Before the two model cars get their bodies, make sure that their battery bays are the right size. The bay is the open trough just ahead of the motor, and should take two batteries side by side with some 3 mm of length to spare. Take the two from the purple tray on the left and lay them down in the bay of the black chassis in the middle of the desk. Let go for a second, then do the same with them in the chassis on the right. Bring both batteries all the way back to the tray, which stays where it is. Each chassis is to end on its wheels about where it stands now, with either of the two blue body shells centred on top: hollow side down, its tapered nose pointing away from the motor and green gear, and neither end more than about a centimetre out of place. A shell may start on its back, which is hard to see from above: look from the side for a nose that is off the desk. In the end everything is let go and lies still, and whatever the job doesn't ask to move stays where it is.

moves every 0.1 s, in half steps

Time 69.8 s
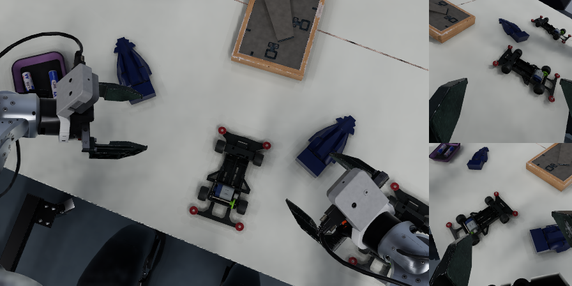C578 R532675276441552562570494571082e552666206 L477679300594534504513473405082e416673256

R502502499500494496500 L494502502504506505500
R505506496502486488500 L490504506508510510500
R509510494505476479500 L479508513516518518500
R512512493507470474500 L474508515521524522500
R515512494505466470500 L468510517523528525500
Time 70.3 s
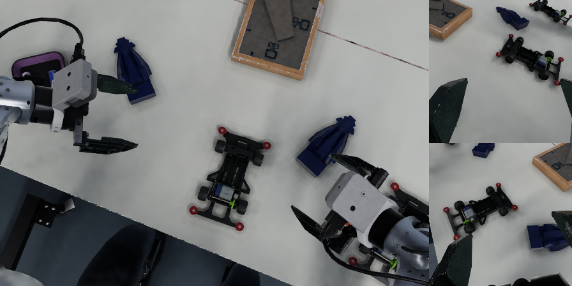C578 R534677275439557555558485580082e553665208 L474680301590543496504483402082e416669260

R514514492505464470500 L468514517523530525500
R514516492505464468500 L467514520524530527500
R515518490505462470500 L464514518524530527500
R516516492506462467500e513472516 L464514518524528527500
R516516492506462467500e512468515 L464516518524528527500e501460523
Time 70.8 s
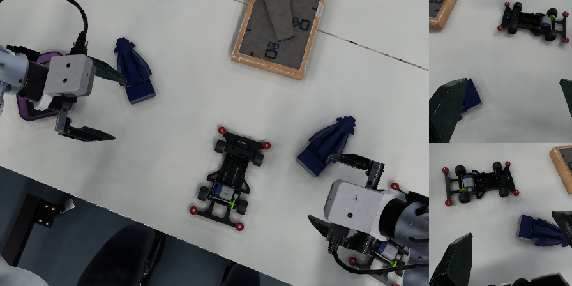C578 R537681273441570541529471591082e555662212 L468682305578560486483499402082e417663266

R513516490505462470500 L462514519526530528500e501458523
R509516490505462474500 L464512518524530527500
R515516490505464470460 L467514515521530526460
R516516492505464470460e507476517 L462514519524528527460
R517514493505464470464e507472519 L462514519524530527460
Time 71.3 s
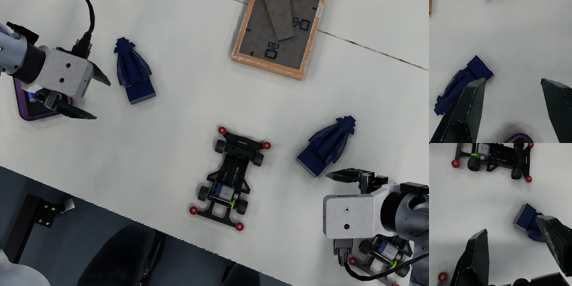C578 R541684271449581528495465594044e556658216 L462684308561577482459511409043e419656271

R515516490505462470483 L462512519524530527473
R512516491506462472493 L460514518524530527485
R516514492505462470500 L462514517523528525495
R517512493505464470500e502478516 L461512520524528527500
R517512493505464470500e503474514 L461510520524528527500
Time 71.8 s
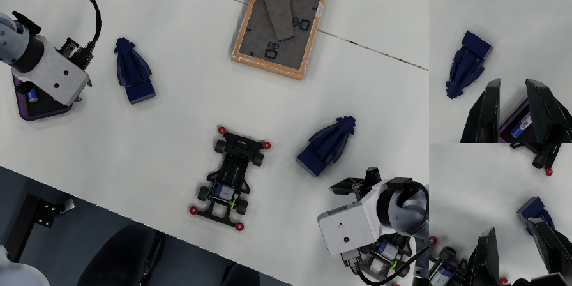C578 R544687269462590519462466586033e556655220 L455687311541590485437517424022e421651274

R518514491505464470500 L459508523524528527500
R513518490504462473500 L459510521524528527500
R517514493506464472500 L461508522524530527500
R517512495507464469500 L466508522524530527500
R517512495507464469500e502478506 L466506524526530526500e504476505
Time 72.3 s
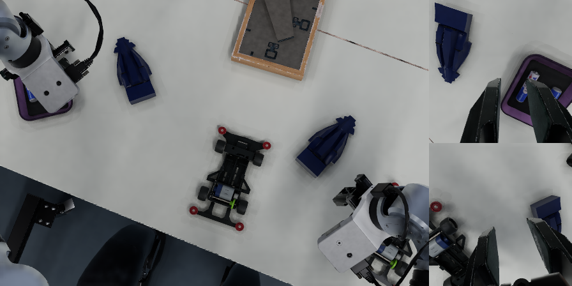C578 R547691267476596513436474572033e556653222 L448690314522597494420514442022e423649276

R516510496507462469500e504474505 L466506522526528526500e501474502
R517512493505462470500 L462514519524528527500
R514516492503462471500 L462520517522528528500
R510506498505476481500 L476508516516520518500
R507504502504480483500 L478506515515516516500
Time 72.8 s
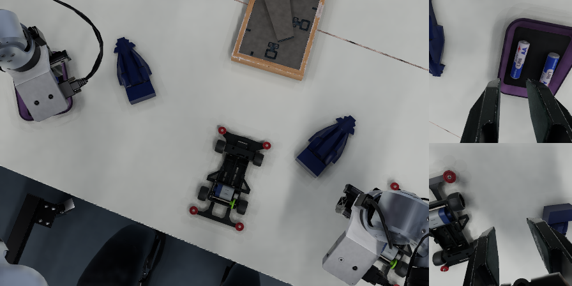C578 R551694265494599513415489551033e557650223 L441693317503600508407506463022e423646276

R507502502505482485500e502490499 L482508516513514512500
R509502501505480485500e501490497 L482510514514514514500
R510504498503484486500 L483510511511512513500
R504504500502486488500 L485508510510510509500
R504502500503488490500 L485506512512508508500
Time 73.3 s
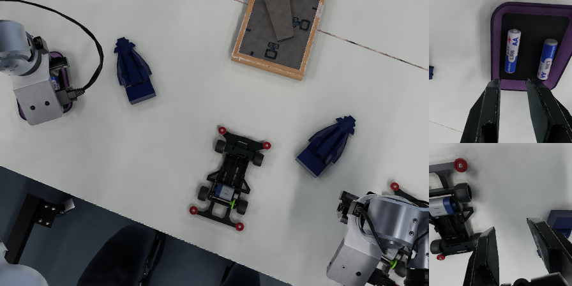C578 R553695264502599514409496540033e557650222 L439696319496599515404501473022e422646276

R503498503504490494500 L488504509509506505500
R503498503504492494500 L491502510509504505500
R501498504504492494500 L492502512508504503500
R501498502503496497500 L495500509505502502500
R500498504 L494496507
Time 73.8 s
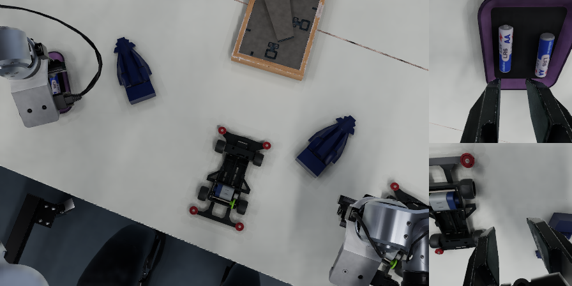C578 R553696264506599515406501534033e557650222 L437698320493598520402498478022e422646275

R500496504 L498496505
R500496504 L498496505
R500496504 L498496505
R501496502 L500494504
R501496502 L501496504
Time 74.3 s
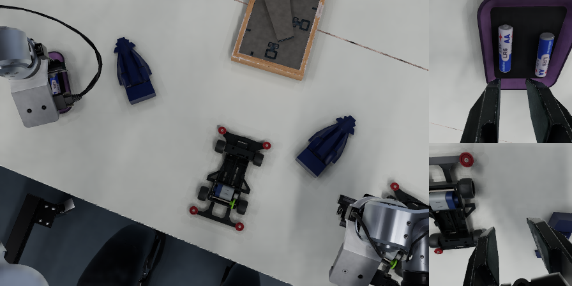C578 R553696264506599516406500534033e557650222 L437698320493598520402498479022e422646275

L501496504
L501496502
hold
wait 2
L483508496500494500500
L466514490500490500500
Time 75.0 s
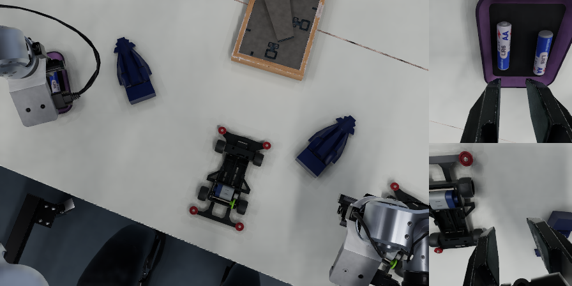C578 R553696265506599516406500534033e557650222 L435699320493598520403498476022e421646275

L458520486500488500500
L461522488500490500500
L474528493500494500500
L481534495501496502500
L488534498
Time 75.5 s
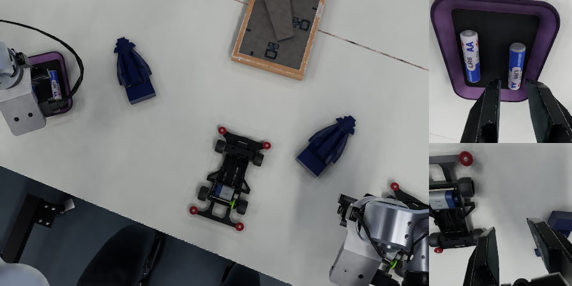C578 R553696265506599516406500534033e557650222 L429703318493598520405499470022e418647272

L495532498
L497520497
L496514495
L496508495499500503495
L494506496499500503495
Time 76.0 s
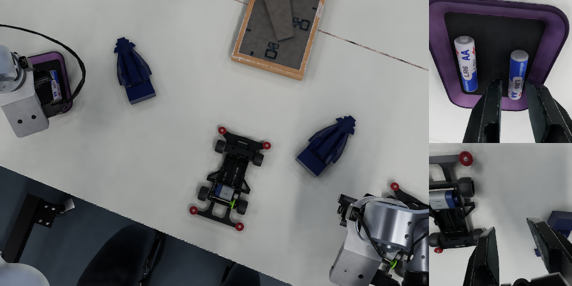C578 R553696265506599516406500534033e557650222 L429706318492598521405499469019e418648272

L494506496498500501492
L494506496498500501493
L496504495499500503494
L497504497499500503495
L497504497499500503495
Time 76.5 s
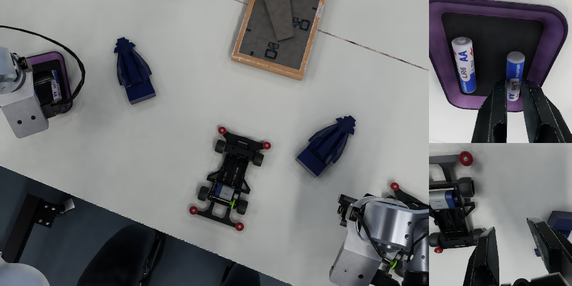C578 R553696265506599516406500534033e557650222 L429707318492597521405499469012e418648272

L497504497498500501495
L507498495498504501506
L512494493498508501500
L514494492498510501500
L519494494499510498500
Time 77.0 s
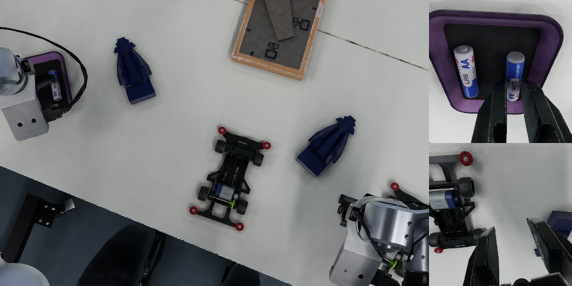C578 R553696265506599516406500534033e557650222 L430707317492598520404497473012e418648272

L516494498501506497500
L515494500501506497500
L513496501503506497500
L512500502
L512502502
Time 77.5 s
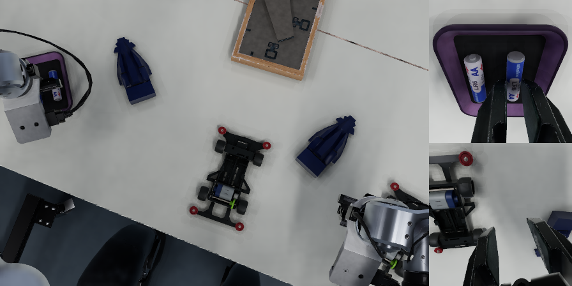C578 R553696265506599516406500534033e557650222 L431707316492598520403497477012e418648272

L510502503
L510502503
L510502503
L508502503
L510502503
L509502501
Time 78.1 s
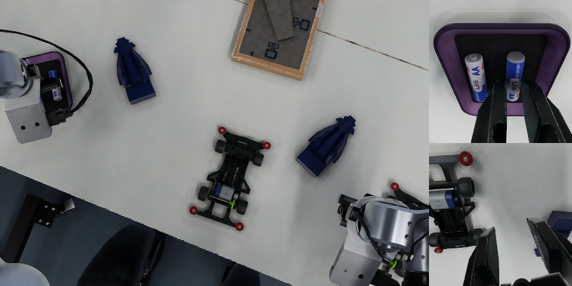C578 R553696265506599516406500534033e557650222 L431707316492597521403497477012e417648272

L509502501
L507502502
L506502500
L506502500
L504500500
L504500499
L504500499
L506500500
L504500499
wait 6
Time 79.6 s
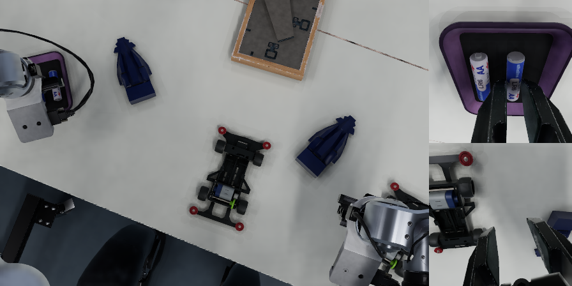C578 R553696265506599516406500534033e557650222 L432707316493597521403499477012e418648272

L500500500498500501514
L500500500498500501505
L494498502
L489494504
L491496506
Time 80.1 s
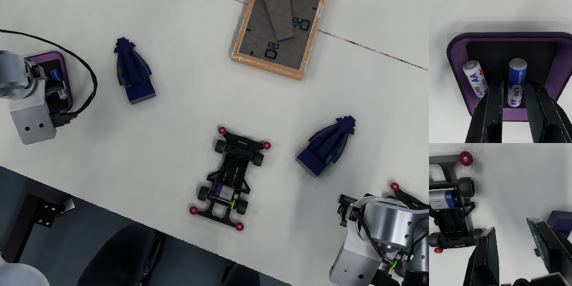C578 R553696265506599516406500534033e557650222 L434707315495598520402499479017e418649272

L493496505
L495496504
L499490503
L499484503
L500480500
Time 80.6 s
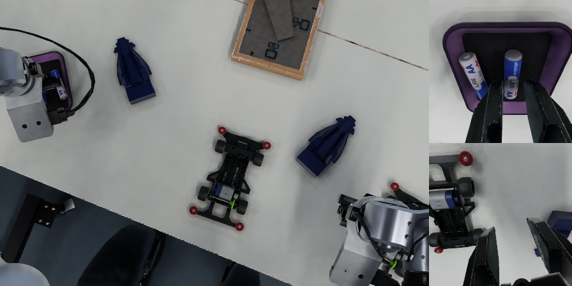C578 R553696265506599516406500534033e557650222 L432706316493598520402498478017e418648272

L502478499
L510480503
L516486507
L518490508
L520494507
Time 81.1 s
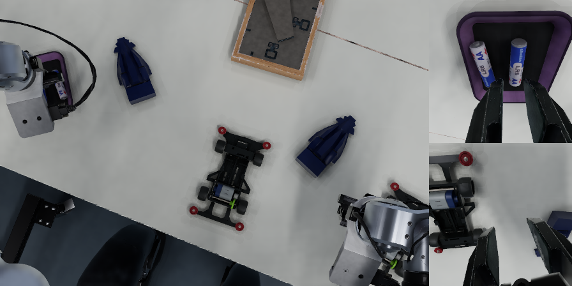C578 R553696265506599516406500534033e557650222 L434702317493598520402498478017e419647273

L516494507
L512500504501500497528
L507506502499500498528
L506506500499502498516
L503504501
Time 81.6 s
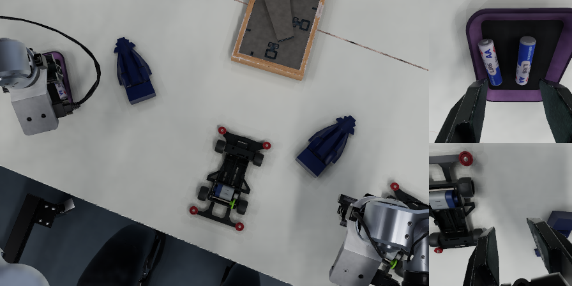C578 R553696265506599516406500534033e557650222 L435702318493598520402498478044e420647273

hold
hold
L504502500
L504502500
hold
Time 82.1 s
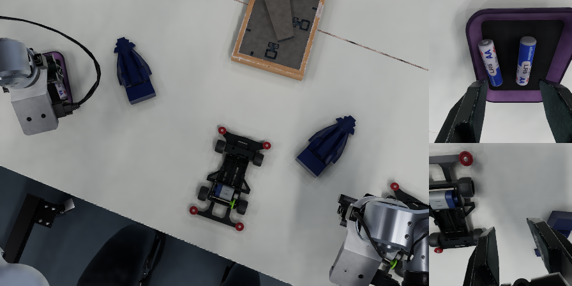C578 R553696265506599516406500534033e557650222 L435702318494598520402498479045e420647274

hold
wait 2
L506500500500494500495
L511502500500488500495
L517502500502484499492
L522504500499484498492
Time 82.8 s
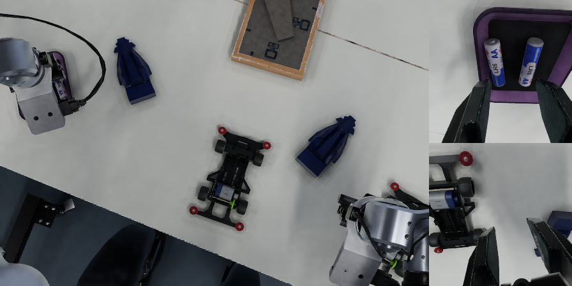C578 R553696265506599516406500534033e557650222 L437703318491598520404497472036e420648274

L520502501499484498492
L520500501499484498492
L513498501501486497492
L513498501501490497493
L509500501501494497500
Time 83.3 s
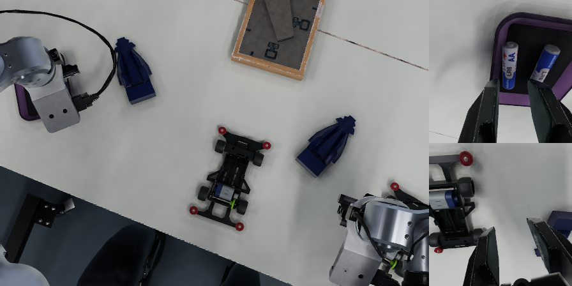C578 R553696265506599516406500534033e557650222 L440703319490598520407498463023e421649274

L506500500
L501508497
L499518496
L499522498
L498520501
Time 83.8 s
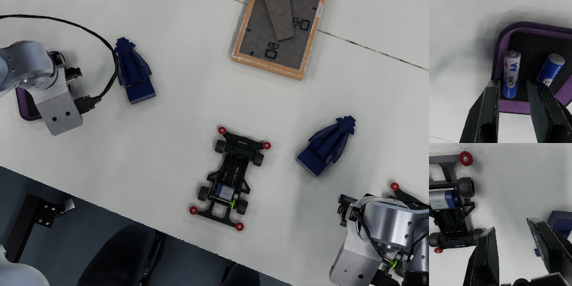C578 R553696265506599516406500534033e557650222 L440706318491598520407499463022e421650274

L498514501
L497508499
L497504499
L499504496498500501495
L499504498498500501495
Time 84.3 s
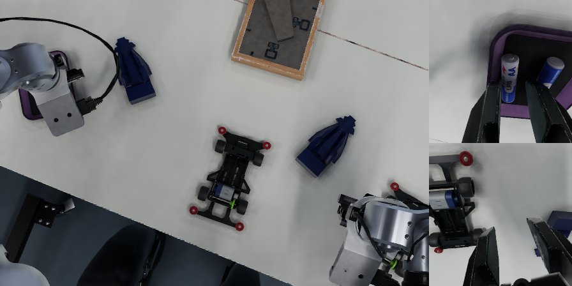C578 R553696265506599516406500534033e557650222 L440707318491598520407499463019e421651274

L499502498498500501492
L497502499500500500492
L497500499501500502494
L497500499501500502495
L497500499501498502495
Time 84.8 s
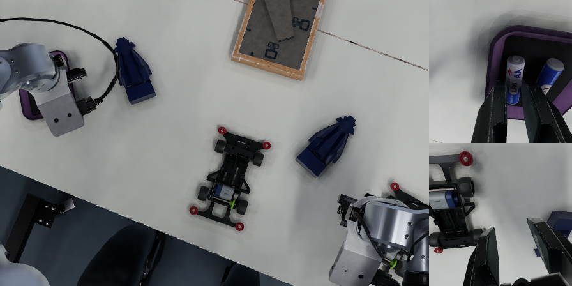C578 R553696265506599516406500534033e557650222 L440707318491598520407499463012e421651274

L497500499500498500495
L497494499500502500506
L498490501500506500500
L498492501500510500500
L501492502500512500500
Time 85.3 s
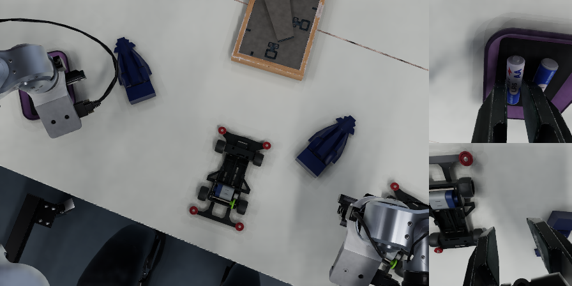C578 R553696265506599516406500534033e557650222 L440707318491598519406498467012e421650274

L501494502502512499500
L499496503502512499500
L499496503502512499500
L501496502500512500500
L501496502502510499500
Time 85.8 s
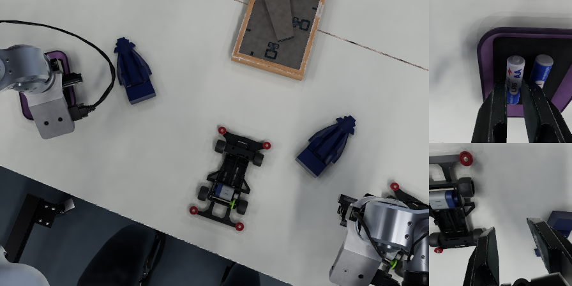C578 R553696265506599516406500534033e557650222 L439706317492598520403498475012e421650274

L501496502502508499500
L501502502
L501506502
L501504502
L503504501
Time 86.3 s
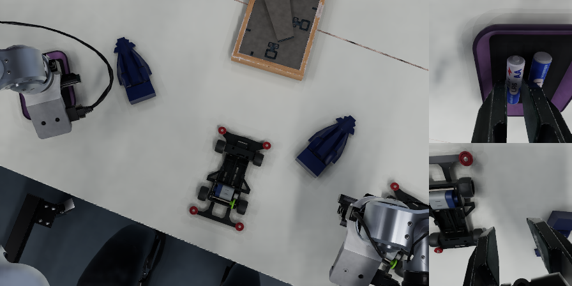C578 R553696265506599516406500534033e557650222 L439707318493598521403498477012e421650274

L504502499
L504502499
L504502500
hold
hold
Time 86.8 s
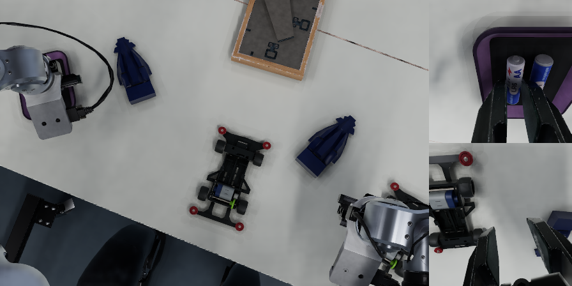C578 R553696265506599516406500534033e557650222 L439707318493598521403498477012e421650274

hold
hold
L503498501500502500514
L502498499500502500505
hold
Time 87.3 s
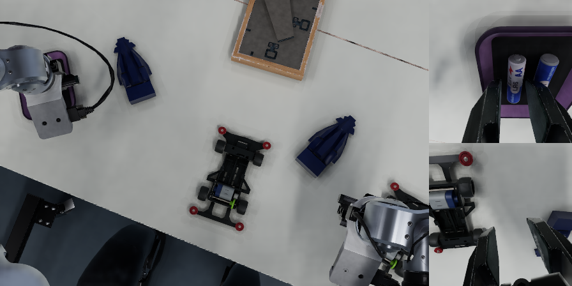C578 R553696265506599516406500534033e557650222 L439707318493598521402498478020e421650274

hold
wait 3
L498494501
L498486501
L500480500
L502476499
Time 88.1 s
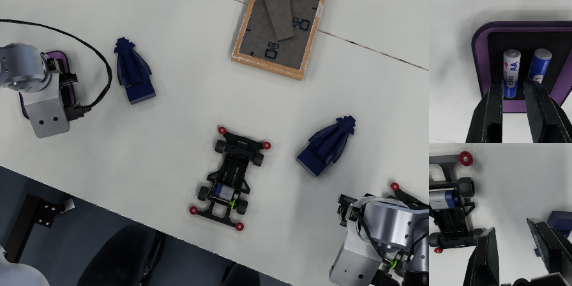C578 R553696265506599516406500534033e557650222 L438705318492598520403497477017e420649274

L498480501
L494484502
L491486504
L489488504
L489488504
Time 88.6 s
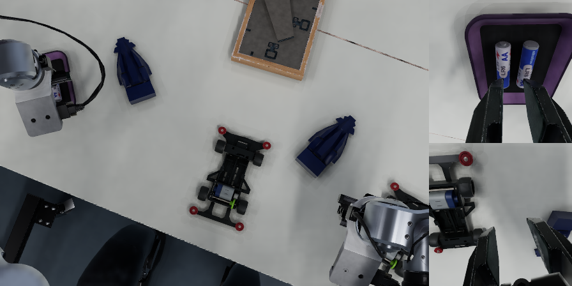C578 R553696265506599516406500534033e557650222 L436703317493598520402497478017e420647274

L493496503501500497529
L499502503501500497529
L501502504502500499517
hold
hold
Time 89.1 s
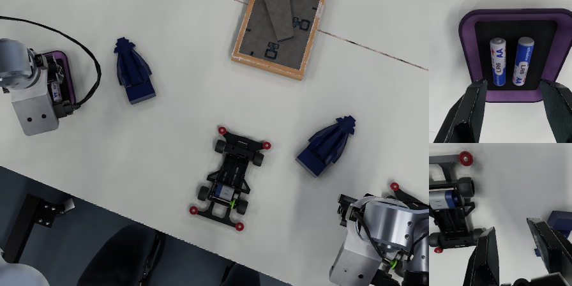C578 R553696265506598516406500534033e557650222 L435702318493598520402498478045e420647273

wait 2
L505506496
L505512491500502500500
L506508493
L504506499
L501510502
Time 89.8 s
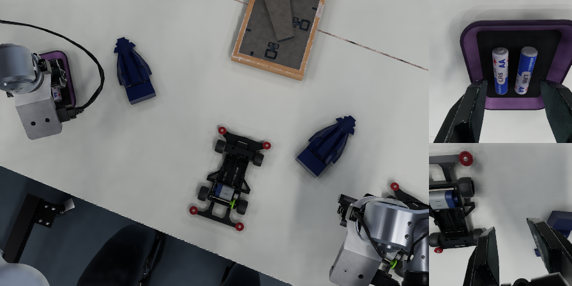C578 R553696265506598516406500534033e557650222 L436704317493598520402498478045e419648273

L498514501
L500514500
L500514500
L500510500
L500506500
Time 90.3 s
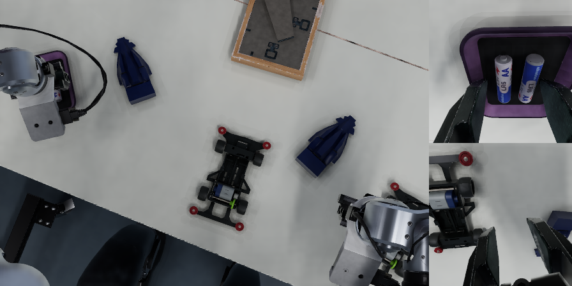C578 R553696265506598516406500534033e557650222 L437707317494598521402498479045e419649273

L497502499500500500495
L499502498500500500495
L499502498500500500492
L497500499500500500492
L496500500498500501492
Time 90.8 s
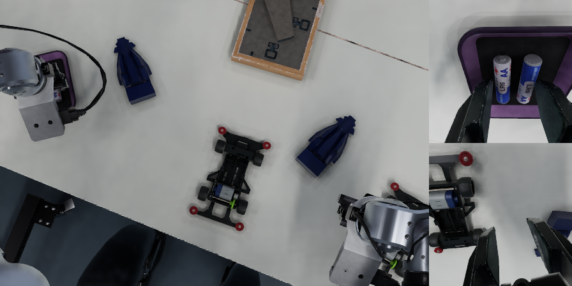C578 R553696265506598516406500534033e557650222 L437707317494598521402499479034e419649273

L497500499498500501492
L500500500500500500492
L502500499500502500492
L500500500500500500492
L500500500500500500492
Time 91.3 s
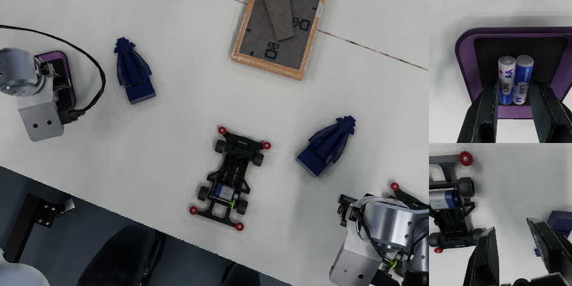C578 R553696265506598516406500534033e557650222 L436707317494598521402498479025e419649273

L500500500500500500495
L500500500500500500495
L500500500500500500506
hold
hold
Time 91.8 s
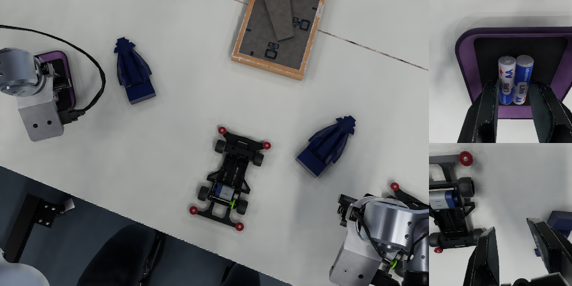C578 R553696265506598516406500534033e557650222 L436707317494598521402498479024e419649273

hold
L500496500
L500494500
L500488500
L503480501
L508462499
L514450497501502497500
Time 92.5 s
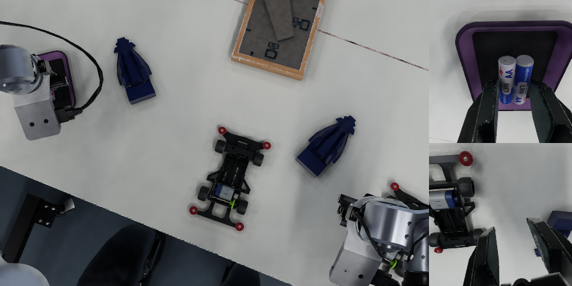C578 R553696265506598516406500534033e557650222 L436703316492598520402497478024e419648273

L540454486503508497500
L565464474503514497500
L577474472503516497500
L575484468503516497500
L578490469503516497500
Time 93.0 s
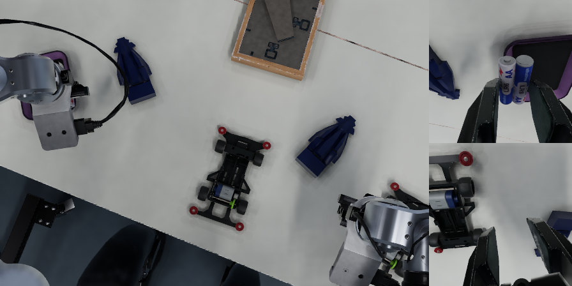C578 R553696265506598516406500534033e557650222 L447698311494597522401497488024e418646272

L586494466505516496500
L585496464503516497500
L584494467505516496500
L584494467503518497500
L581496466504518499500
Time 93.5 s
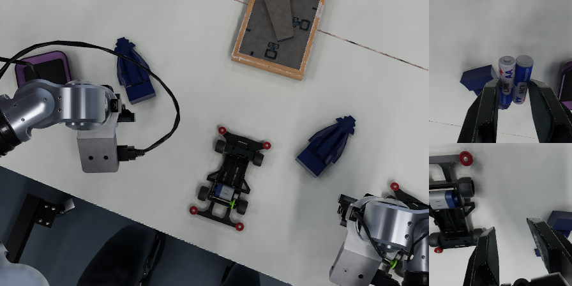C578 R553696265506598516406500534033e557650222 L465697303499597524400499502024e423649275

L578496465504518499500
L577496465504516499500
L575496468506516500500e546496525
L575496468506516500500e553490524
L571502463504516500500
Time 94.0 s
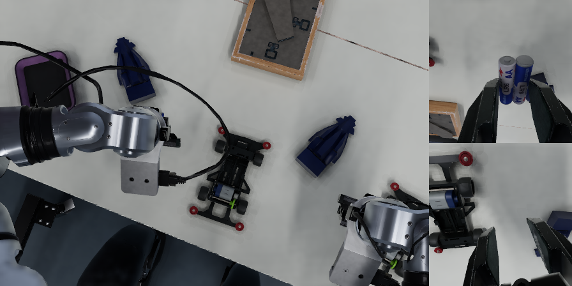C578 R553696265506598516406500534033e557650222 L482697295503596527401499515024e433650281

L573508461500514500500
L574500464502516499500
L574498469504516500500e568486514
L569498473506514500500e566478510
L561506474504512500500
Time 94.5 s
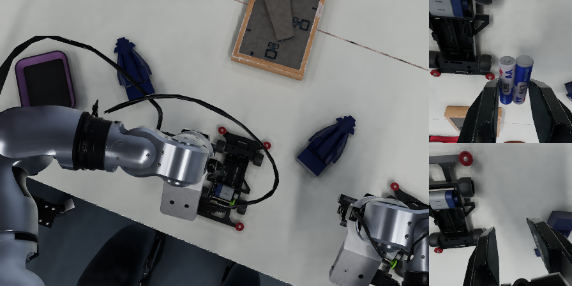C578 R553696265506598516406500534033e557650222 L496696289507595530404498527024e446650284

L554510472500510500500
L535504486
L532502489502504499500e532478500
L529504491504506499500e530474499
L527508487
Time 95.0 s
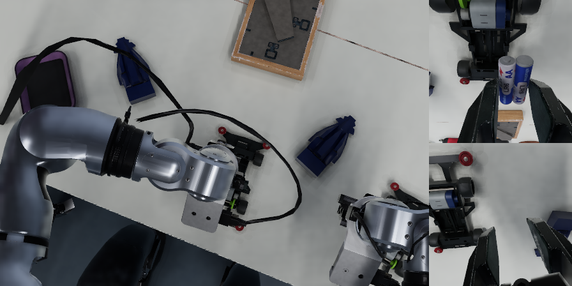C578 R553696265506598516406500534033e557650222 L505699284508595530406497534024e455647284

L520512486497504499500
L520506492
L517500493
L517502493501504497500e516482498
L515504494e518480497
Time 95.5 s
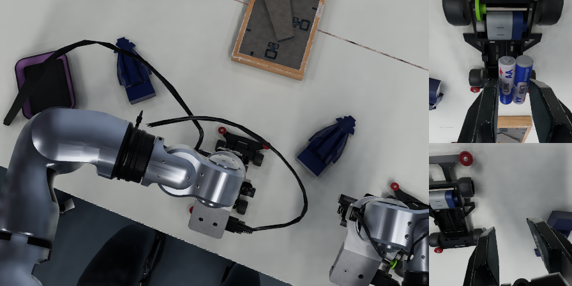C578 R553696265506598516406500534033e557650222 L508700282509595530407498535024e458647283

L514510492502504499500
L512510491
L511502496
L508498499
L507496497
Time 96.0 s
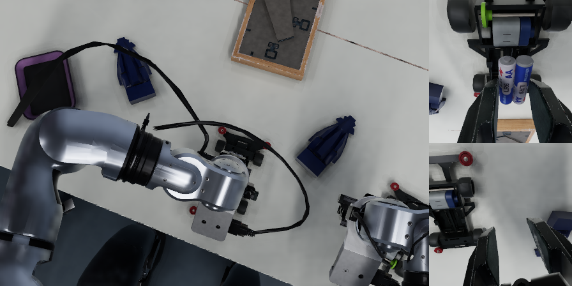C578 R553696265506598516406500534033e557650222 L508702282509595529407498536024e460646283

L507496497
L507496497
L506496498
L504496499
L504498500
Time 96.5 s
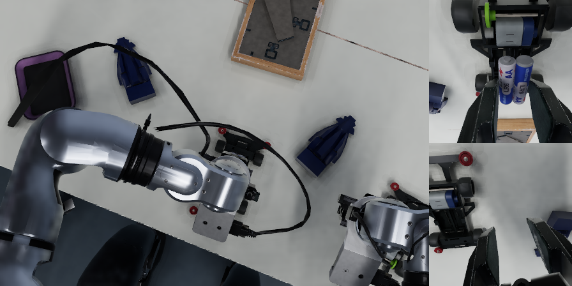C578 R553696265506598516406500534033e557650222 L509702281509595530407498536024e461646283

L503498501
hold
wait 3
L501504502
L501508504500496500500
L500510504
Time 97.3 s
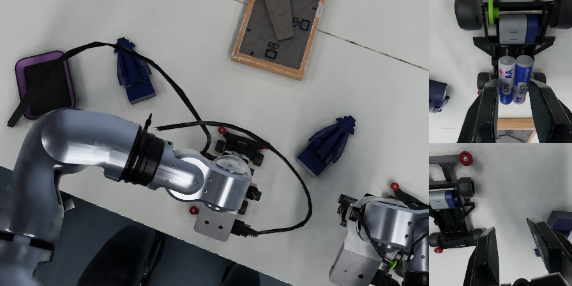C578 R553696265506598516406500534033e557650222 L510702282510595530407499536024e461646283

L498514501
L498516501
L497516499
L497514499
L496510500
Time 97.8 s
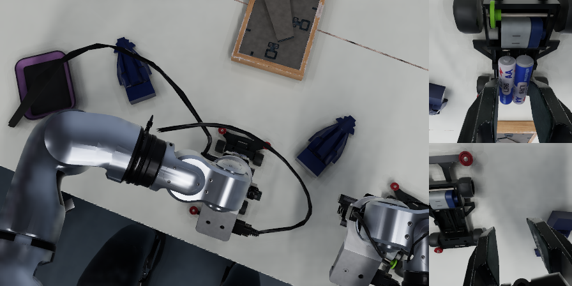C578 R553696265506598516406500534033e557650222 L510703282510595530406499535024e461647282

Re502486499 L496508495e504492499
Re502486499 L494508491e504492500
L493508492
R497506499 L494508490
L495506493
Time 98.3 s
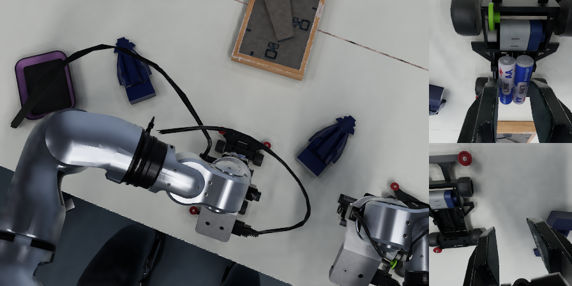C578 R553695265506598516406500534033e557649222 L510704282510595531406499534024e462646282

L496506495
L496508495
L497512497
L497510497497500503500
L497508499493500503500
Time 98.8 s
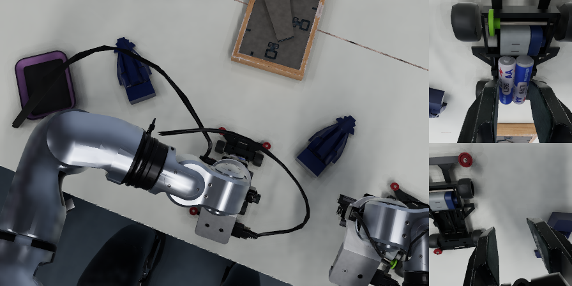C578 R553696264506599516406500534033e557649222 L510705281510595530406499535024e462646282

Re502486499 L497508499489500504500
Re502484499 L499508498487500505500
L499506498491500504500
R499504496 L500504496
L501502497498500501514
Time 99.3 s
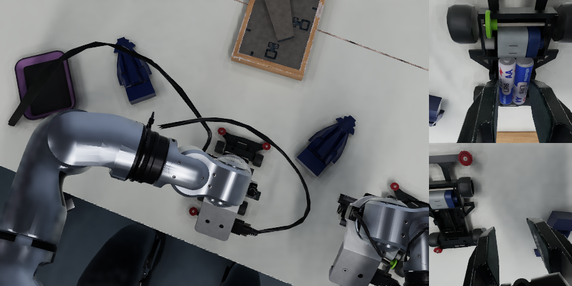C578 R553696265506599516406500534033e557647222 L509706281507597525407498536027e462646282

hold
L499502498498500501496
L499500498500500500492
L499500498500500500495
hold
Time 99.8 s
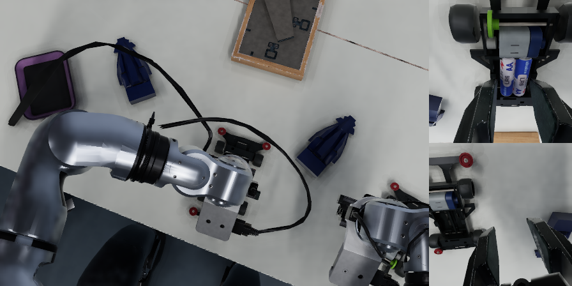C578 R553696264506599516406500534033e557647222 L509706281507597524406498535028e462646282

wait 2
L498498501
L498494501
L498488501
L500484500
R481500507 L496472500500500500505
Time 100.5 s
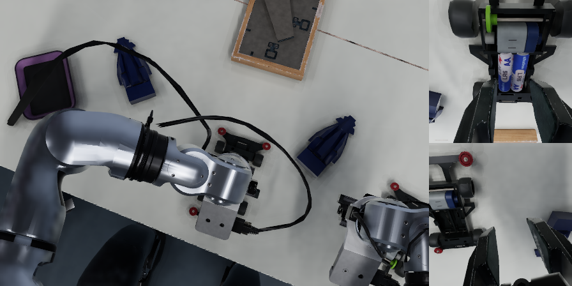C578 R553696265506598516406500534033e557647222 L509704282507597525406498534029e461645283

R464500517498498501500 L489464500498502501505
R439500524 L470466499
R425502528495500504500 L454472497496502500500
R429504522493500505500 L453480495
R429504522493500505500 L446486494496504501500
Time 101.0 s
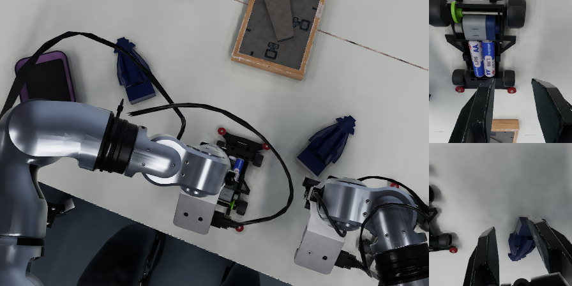C578 R542695270506599515406500533033e555648228 L502698283506597523406498533032e454642284

R428502524493500503500 L438490495496504501500e442476499
R427502527495500504500 L432494497494504502500e437478497
R426502525493502505500e472490550 L428500492493504503500
R430502525494504502500e469484551 L425504491493506503500
R432502525494502502500 L431504493495504504500
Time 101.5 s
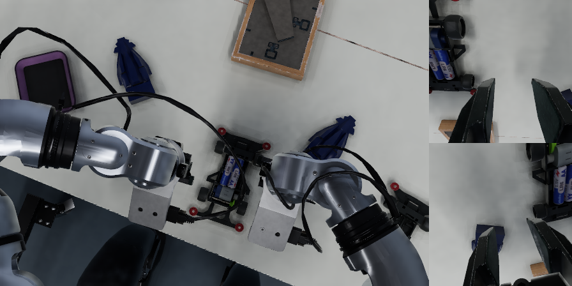C578 R527695277505599513405500532033e550647239 L487696283506598520405499532032e439638283

R436514519493502503500 L436506491495506504500
R445514520494502502500 L443506492495506504500
R451512517 L447506495495504504500
R472506511e479484523 L467506492494504502500
R478508511498502501500e482482520 L469506493
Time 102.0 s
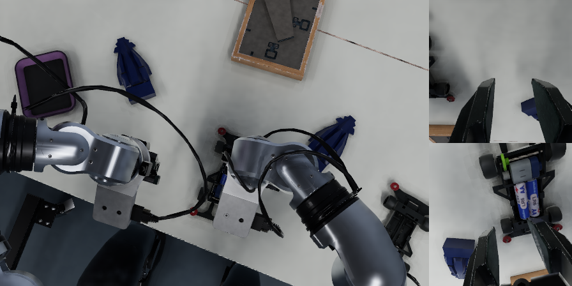C578 R515697281504599510405500532033e543648246 L475696283506598518406499533032e428636279

R481512507 L472506494
R478518504494500502500 L472508494
R481512506 L476508494497504503500
R483510505 L478506494495502504500
R487510505 L480506493
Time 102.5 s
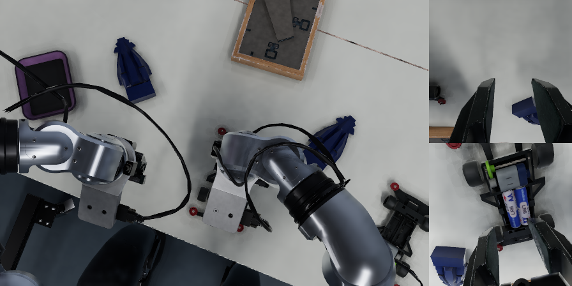C578 R512700282503600508405501533033e540648249 L471696283506598518406499534032e424635276

R490512506 L479506495
R489514504 L479506495
R493510503e491496506 L483506494
R496506500e495492504 L489506494
L495506493
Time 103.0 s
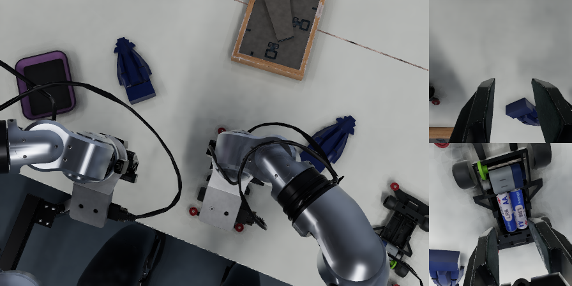C578 R511702283504600509405501532033e538648250 L468696284505598517406499534032e422634274

R495502498 L495508493
R494498500 L495508493
R494498500 L495506493
R496498500 L498504494
L499504496
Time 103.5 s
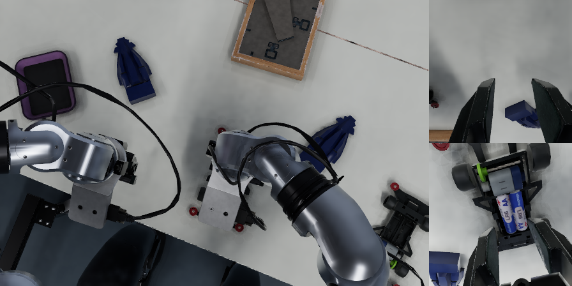C578 R510702283504600508405501533033e538647250 L467696283505599516406499534032e422635274

hold
hold
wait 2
R496504500
R493506498498502501500
R492510497
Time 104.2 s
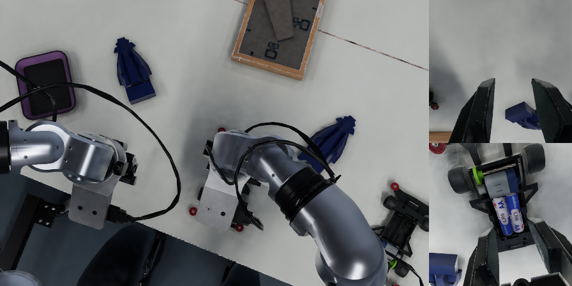C578 R509702283503600508405500532033e537648251 L467696283504599516406499534032e422635275

R496514495
R500516496
R501516497
R504512499
R504508499
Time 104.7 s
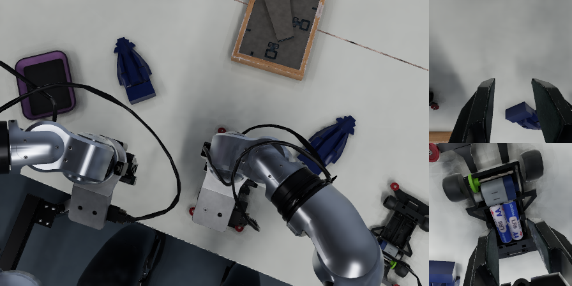C578 R508704283502600508406500533033e537649251 L467696283504599516406499534032e422635275

R504506499502500499492
R504506499500500500492
R504506499
R503504497
R501504497
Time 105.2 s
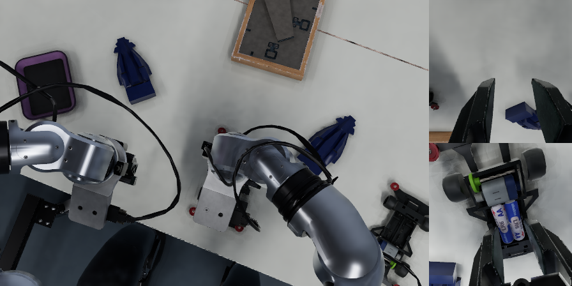C578 R508704283502600508406500534025e537649251 L467697283504599516406499534032e422635275

hold
R502502499
R502504499
hold
hold
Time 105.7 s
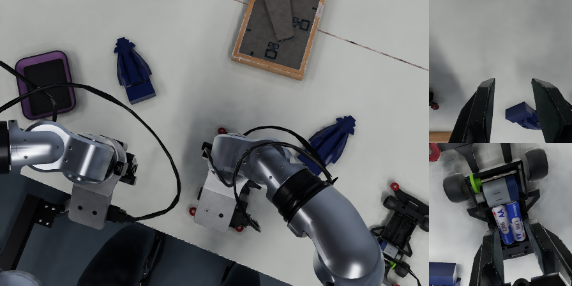C578 R508705282503600508406500533025e537649251 L467697283504599516406499534032e422635275

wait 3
R500498500
R499492498
R501492497
R502494499
R500496500
hold
R498498501
R500502500
hold
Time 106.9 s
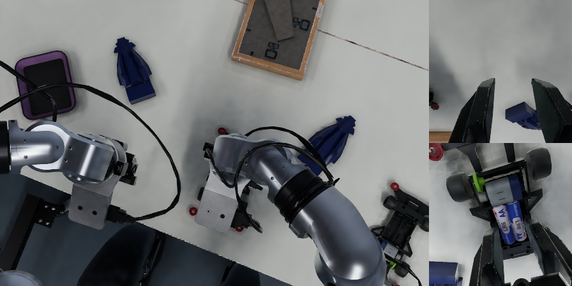C578 R509705282503600508406500533025e538649250 L467697283504599516406499534032e422635275

R500504500
hold
hold
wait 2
R501502502
R501504502
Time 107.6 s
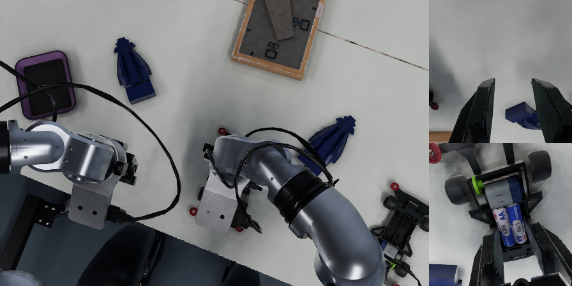C578 R509705282502600508406500533025e538649250 L467697283504599516406499534032e422635275

R499508498
R498512494
R497516493
R497516493
R497516493
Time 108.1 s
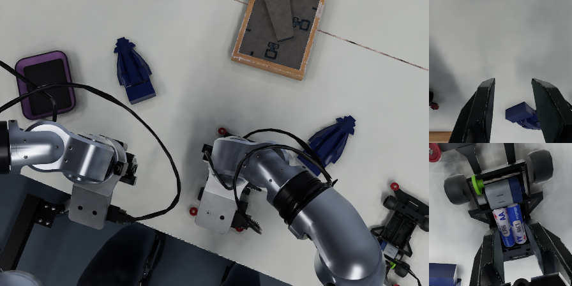C578 R509706282503600509405500532025e538650250 L467697283504599516406499534032e422635275

R497514493
R497514493498502501495
R496514491498502501495
R496514491498502501495
R497514493496502501506
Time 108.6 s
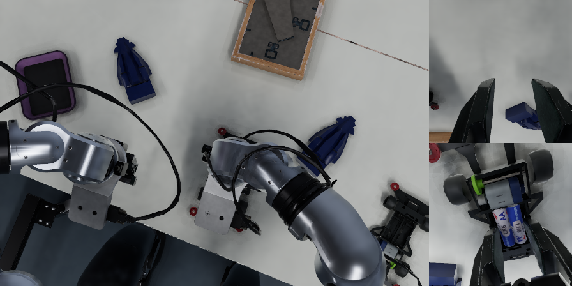C578 R509706282504599510406500533024e538650250 L467697283504599516406499534032e422635275

R497514493
R496514491
R496514491
R496514491
R496514491
R496514491
R496514491
R496514491
R496514491
R496514491
R496514491
R496514491
R496514491
R496514491
R499502496
R500490500
R500484500
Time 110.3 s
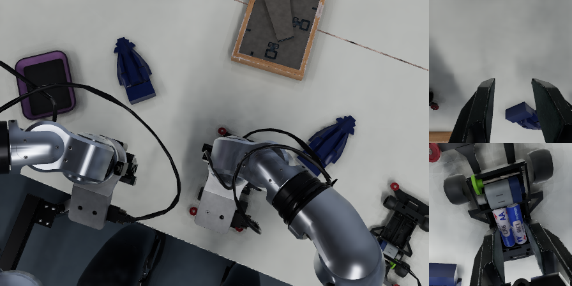C578 R509705282504600509406501533024e538649250 L467697283504599516406499534032e422635275

R498478501
R502462499
R506448498
R528452489503502503500
R550464480505506502500
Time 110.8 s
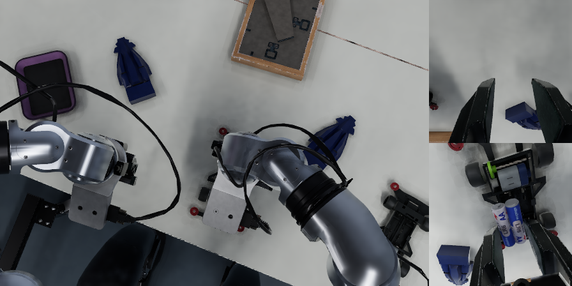C578 R514698281505599509407502536024e541645248 L467697283504599516406499534032e422635275

R556472478504506500500
R553484477504504500500
R556492473505502502500
R563496475507504502500
R566496476506504500500
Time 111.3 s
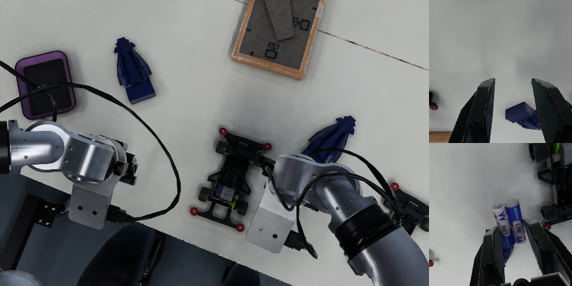C578 R529696275507599511409501542024e551642237 L467697283504599516406499534032e422635275

R567496478506504500500
R568496477506504498500
R567496478506504500500
R571496478506504500500
R571496478506506498500
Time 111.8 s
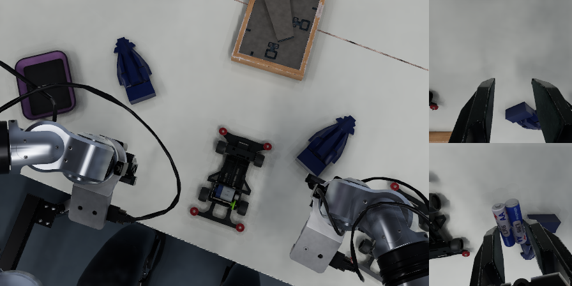C578 R545696269508599514411501546024e556640227 L467697283504599516406499534032e422635275

R571496478507506497500
R573498478507506497500
R571498478506506498500
R567500480506504498500
R564502481506506498500
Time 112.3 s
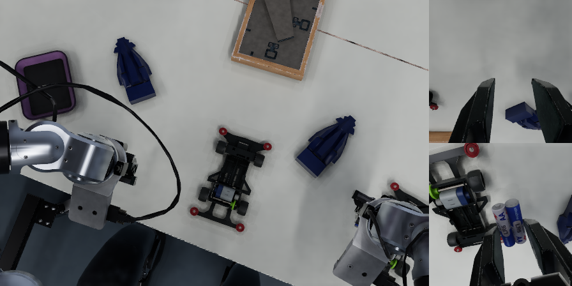C578 R558696264510598517413500550024e558638220 L467697283504599516406499534032e422635275

R557502482506506498500
R539500489
R531504492
R527506492
R529508491501504497500
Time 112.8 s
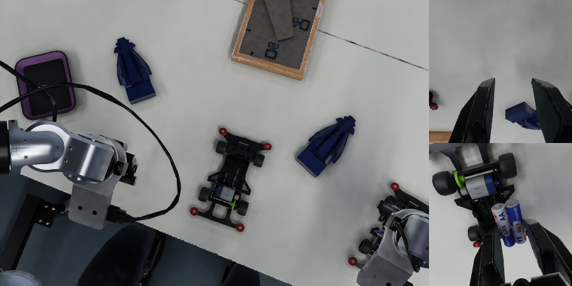C578 R567698261511598519414500551025e558639218 L467697283504599516406499534032e422635275

R523506493
R521504494
R521506494
R519508494502504499500
R519510494
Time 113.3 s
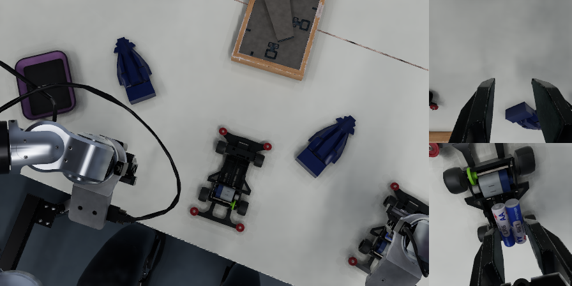C578 R570699260512597519415500552024e558639218 L467697283504599516406499534032e422635275

R514506497
R508502499
R504500499
R504500499
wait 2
R504504499
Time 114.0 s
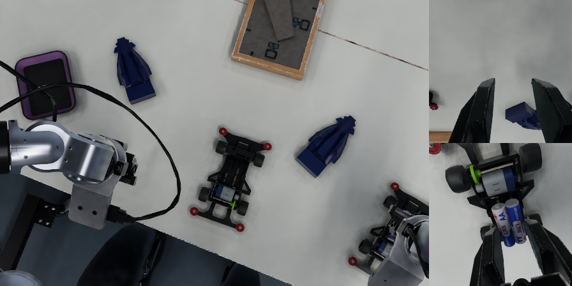C578 R572700260512597520415500553025e558640218 L467697283504599516406499534032e422635275

R504506499
R504508499
R502508499
R500510500
R500510500
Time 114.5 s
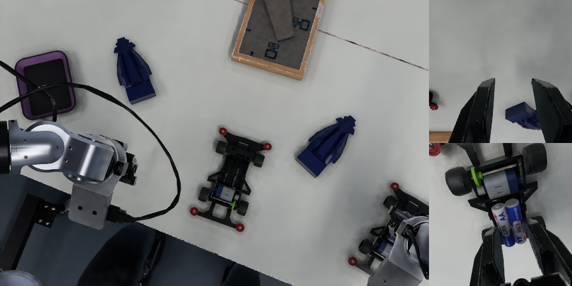C578 R572702260512597520416500553025e558640217 L467697283504599516406499534032e422635275

R500508500
R502506499
R500504496
R499504492
R496502491
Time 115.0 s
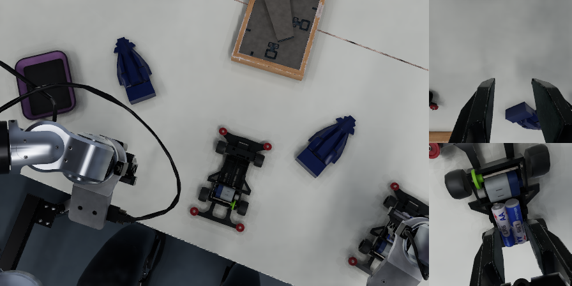C578 R572703260512597520416500554025e558640217 L467697283504599516406499534032e422635275

R497502493
R496502495
R497502497
R499504498
R499506498
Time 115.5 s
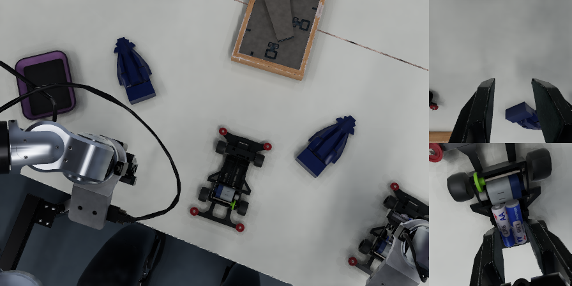C578 R572703259513597520415500553025e558640217 L467697283504599516406499534032e422635275

R499508498495502504500
R499508498491502506500
R499508498490500506500
R503506497490500506500
R505502496493500503500
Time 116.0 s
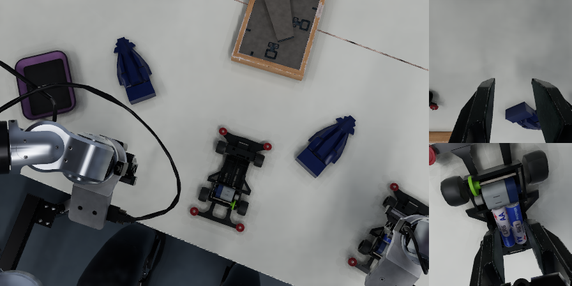C578 R571705259509598516416499554025e558642220 L467697283504599516406499534032e422635275

R505500496
R504500499497500499514
R502500499
R502498499499500498496
R501500497500500500492
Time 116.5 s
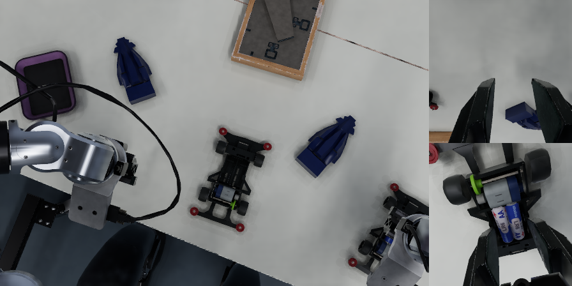C578 R572705259509599514416500554033e558642221 L467697283504599516406499534032e422635275

R500500500500500500494
hold
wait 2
R500496500
R500492500
R500486500
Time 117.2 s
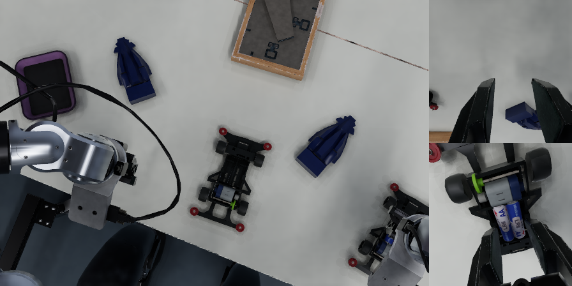C578 R572704259509599514416500554027e557642221 L467697283504599516406499534032e422635275

R500482500
R501486502491502506505
R501492504485502512505
R506500498487504510500
R515506483490504502500
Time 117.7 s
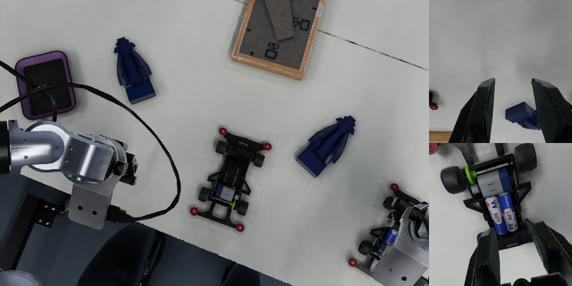C578 R572702260504600509416499554031e556641226 L467697283504599516406499534032e422635275

R508508488
R502508495
R501508497
R501506497
R501504497
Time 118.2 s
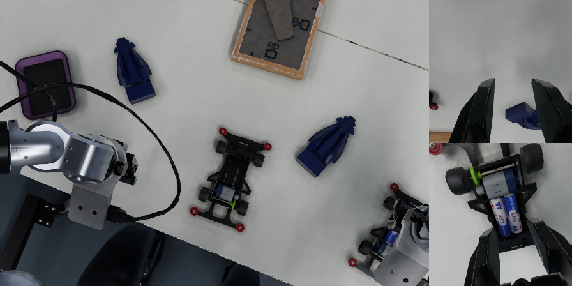C578 R572703260504600508416499554031e556641227 L467697283504599516406499534032e422635275

R502504495
R502504495
R501502497
hold
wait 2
R499504498
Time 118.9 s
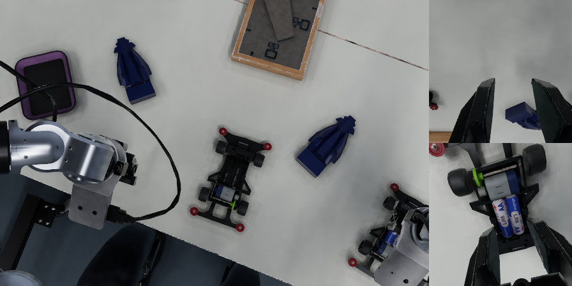C578 R572703259504600508416500554031e556642226 L467697283504599516406499534032e422635275

R497508497
R497510497
R494510500
R497506503
R497502503
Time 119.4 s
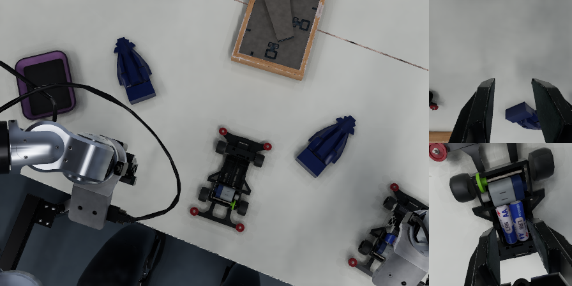C578 R572705259505600507416501554031e556642226 L467697283504599516406499534032e422635275

R497502503501498502493
R495500504501498502493
R494502502
R493502503
R496500501
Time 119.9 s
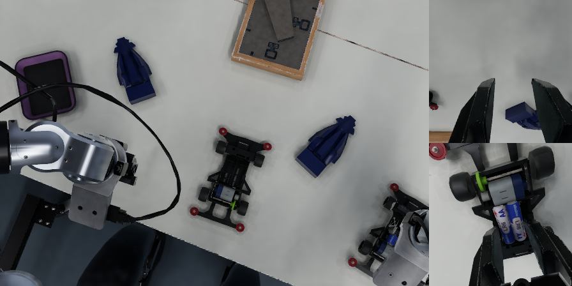C578 R572705259505600507416500554025e556642226 L467697283504599516406499534032e422635275

hold
R498504501
R498506501
R498504501
R498504501
R499504498
R499504498
R497504499
R499504498
R499504498
R499504498
R497504499
R497504499
R499504498
R499504498
R499504498
R501500497
R501498497
hold
R501500497
R499502498
hold
R497500499
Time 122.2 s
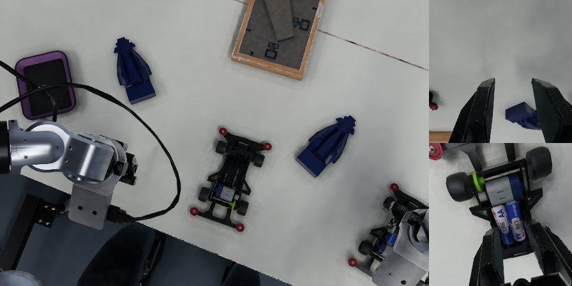C578 R572705259505600508416500554025e556643226 L467697283504599516406499534032e422635275

R496500500
R496500500
R496500500
hold
R504496500
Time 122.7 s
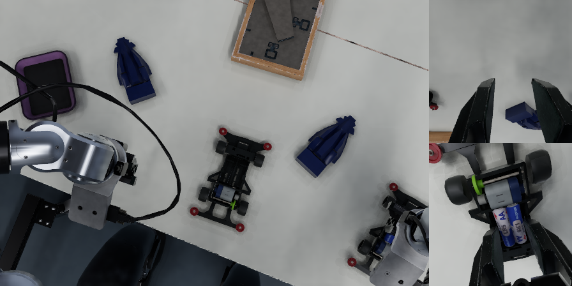C578 R571705259504600507415500553025e556643226 L467697283504599516406499534032e422635275

R504496500
R504496499
R504498499
R504502499
R506502498
R504500499
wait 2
R502502499
R502504499
R500508496
R497514493
R496518489
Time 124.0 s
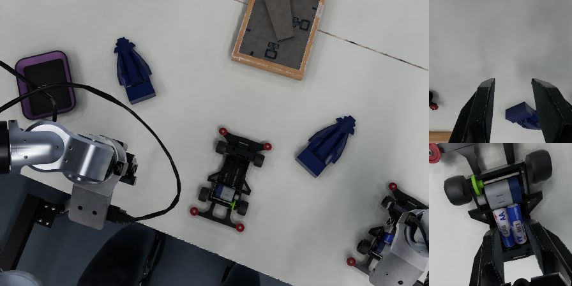C578 R571706259504600509415498553025e556643226 L467697283504599516406499534032e422635275

R496518489
R494518490
R495516487
R495516487494500500495
R495516487494500500495
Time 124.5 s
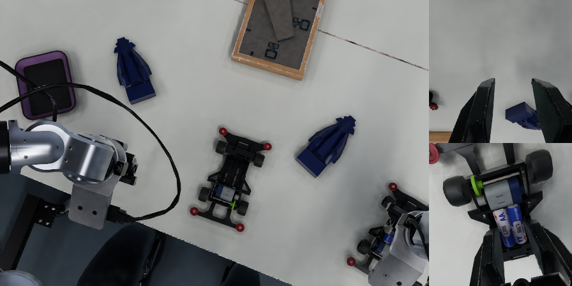C578 R571706259505599510416498553025e557643224 L467697283504599516406499534032e422635275

R495516487494500500495
R494516490494500502506
R496516489
R495516487
R495516487
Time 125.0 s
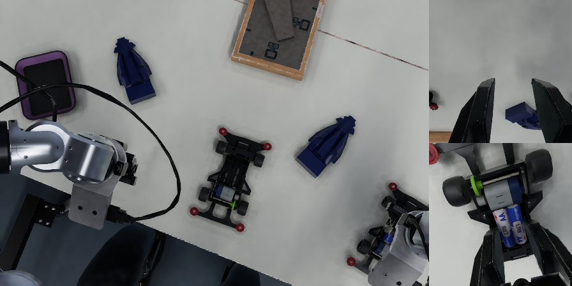C578 R571706259504599510416498554024e557643225 L467697283504599516406499534032e422635275

R496516489
R495516487
R495516487
R496516489
R495516487
R496516489
R494516490
R495516487494500500500
R496516489
R496516489
R495516487494498500500
R495516487
R498504494 L494500502
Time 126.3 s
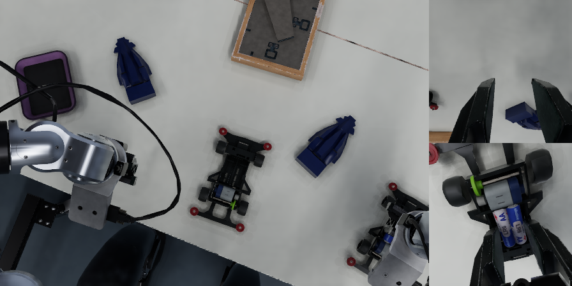C578 R571706259505599510416498554024e557643225 L467697283504599516406499534032e422635274

R502492499 L489500504
R501486497 L485500506
R501480497 L485500506
R496462501 L483500507
R491448506 L483502505
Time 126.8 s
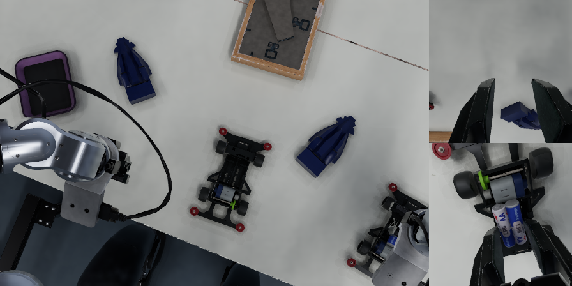C578 R572702258506600506415502553024e557641225 L464696283505599516406499535032e420634273

R458450514 L483502505
R431462521504496505500 L483502507
R416470527507494506500 L485502506
R414480528506494504500 L485502506
R413488524504496505500 L483502505
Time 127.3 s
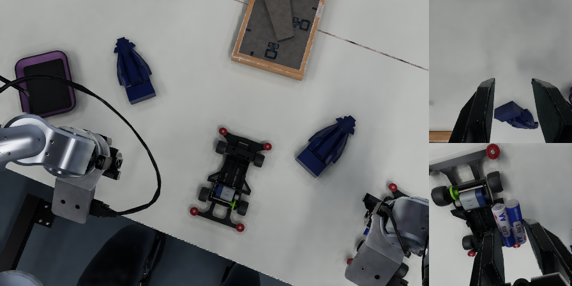C578 R560697261507600507414502551024e557638224 L462696285505599516406499535032e418634271

R409492525504496505500 L483502505
R409492525504496505500 L481502507
R407492526505496502500 L483502507
R409492525505496502500 L481502507
R411492525505496502500 L483502505
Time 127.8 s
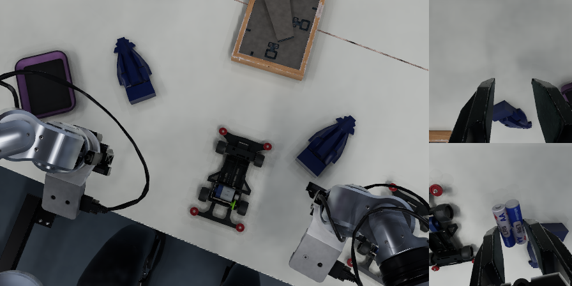C578 R543697265506599508412502548024e556639226 L459696286505599516406499535032e417633269

R413492524 L481502506
R415492523503496501500 L483500505
R415492523 L483502505
R416490522503496501500 L487502505
R418490522 L487502505
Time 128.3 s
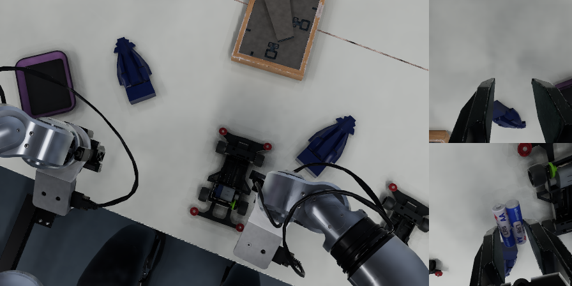C578 R525697270506599510410501544024e552642236 L455696287505599516406499535032e415633268

R418490522504498500500 L487502505
R416492522503496503500 L486502503
R421490523504496500500 L486502503
R419492523 L486502503
R419494523503498501500e440488550 L486502503
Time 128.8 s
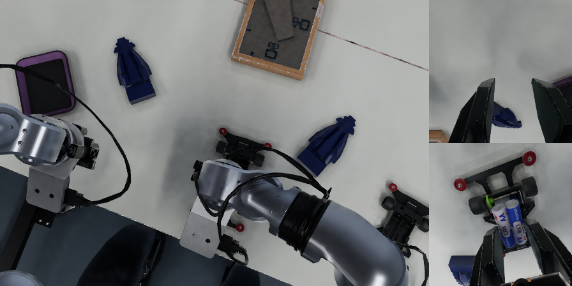C578 R504697275506599512408501540024e541645248 L453696288505599516406499535032e414633267

R425496521e440484543 L486500503
R435508519503498501500 L486500503
R443520514 L489502504
R452518515 L491502504
R467518515 L491502504
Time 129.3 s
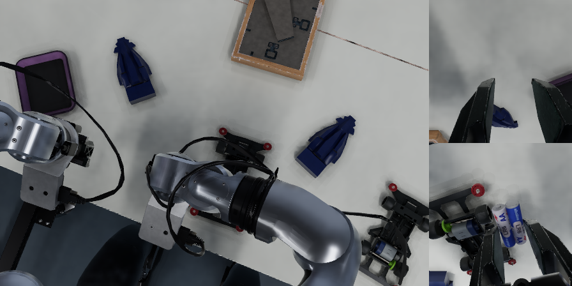C578 R491700277506599512408501539025e530645255 L451696289505599516407499536032e414633266

R477518511 L492502501
R482516509503498501500e478500509 L492502501
R486510508e483494507 L494500500
R489510504 L494500502
R493510503 L494500502
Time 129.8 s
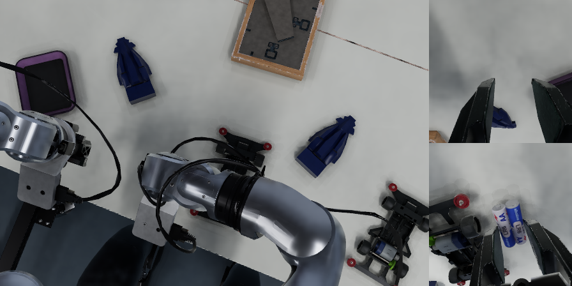C578 R489704279507599513408501538025e526647256 L450696289505599516407499536032e414633266

R493510503 L493500503
R494510502 L493500503
R494510500 L491502504
R494504502 L493502503
R493500503 L494500502
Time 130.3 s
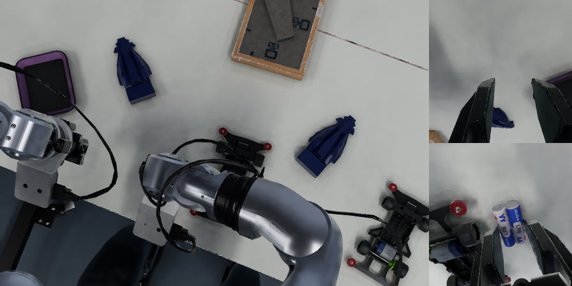C578 R489707279507599513408501539025e525648256 L449696290505599516407499536032e413633265

R494500500
R494500500
R494500500
R494500500
R494500500
R494500500
R494500500
R494500500
R494500500
R494500500
R494500500
R494500500501498502514
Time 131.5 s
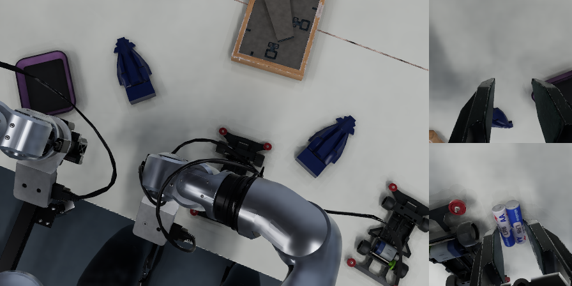C578 R489707279507599513408501539025e525648256 L449696290505599516406499535032e413633265

R494500500501498502505
R493496498
R494496500
R496496501
R496496501
R496496501
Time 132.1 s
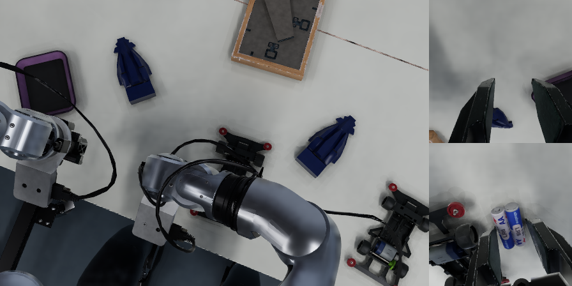C578 R489707279506599513408501538030e525648256 L449696290505599516406499535032e413633265

R498492501
R500486500
R500480500
R500476500
R502464499
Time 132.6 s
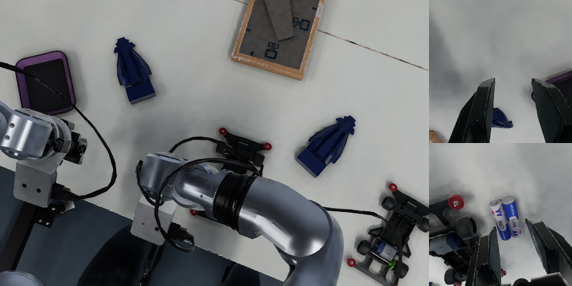C578 R488704279506599514407500537030e526646256 L449696290505599516406499535032e413633265

R504452499
R529450502498508501534 L510500498
R551454504500512500534 L519500494
R555464504500514500521 L525500492
R557478503500512500500 L537500490502502499500
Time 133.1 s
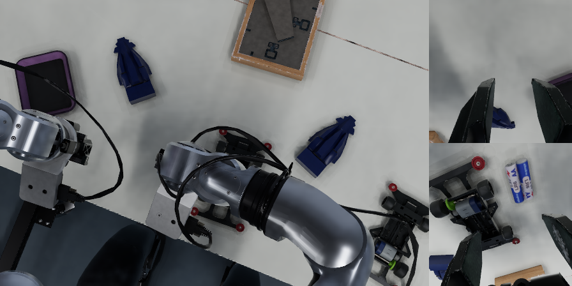C578 R497695281508599515410500544063e533640254 L451697289504599516406498534032e414633267

R564490505500512500500e539478478 L549500489
R569496507501514497500e538480476 L555500487503504497500
R575502505501516497500 L563498486
R578504506501516497500 L571496483504504499500
R578504508501516497500 L575496483
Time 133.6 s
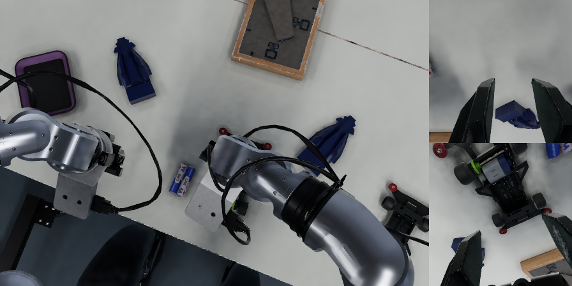C578 R513693283510598516416500555063e541637248 L464697286505599516407499538032e421635273

R579506510501516497500 L571496485506502498500
R581506509501516497500 L569496485505500496500
R578504508501516497500 L566496487505500496500
R572510508501514497500 L563498490506500498500
R565514507501512497500 L556500491506500498500
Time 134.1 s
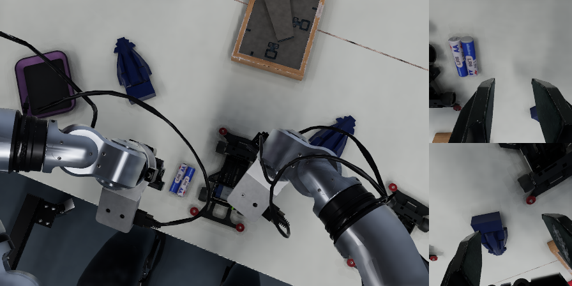C578 R528694285513598516423499564063e546637243 L478698281506598517408498540032e431637280

R558514505501512497500 L549502493506500498500e539522517
R540510503499508498500 L532498500505500496500e523516510
R533514502499506498500 L529502502
R528518500499506498500 L526502505507500497500
R528518500499506498500 L526506500
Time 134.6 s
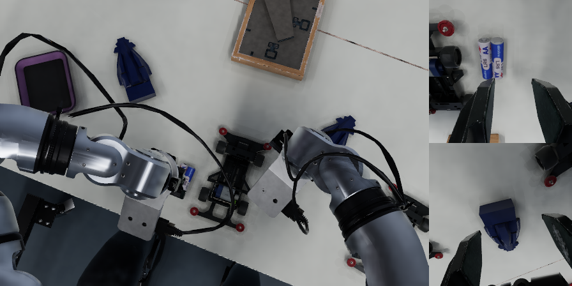C578 R535697286514598516426499567063e548638242 L485700279507598518408499540032e438641283

R526514500499506498500 L520504501
R523512499499506496500 L518504502
R519514499 L513506501
R517516500 L513510501
R517518500 L512510502504502499500
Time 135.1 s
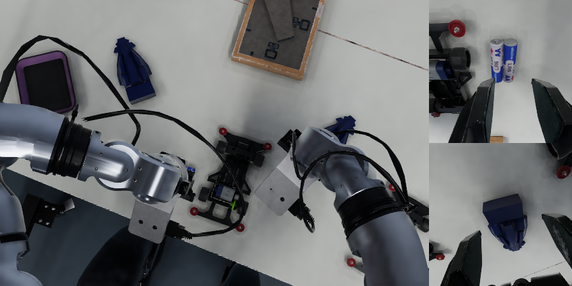C578 R538699286515598516428500569063e548639242 L488702279506598518408499539032e441643283

R514512499 L510506503
R509508496 L508502503
R507504497 L505498502
R507504495 L505498502
R507504495 L503498503
R507504497 L503498503
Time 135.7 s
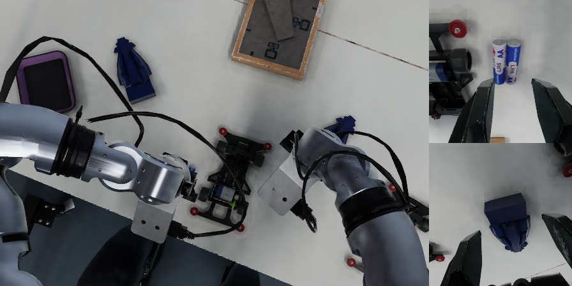C578 R539700286515598516428500569063e548640242 L488703279507598519408498540032e442643284

R506502498 L504498500
R504502499
hold
hold
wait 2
R500506500 L502504495500504500500
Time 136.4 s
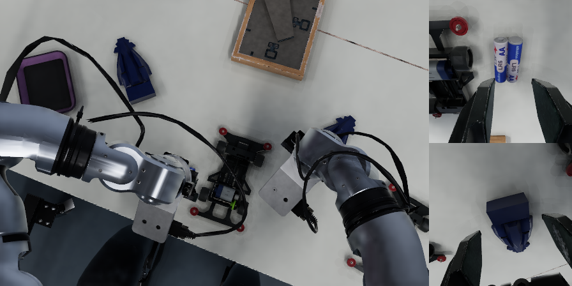C578 R540701286516598515428501569063e548640242 L489703279507598520408499540032e442644284

R498514501 L506510489500506500500
R499518503 L504516490
R499516503 L502520493
R501512502 L499520496
R499510503 L499518498
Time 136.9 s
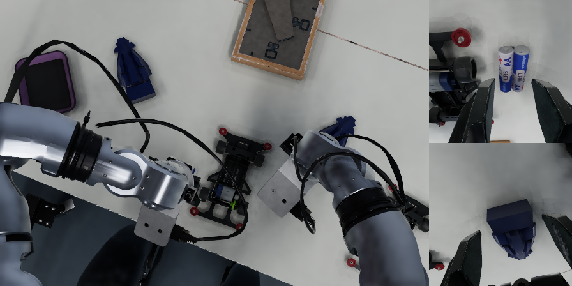C578 R539704286516598515428501569063e547642243 L489706278508598520409498542032e443645284

R499512503 L497518499
R501512502 L497518499
R501508502 L499514498
L499508498
L499504498
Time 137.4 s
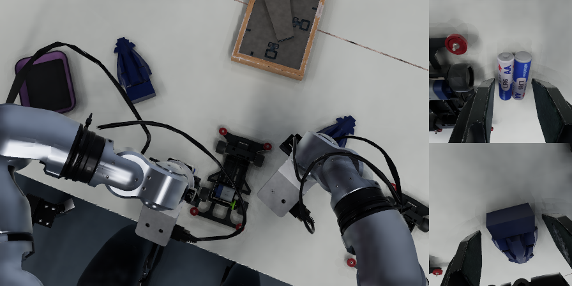C578 R539706286516598515428501570063e547643243 L489708278508598521409498542032e444647284

R500502500502502499495 L499504496498500501495
R500502500500500500495 L499504496498500501495
R498500501501500502492 L499504496498500501492
R498500501501500502492 L499502498498500501492
R498498501500500500492 L499502498500500500492
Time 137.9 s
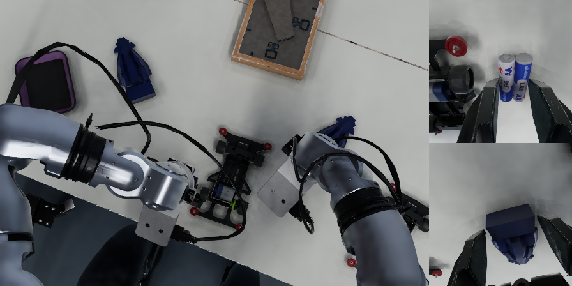C578 R539706286516598516428500570052e547643243 L489708278508598520409498542025e444647284

R500498500500500500492 L499500498500500500492
R500498500500500500492 L499500498500500500495
R500500500500500500492 L499500498500500500495
R500500500500500500492 L499500498500500500506
R500498500500500500492
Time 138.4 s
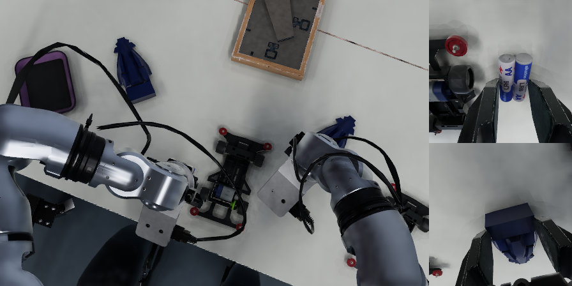C578 R539706286516598516428500570042e547643243 L489708278508598521409498542024e444647284

R500500500500500500495
R500500500500500500495
R501500502500500500506
hold
hold
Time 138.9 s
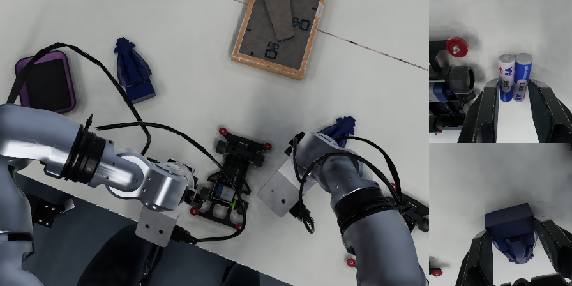C578 R540706286516598515428501570042e547643243 L489708278508598521409498542024e444647284

hold
R500496500 L500498500
R500494500 L498494501
R500490500 L500488500
R498488501 L501482502
R498482501 L500460506
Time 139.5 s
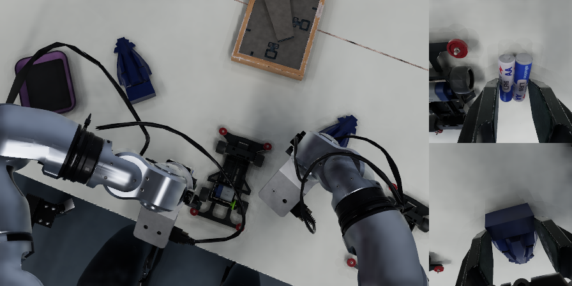C578 R540705286517597515428501570042e547642243 L489708277507598520409498542024e443646284

R498476501 L497442510
R497472499 L477444522499494498500
R497470497 L455458533499490498500
R497470497 L443468540499486498500
R505470485501498502500 L445480541501488497500
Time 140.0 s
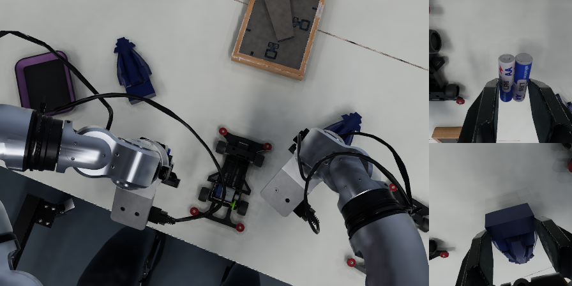C578 R541699285517597515428501570042e548639241 L480698284505598521406498535024e433639281

R514472471499496503500 L442488544501488497500
R519474462499494503500 L440494550502486499500
R507484474500492504500 L456498537502490499500
R510488470500492504500 L456500535502490499500
R515490466501492502500 L447500540502488499500
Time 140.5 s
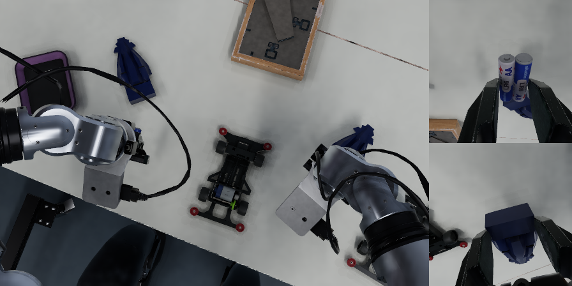C578 R545695278515598515426501568042e552636235 L469697292505598521404499527024e424637276

R522490457501492502500 L433498553502484499500
R514494471500492500500 L453498538500490500500
R512498470498490501500 L453500538500490500500
R518502463498490501500 L445500541502486499500
R528502452498492501500 L429498554503482501500
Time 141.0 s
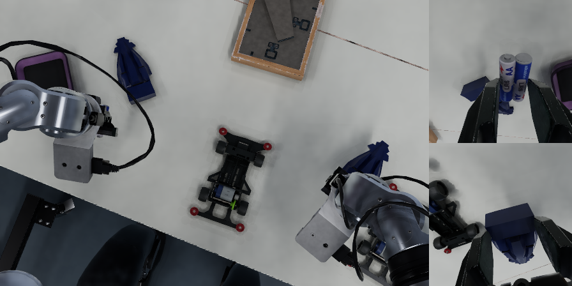C578 R550693271514598517423500564042e556633226 L457697301503598522402499518024e420635273

R516506464496492501500 L451498539503488501500
R517506461496492501500 L449500540502488499500
R521506455497492503500 L442500543502486499500
R531506443496492501500 L424500554503482501500
R529508443494490502500 L426508553503482501500
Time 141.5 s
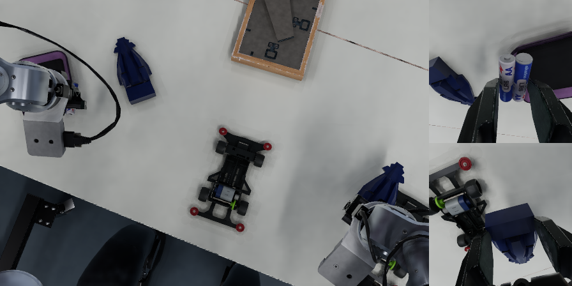C578 R556693262512598517420499560042e557632218 L445698310501597523400499509024e419636272

R526510447494490502500 L435514547502484499500
R519510456494492502500 L446514538502486499500
R518512458496494501500 L458518530503488501500
R516514464496494501500 L468520523503490501500
R516514466496494501500 L473520519503492501500
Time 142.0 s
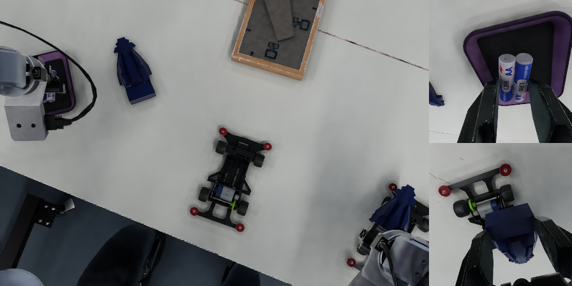C578 R561694253510598516417499556042e557631211 L436703316499597522400499501024e420638274

R514514471496494501500 L481514516503494501500e501518504
R511512474 L487512511e501516502
R511512478 L498504512
R507512480 L499498513506498498500
R507514480497498499500 L496504510
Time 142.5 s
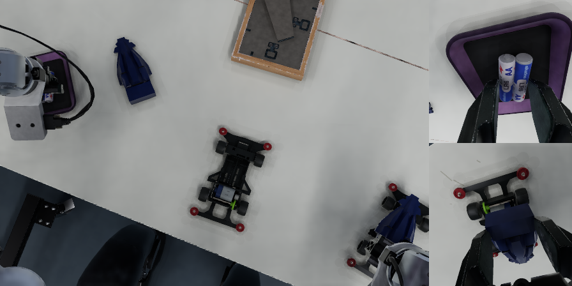C578 R563695250509598516416499554042e557631208 L435706316499598522400498500024e421641275

R507516480 L497506510
R506514483 L497504510
R504510488 L497502508
R503508490 L496502506
R501508491 L496502506
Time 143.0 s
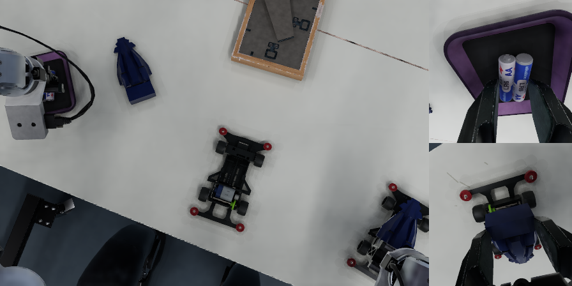C578 R564696248510598517415499553042e557631207 L435707317499597523400499500024e421641275

R501508491 L495502504
R501508491 L497502503
R500504494 L496502501
R500502496 L496502501
hold
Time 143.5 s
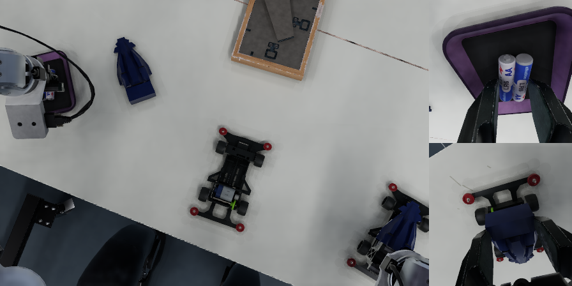C578 R564697248510598515416500554042e557631207 L435707318499597524400499500025e421641275

hold
hold
hold
hold
hold
hold
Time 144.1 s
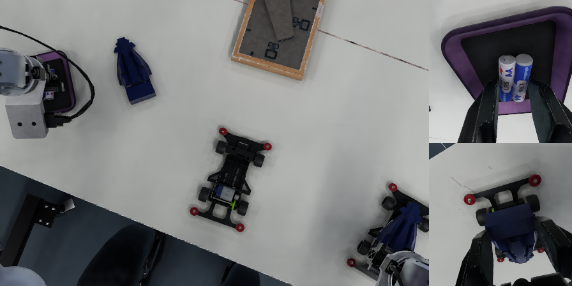C578 R564697247510598515416500554042e557631207 L435707318499597524400499499024e421642275

R498506501 L498500501501500502514
R499510503 L498500501501500502506
R499512503499502498500
R498512505 L503494503
R499512503 L503490503
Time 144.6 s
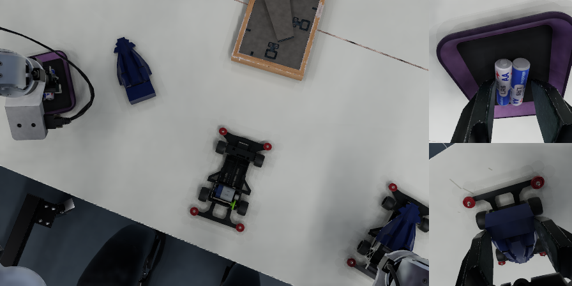C578 R564699247511598515416501554042e557632208 L434707317498597523400498499030e421642275

R497512503 L503484503
R499506503 L501474502
L503466501
R500502500500498500514 L511454500499498496500
R500502500500498500514 L519446499
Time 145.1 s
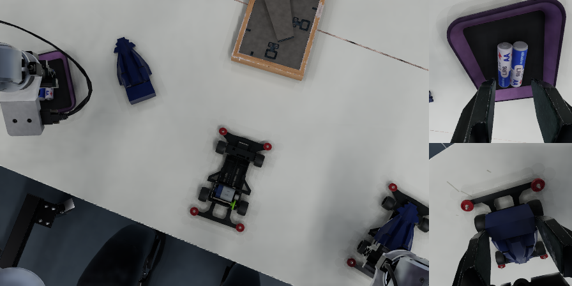C578 R564700247511598515416501555050e557632208 L435701318497597524400497499030e421639274

R500496500500500500509 L545454495497490497534
R498488501 L566468493495484498534
R498484501 L581480492493480494520
R497478503 L590486492493480492500
R497474503 L588492493493478494500
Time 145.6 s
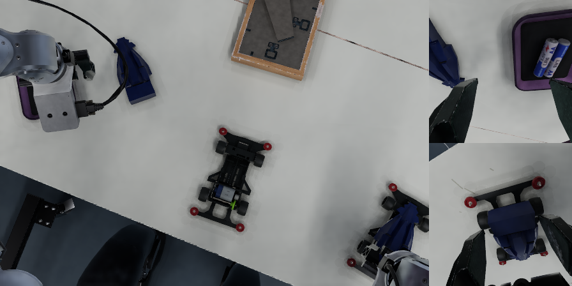C578 R564698247511598514416502555055e557632208 L449696317495598520401498488063e425638277

R498472505 L587494491494476496500
R497480503 L558494494497484497500
R494478502 L556498495497484497500
R496476500 L558500499497484497500
R493474498 L566502498496484495500
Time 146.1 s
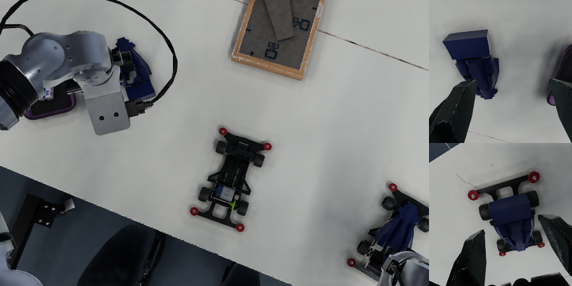C578 R564694246512598514416502555055e557630206 L463697315493599515403497477063e432640281

R493482498 L545496499499488496500
R491482499 L535500501499490496500
R491484499 L531504503500492496500
R491482499 L533506502500494496500
R491486499 L525506503500492496500
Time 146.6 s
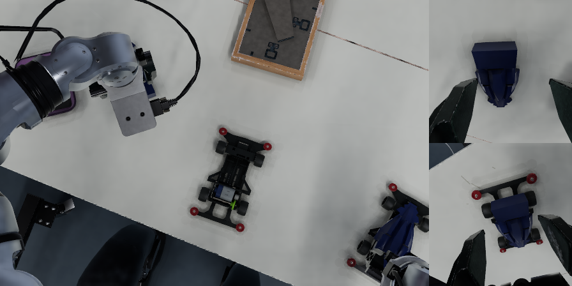C578 R563691245511598514416502555055e556630204 L469699315493599513404497471063e437642282

R491486499 L522504502499494496500
R494490500 L516502502
R495492504 L513502501
R496494506 L513506501501496497500
R498494505 L515508500
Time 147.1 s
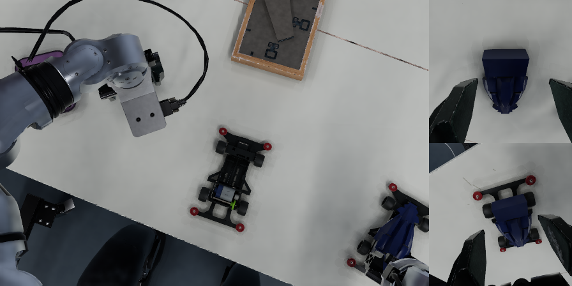C578 R562690244511598514416502555055e556629203 L473701315493599512405497468063e439643283

R498496505 L513506501
R498496505 L508502503
R498496505 L505498502
R499498503 L505498502
L505496502
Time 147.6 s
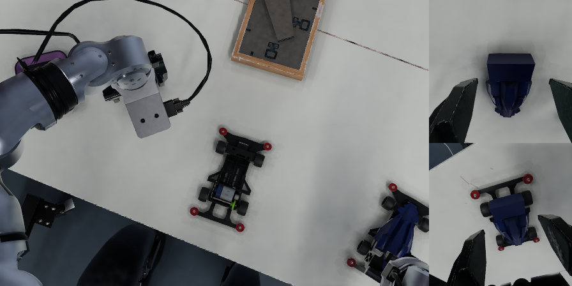C578 R562689245511598515416501555055e556629203 L474702315493599512406498467063e440644283

L505496502
L503496503
L503496503
L503496501
L503496501
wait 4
L499508503
L500514504
L499514503
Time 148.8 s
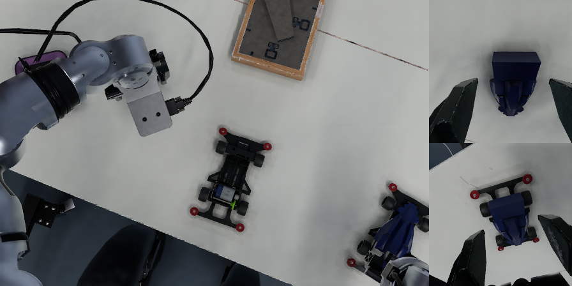C578 R562689245511598515416501555055e556629203 L474702315494599513406499467063e440644283

L496518500
L495520498
L495522498
L495522498
L495522498
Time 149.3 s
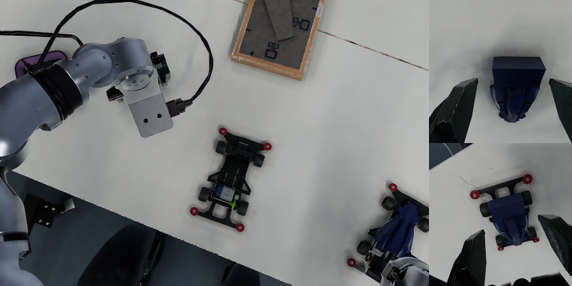C578 R562689245511598515416501555055e556629203 L475705316495599513406499467063e441645283

L495516498
L495512498
L495508498496500501495
L494508496496500501495
L496508495496500501492
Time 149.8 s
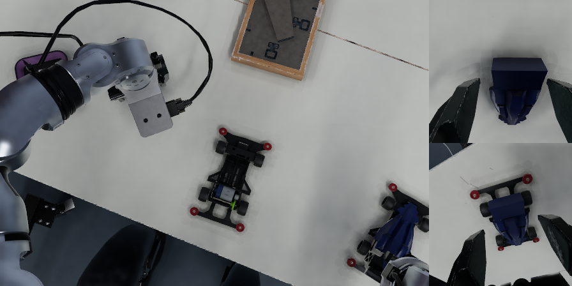C578 R562689245511598515416501555055e556629203 L474706316495599513406499467058e442646283

L496508495499500503492
L497506497499500503492
L497504499498500501492
L497502499498500501492
L499500498500500500492
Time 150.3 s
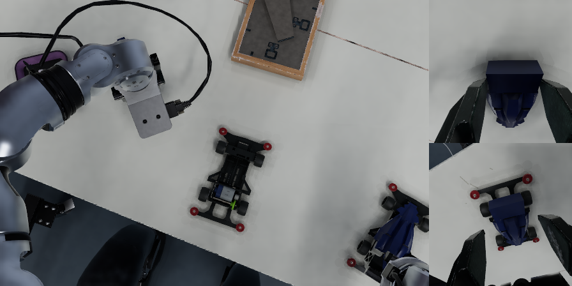C578 R562689245511598515416501555055e556629203 L474707316494599512406498467044e442646283

L499500498500500500492
L500500500500500500492
L498500501500500500495
L500500500500500500495
L502500499500500500506
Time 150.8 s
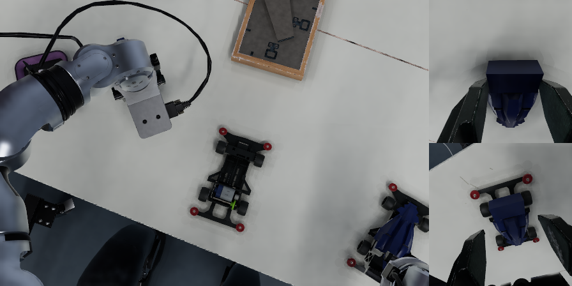C578 R562689245511598515416501555055e556629203 L474707316494599512406498467043e441646283

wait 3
L500498500
L500494500
L502488499
L500480500
L503462501
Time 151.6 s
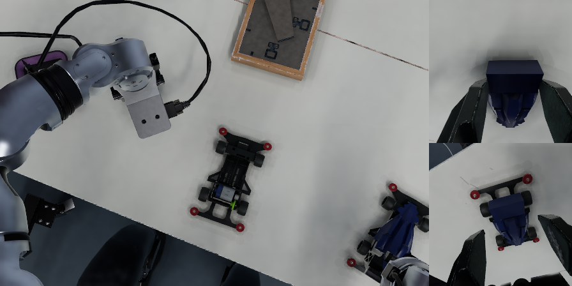C578 R562689245511598515416501555055e556629203 L473705315493599512406497467043e441645283

L506446500
L523446476501512497500
L536452456499520498500
L538462449499522498500
L544476444499524496500
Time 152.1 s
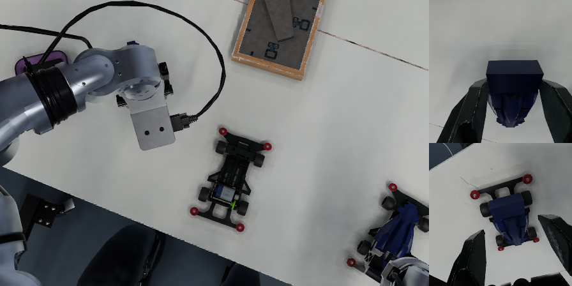C578 R562689245511598515416501555055e556629203 L478696308494599512403497478043e439641283

L547488439499526496500
L548492438499528498500
L552492436499528498500
L552492436499530498500
L549492440501528497500
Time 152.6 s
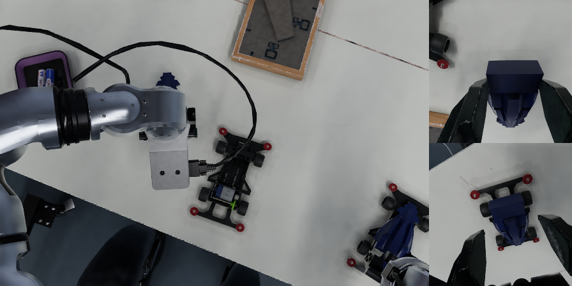C578 R562689245511598515416501555055e556629203 L488696293497599510400497499043e443640284

L548492438500528496500e533484502
L550492437500528496500e539482502
L544498437497526499500
L540504439496524501500
L539500446499522498500
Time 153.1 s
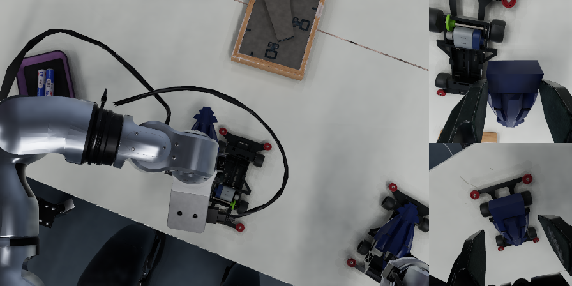C578 R562689245511598515416501555055e556629203 L497695279500600509402498521043e451638284

L534500454499520498500
L521498472501512497500
L520500479501510497500
L519500482501508497500e522488496
L519502482501510497500e524486495
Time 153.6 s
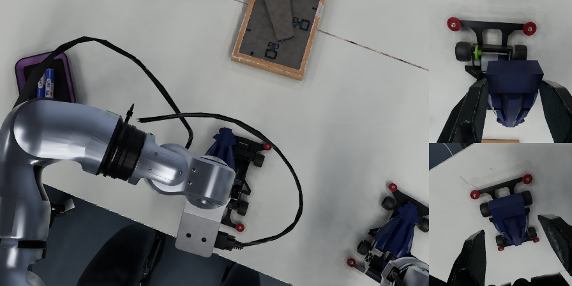C578 R562689245511598515416501555055e556629203 L501696272501600508405498530043e456639283

L514502486500506500500
L511506485498506501500
L509502490
L509502494
L510504494501502497500
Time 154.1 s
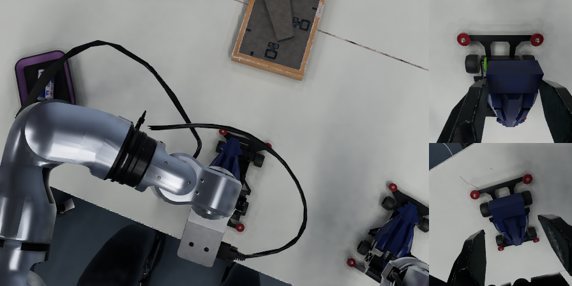C578 R562689245511598515416501555055e556629203 L503697269500600508406498535043e460638283

L512506491501504497500
L509504494
L506502500
L504502500
L504502500
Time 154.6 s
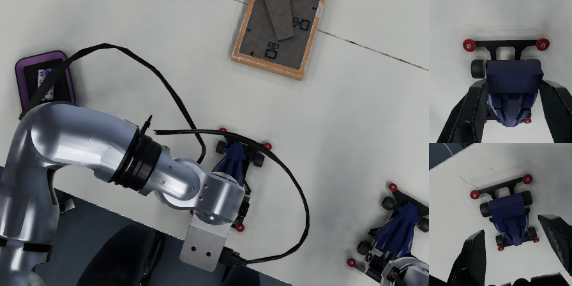C578 R562689245511598515416501555055e556629203 L503698267501600508407498537043e461638283

hold
hold
hold
hold
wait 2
L504502500
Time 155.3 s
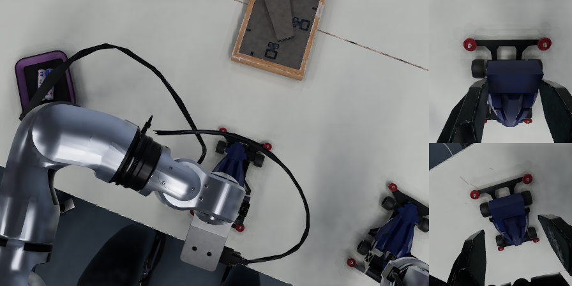C578 R562689245511598515416501555055e556629203 L504698268501600508407498537043e461639282

L510504503501502497500
L510508503
L506510504
L501512502
L498512501
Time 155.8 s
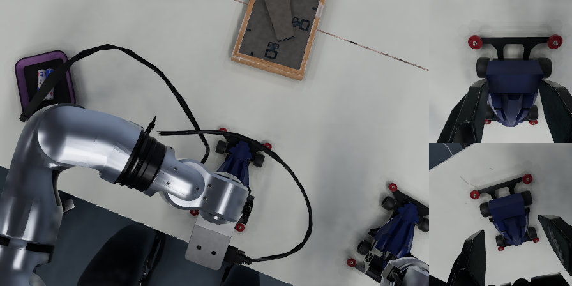C578 R562689245511598515416501555055e556629203 L506699268503600508407500537043e462640282

L498508501
L498504501
L498502501503500501514
L497502499503500501514
L496502500500502500509
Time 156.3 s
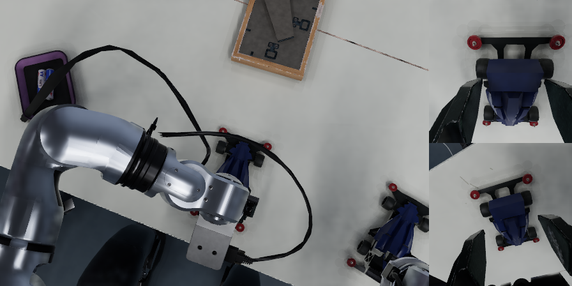C578 R562689245511598515416501555055e556629203 L506700268503600509407499536055e462640282

hold
hold
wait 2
L500492500
L501484502
L500472500
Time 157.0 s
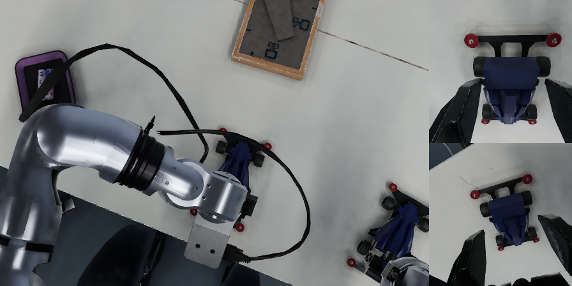C578 R562689245511598515416501555055e556629203 L505699269503600509407499537056e462639282

L504462499
L502460493
L499460487
L497462482
L496464480
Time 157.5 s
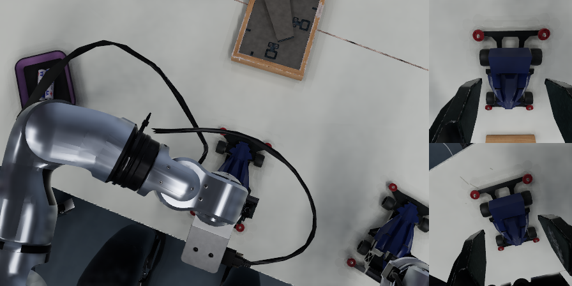C578 R562689245511598515416501555055e556629203 L505692267503600509407499538056e461635282

L497476486
L500488494e500482496
L502494499e503486497
hold
hold
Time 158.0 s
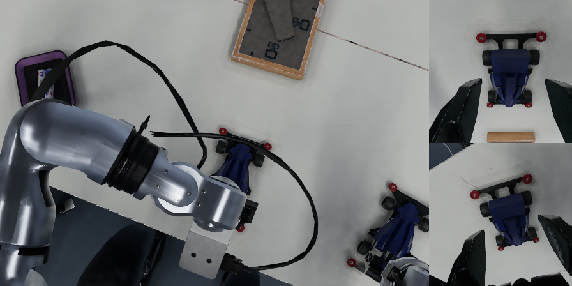C578 R562689245511598515416501555055e556629203 L505690266503600509407500538056e461632282

hold
hold
hold
hold
hold
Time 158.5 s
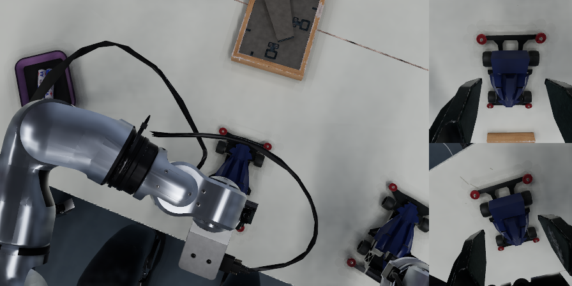C578 R562689245511598515416501555055e556629203 L504690265503600509407500538056e461632282

hold
hold
hold
hold
hold
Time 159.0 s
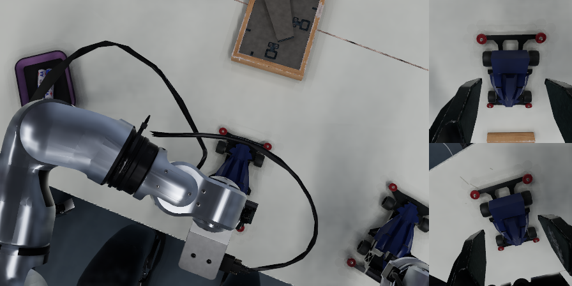C578 R562689245511598515416501555055e556629203 L504689266503600509407500538056e461632282

hold
hold
hold
hold
hold
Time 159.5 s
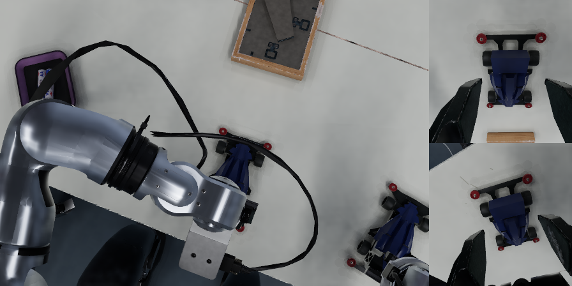C578 R562689245511598515416501555055e556629203 L504689266503600509407500538056e461632282

done
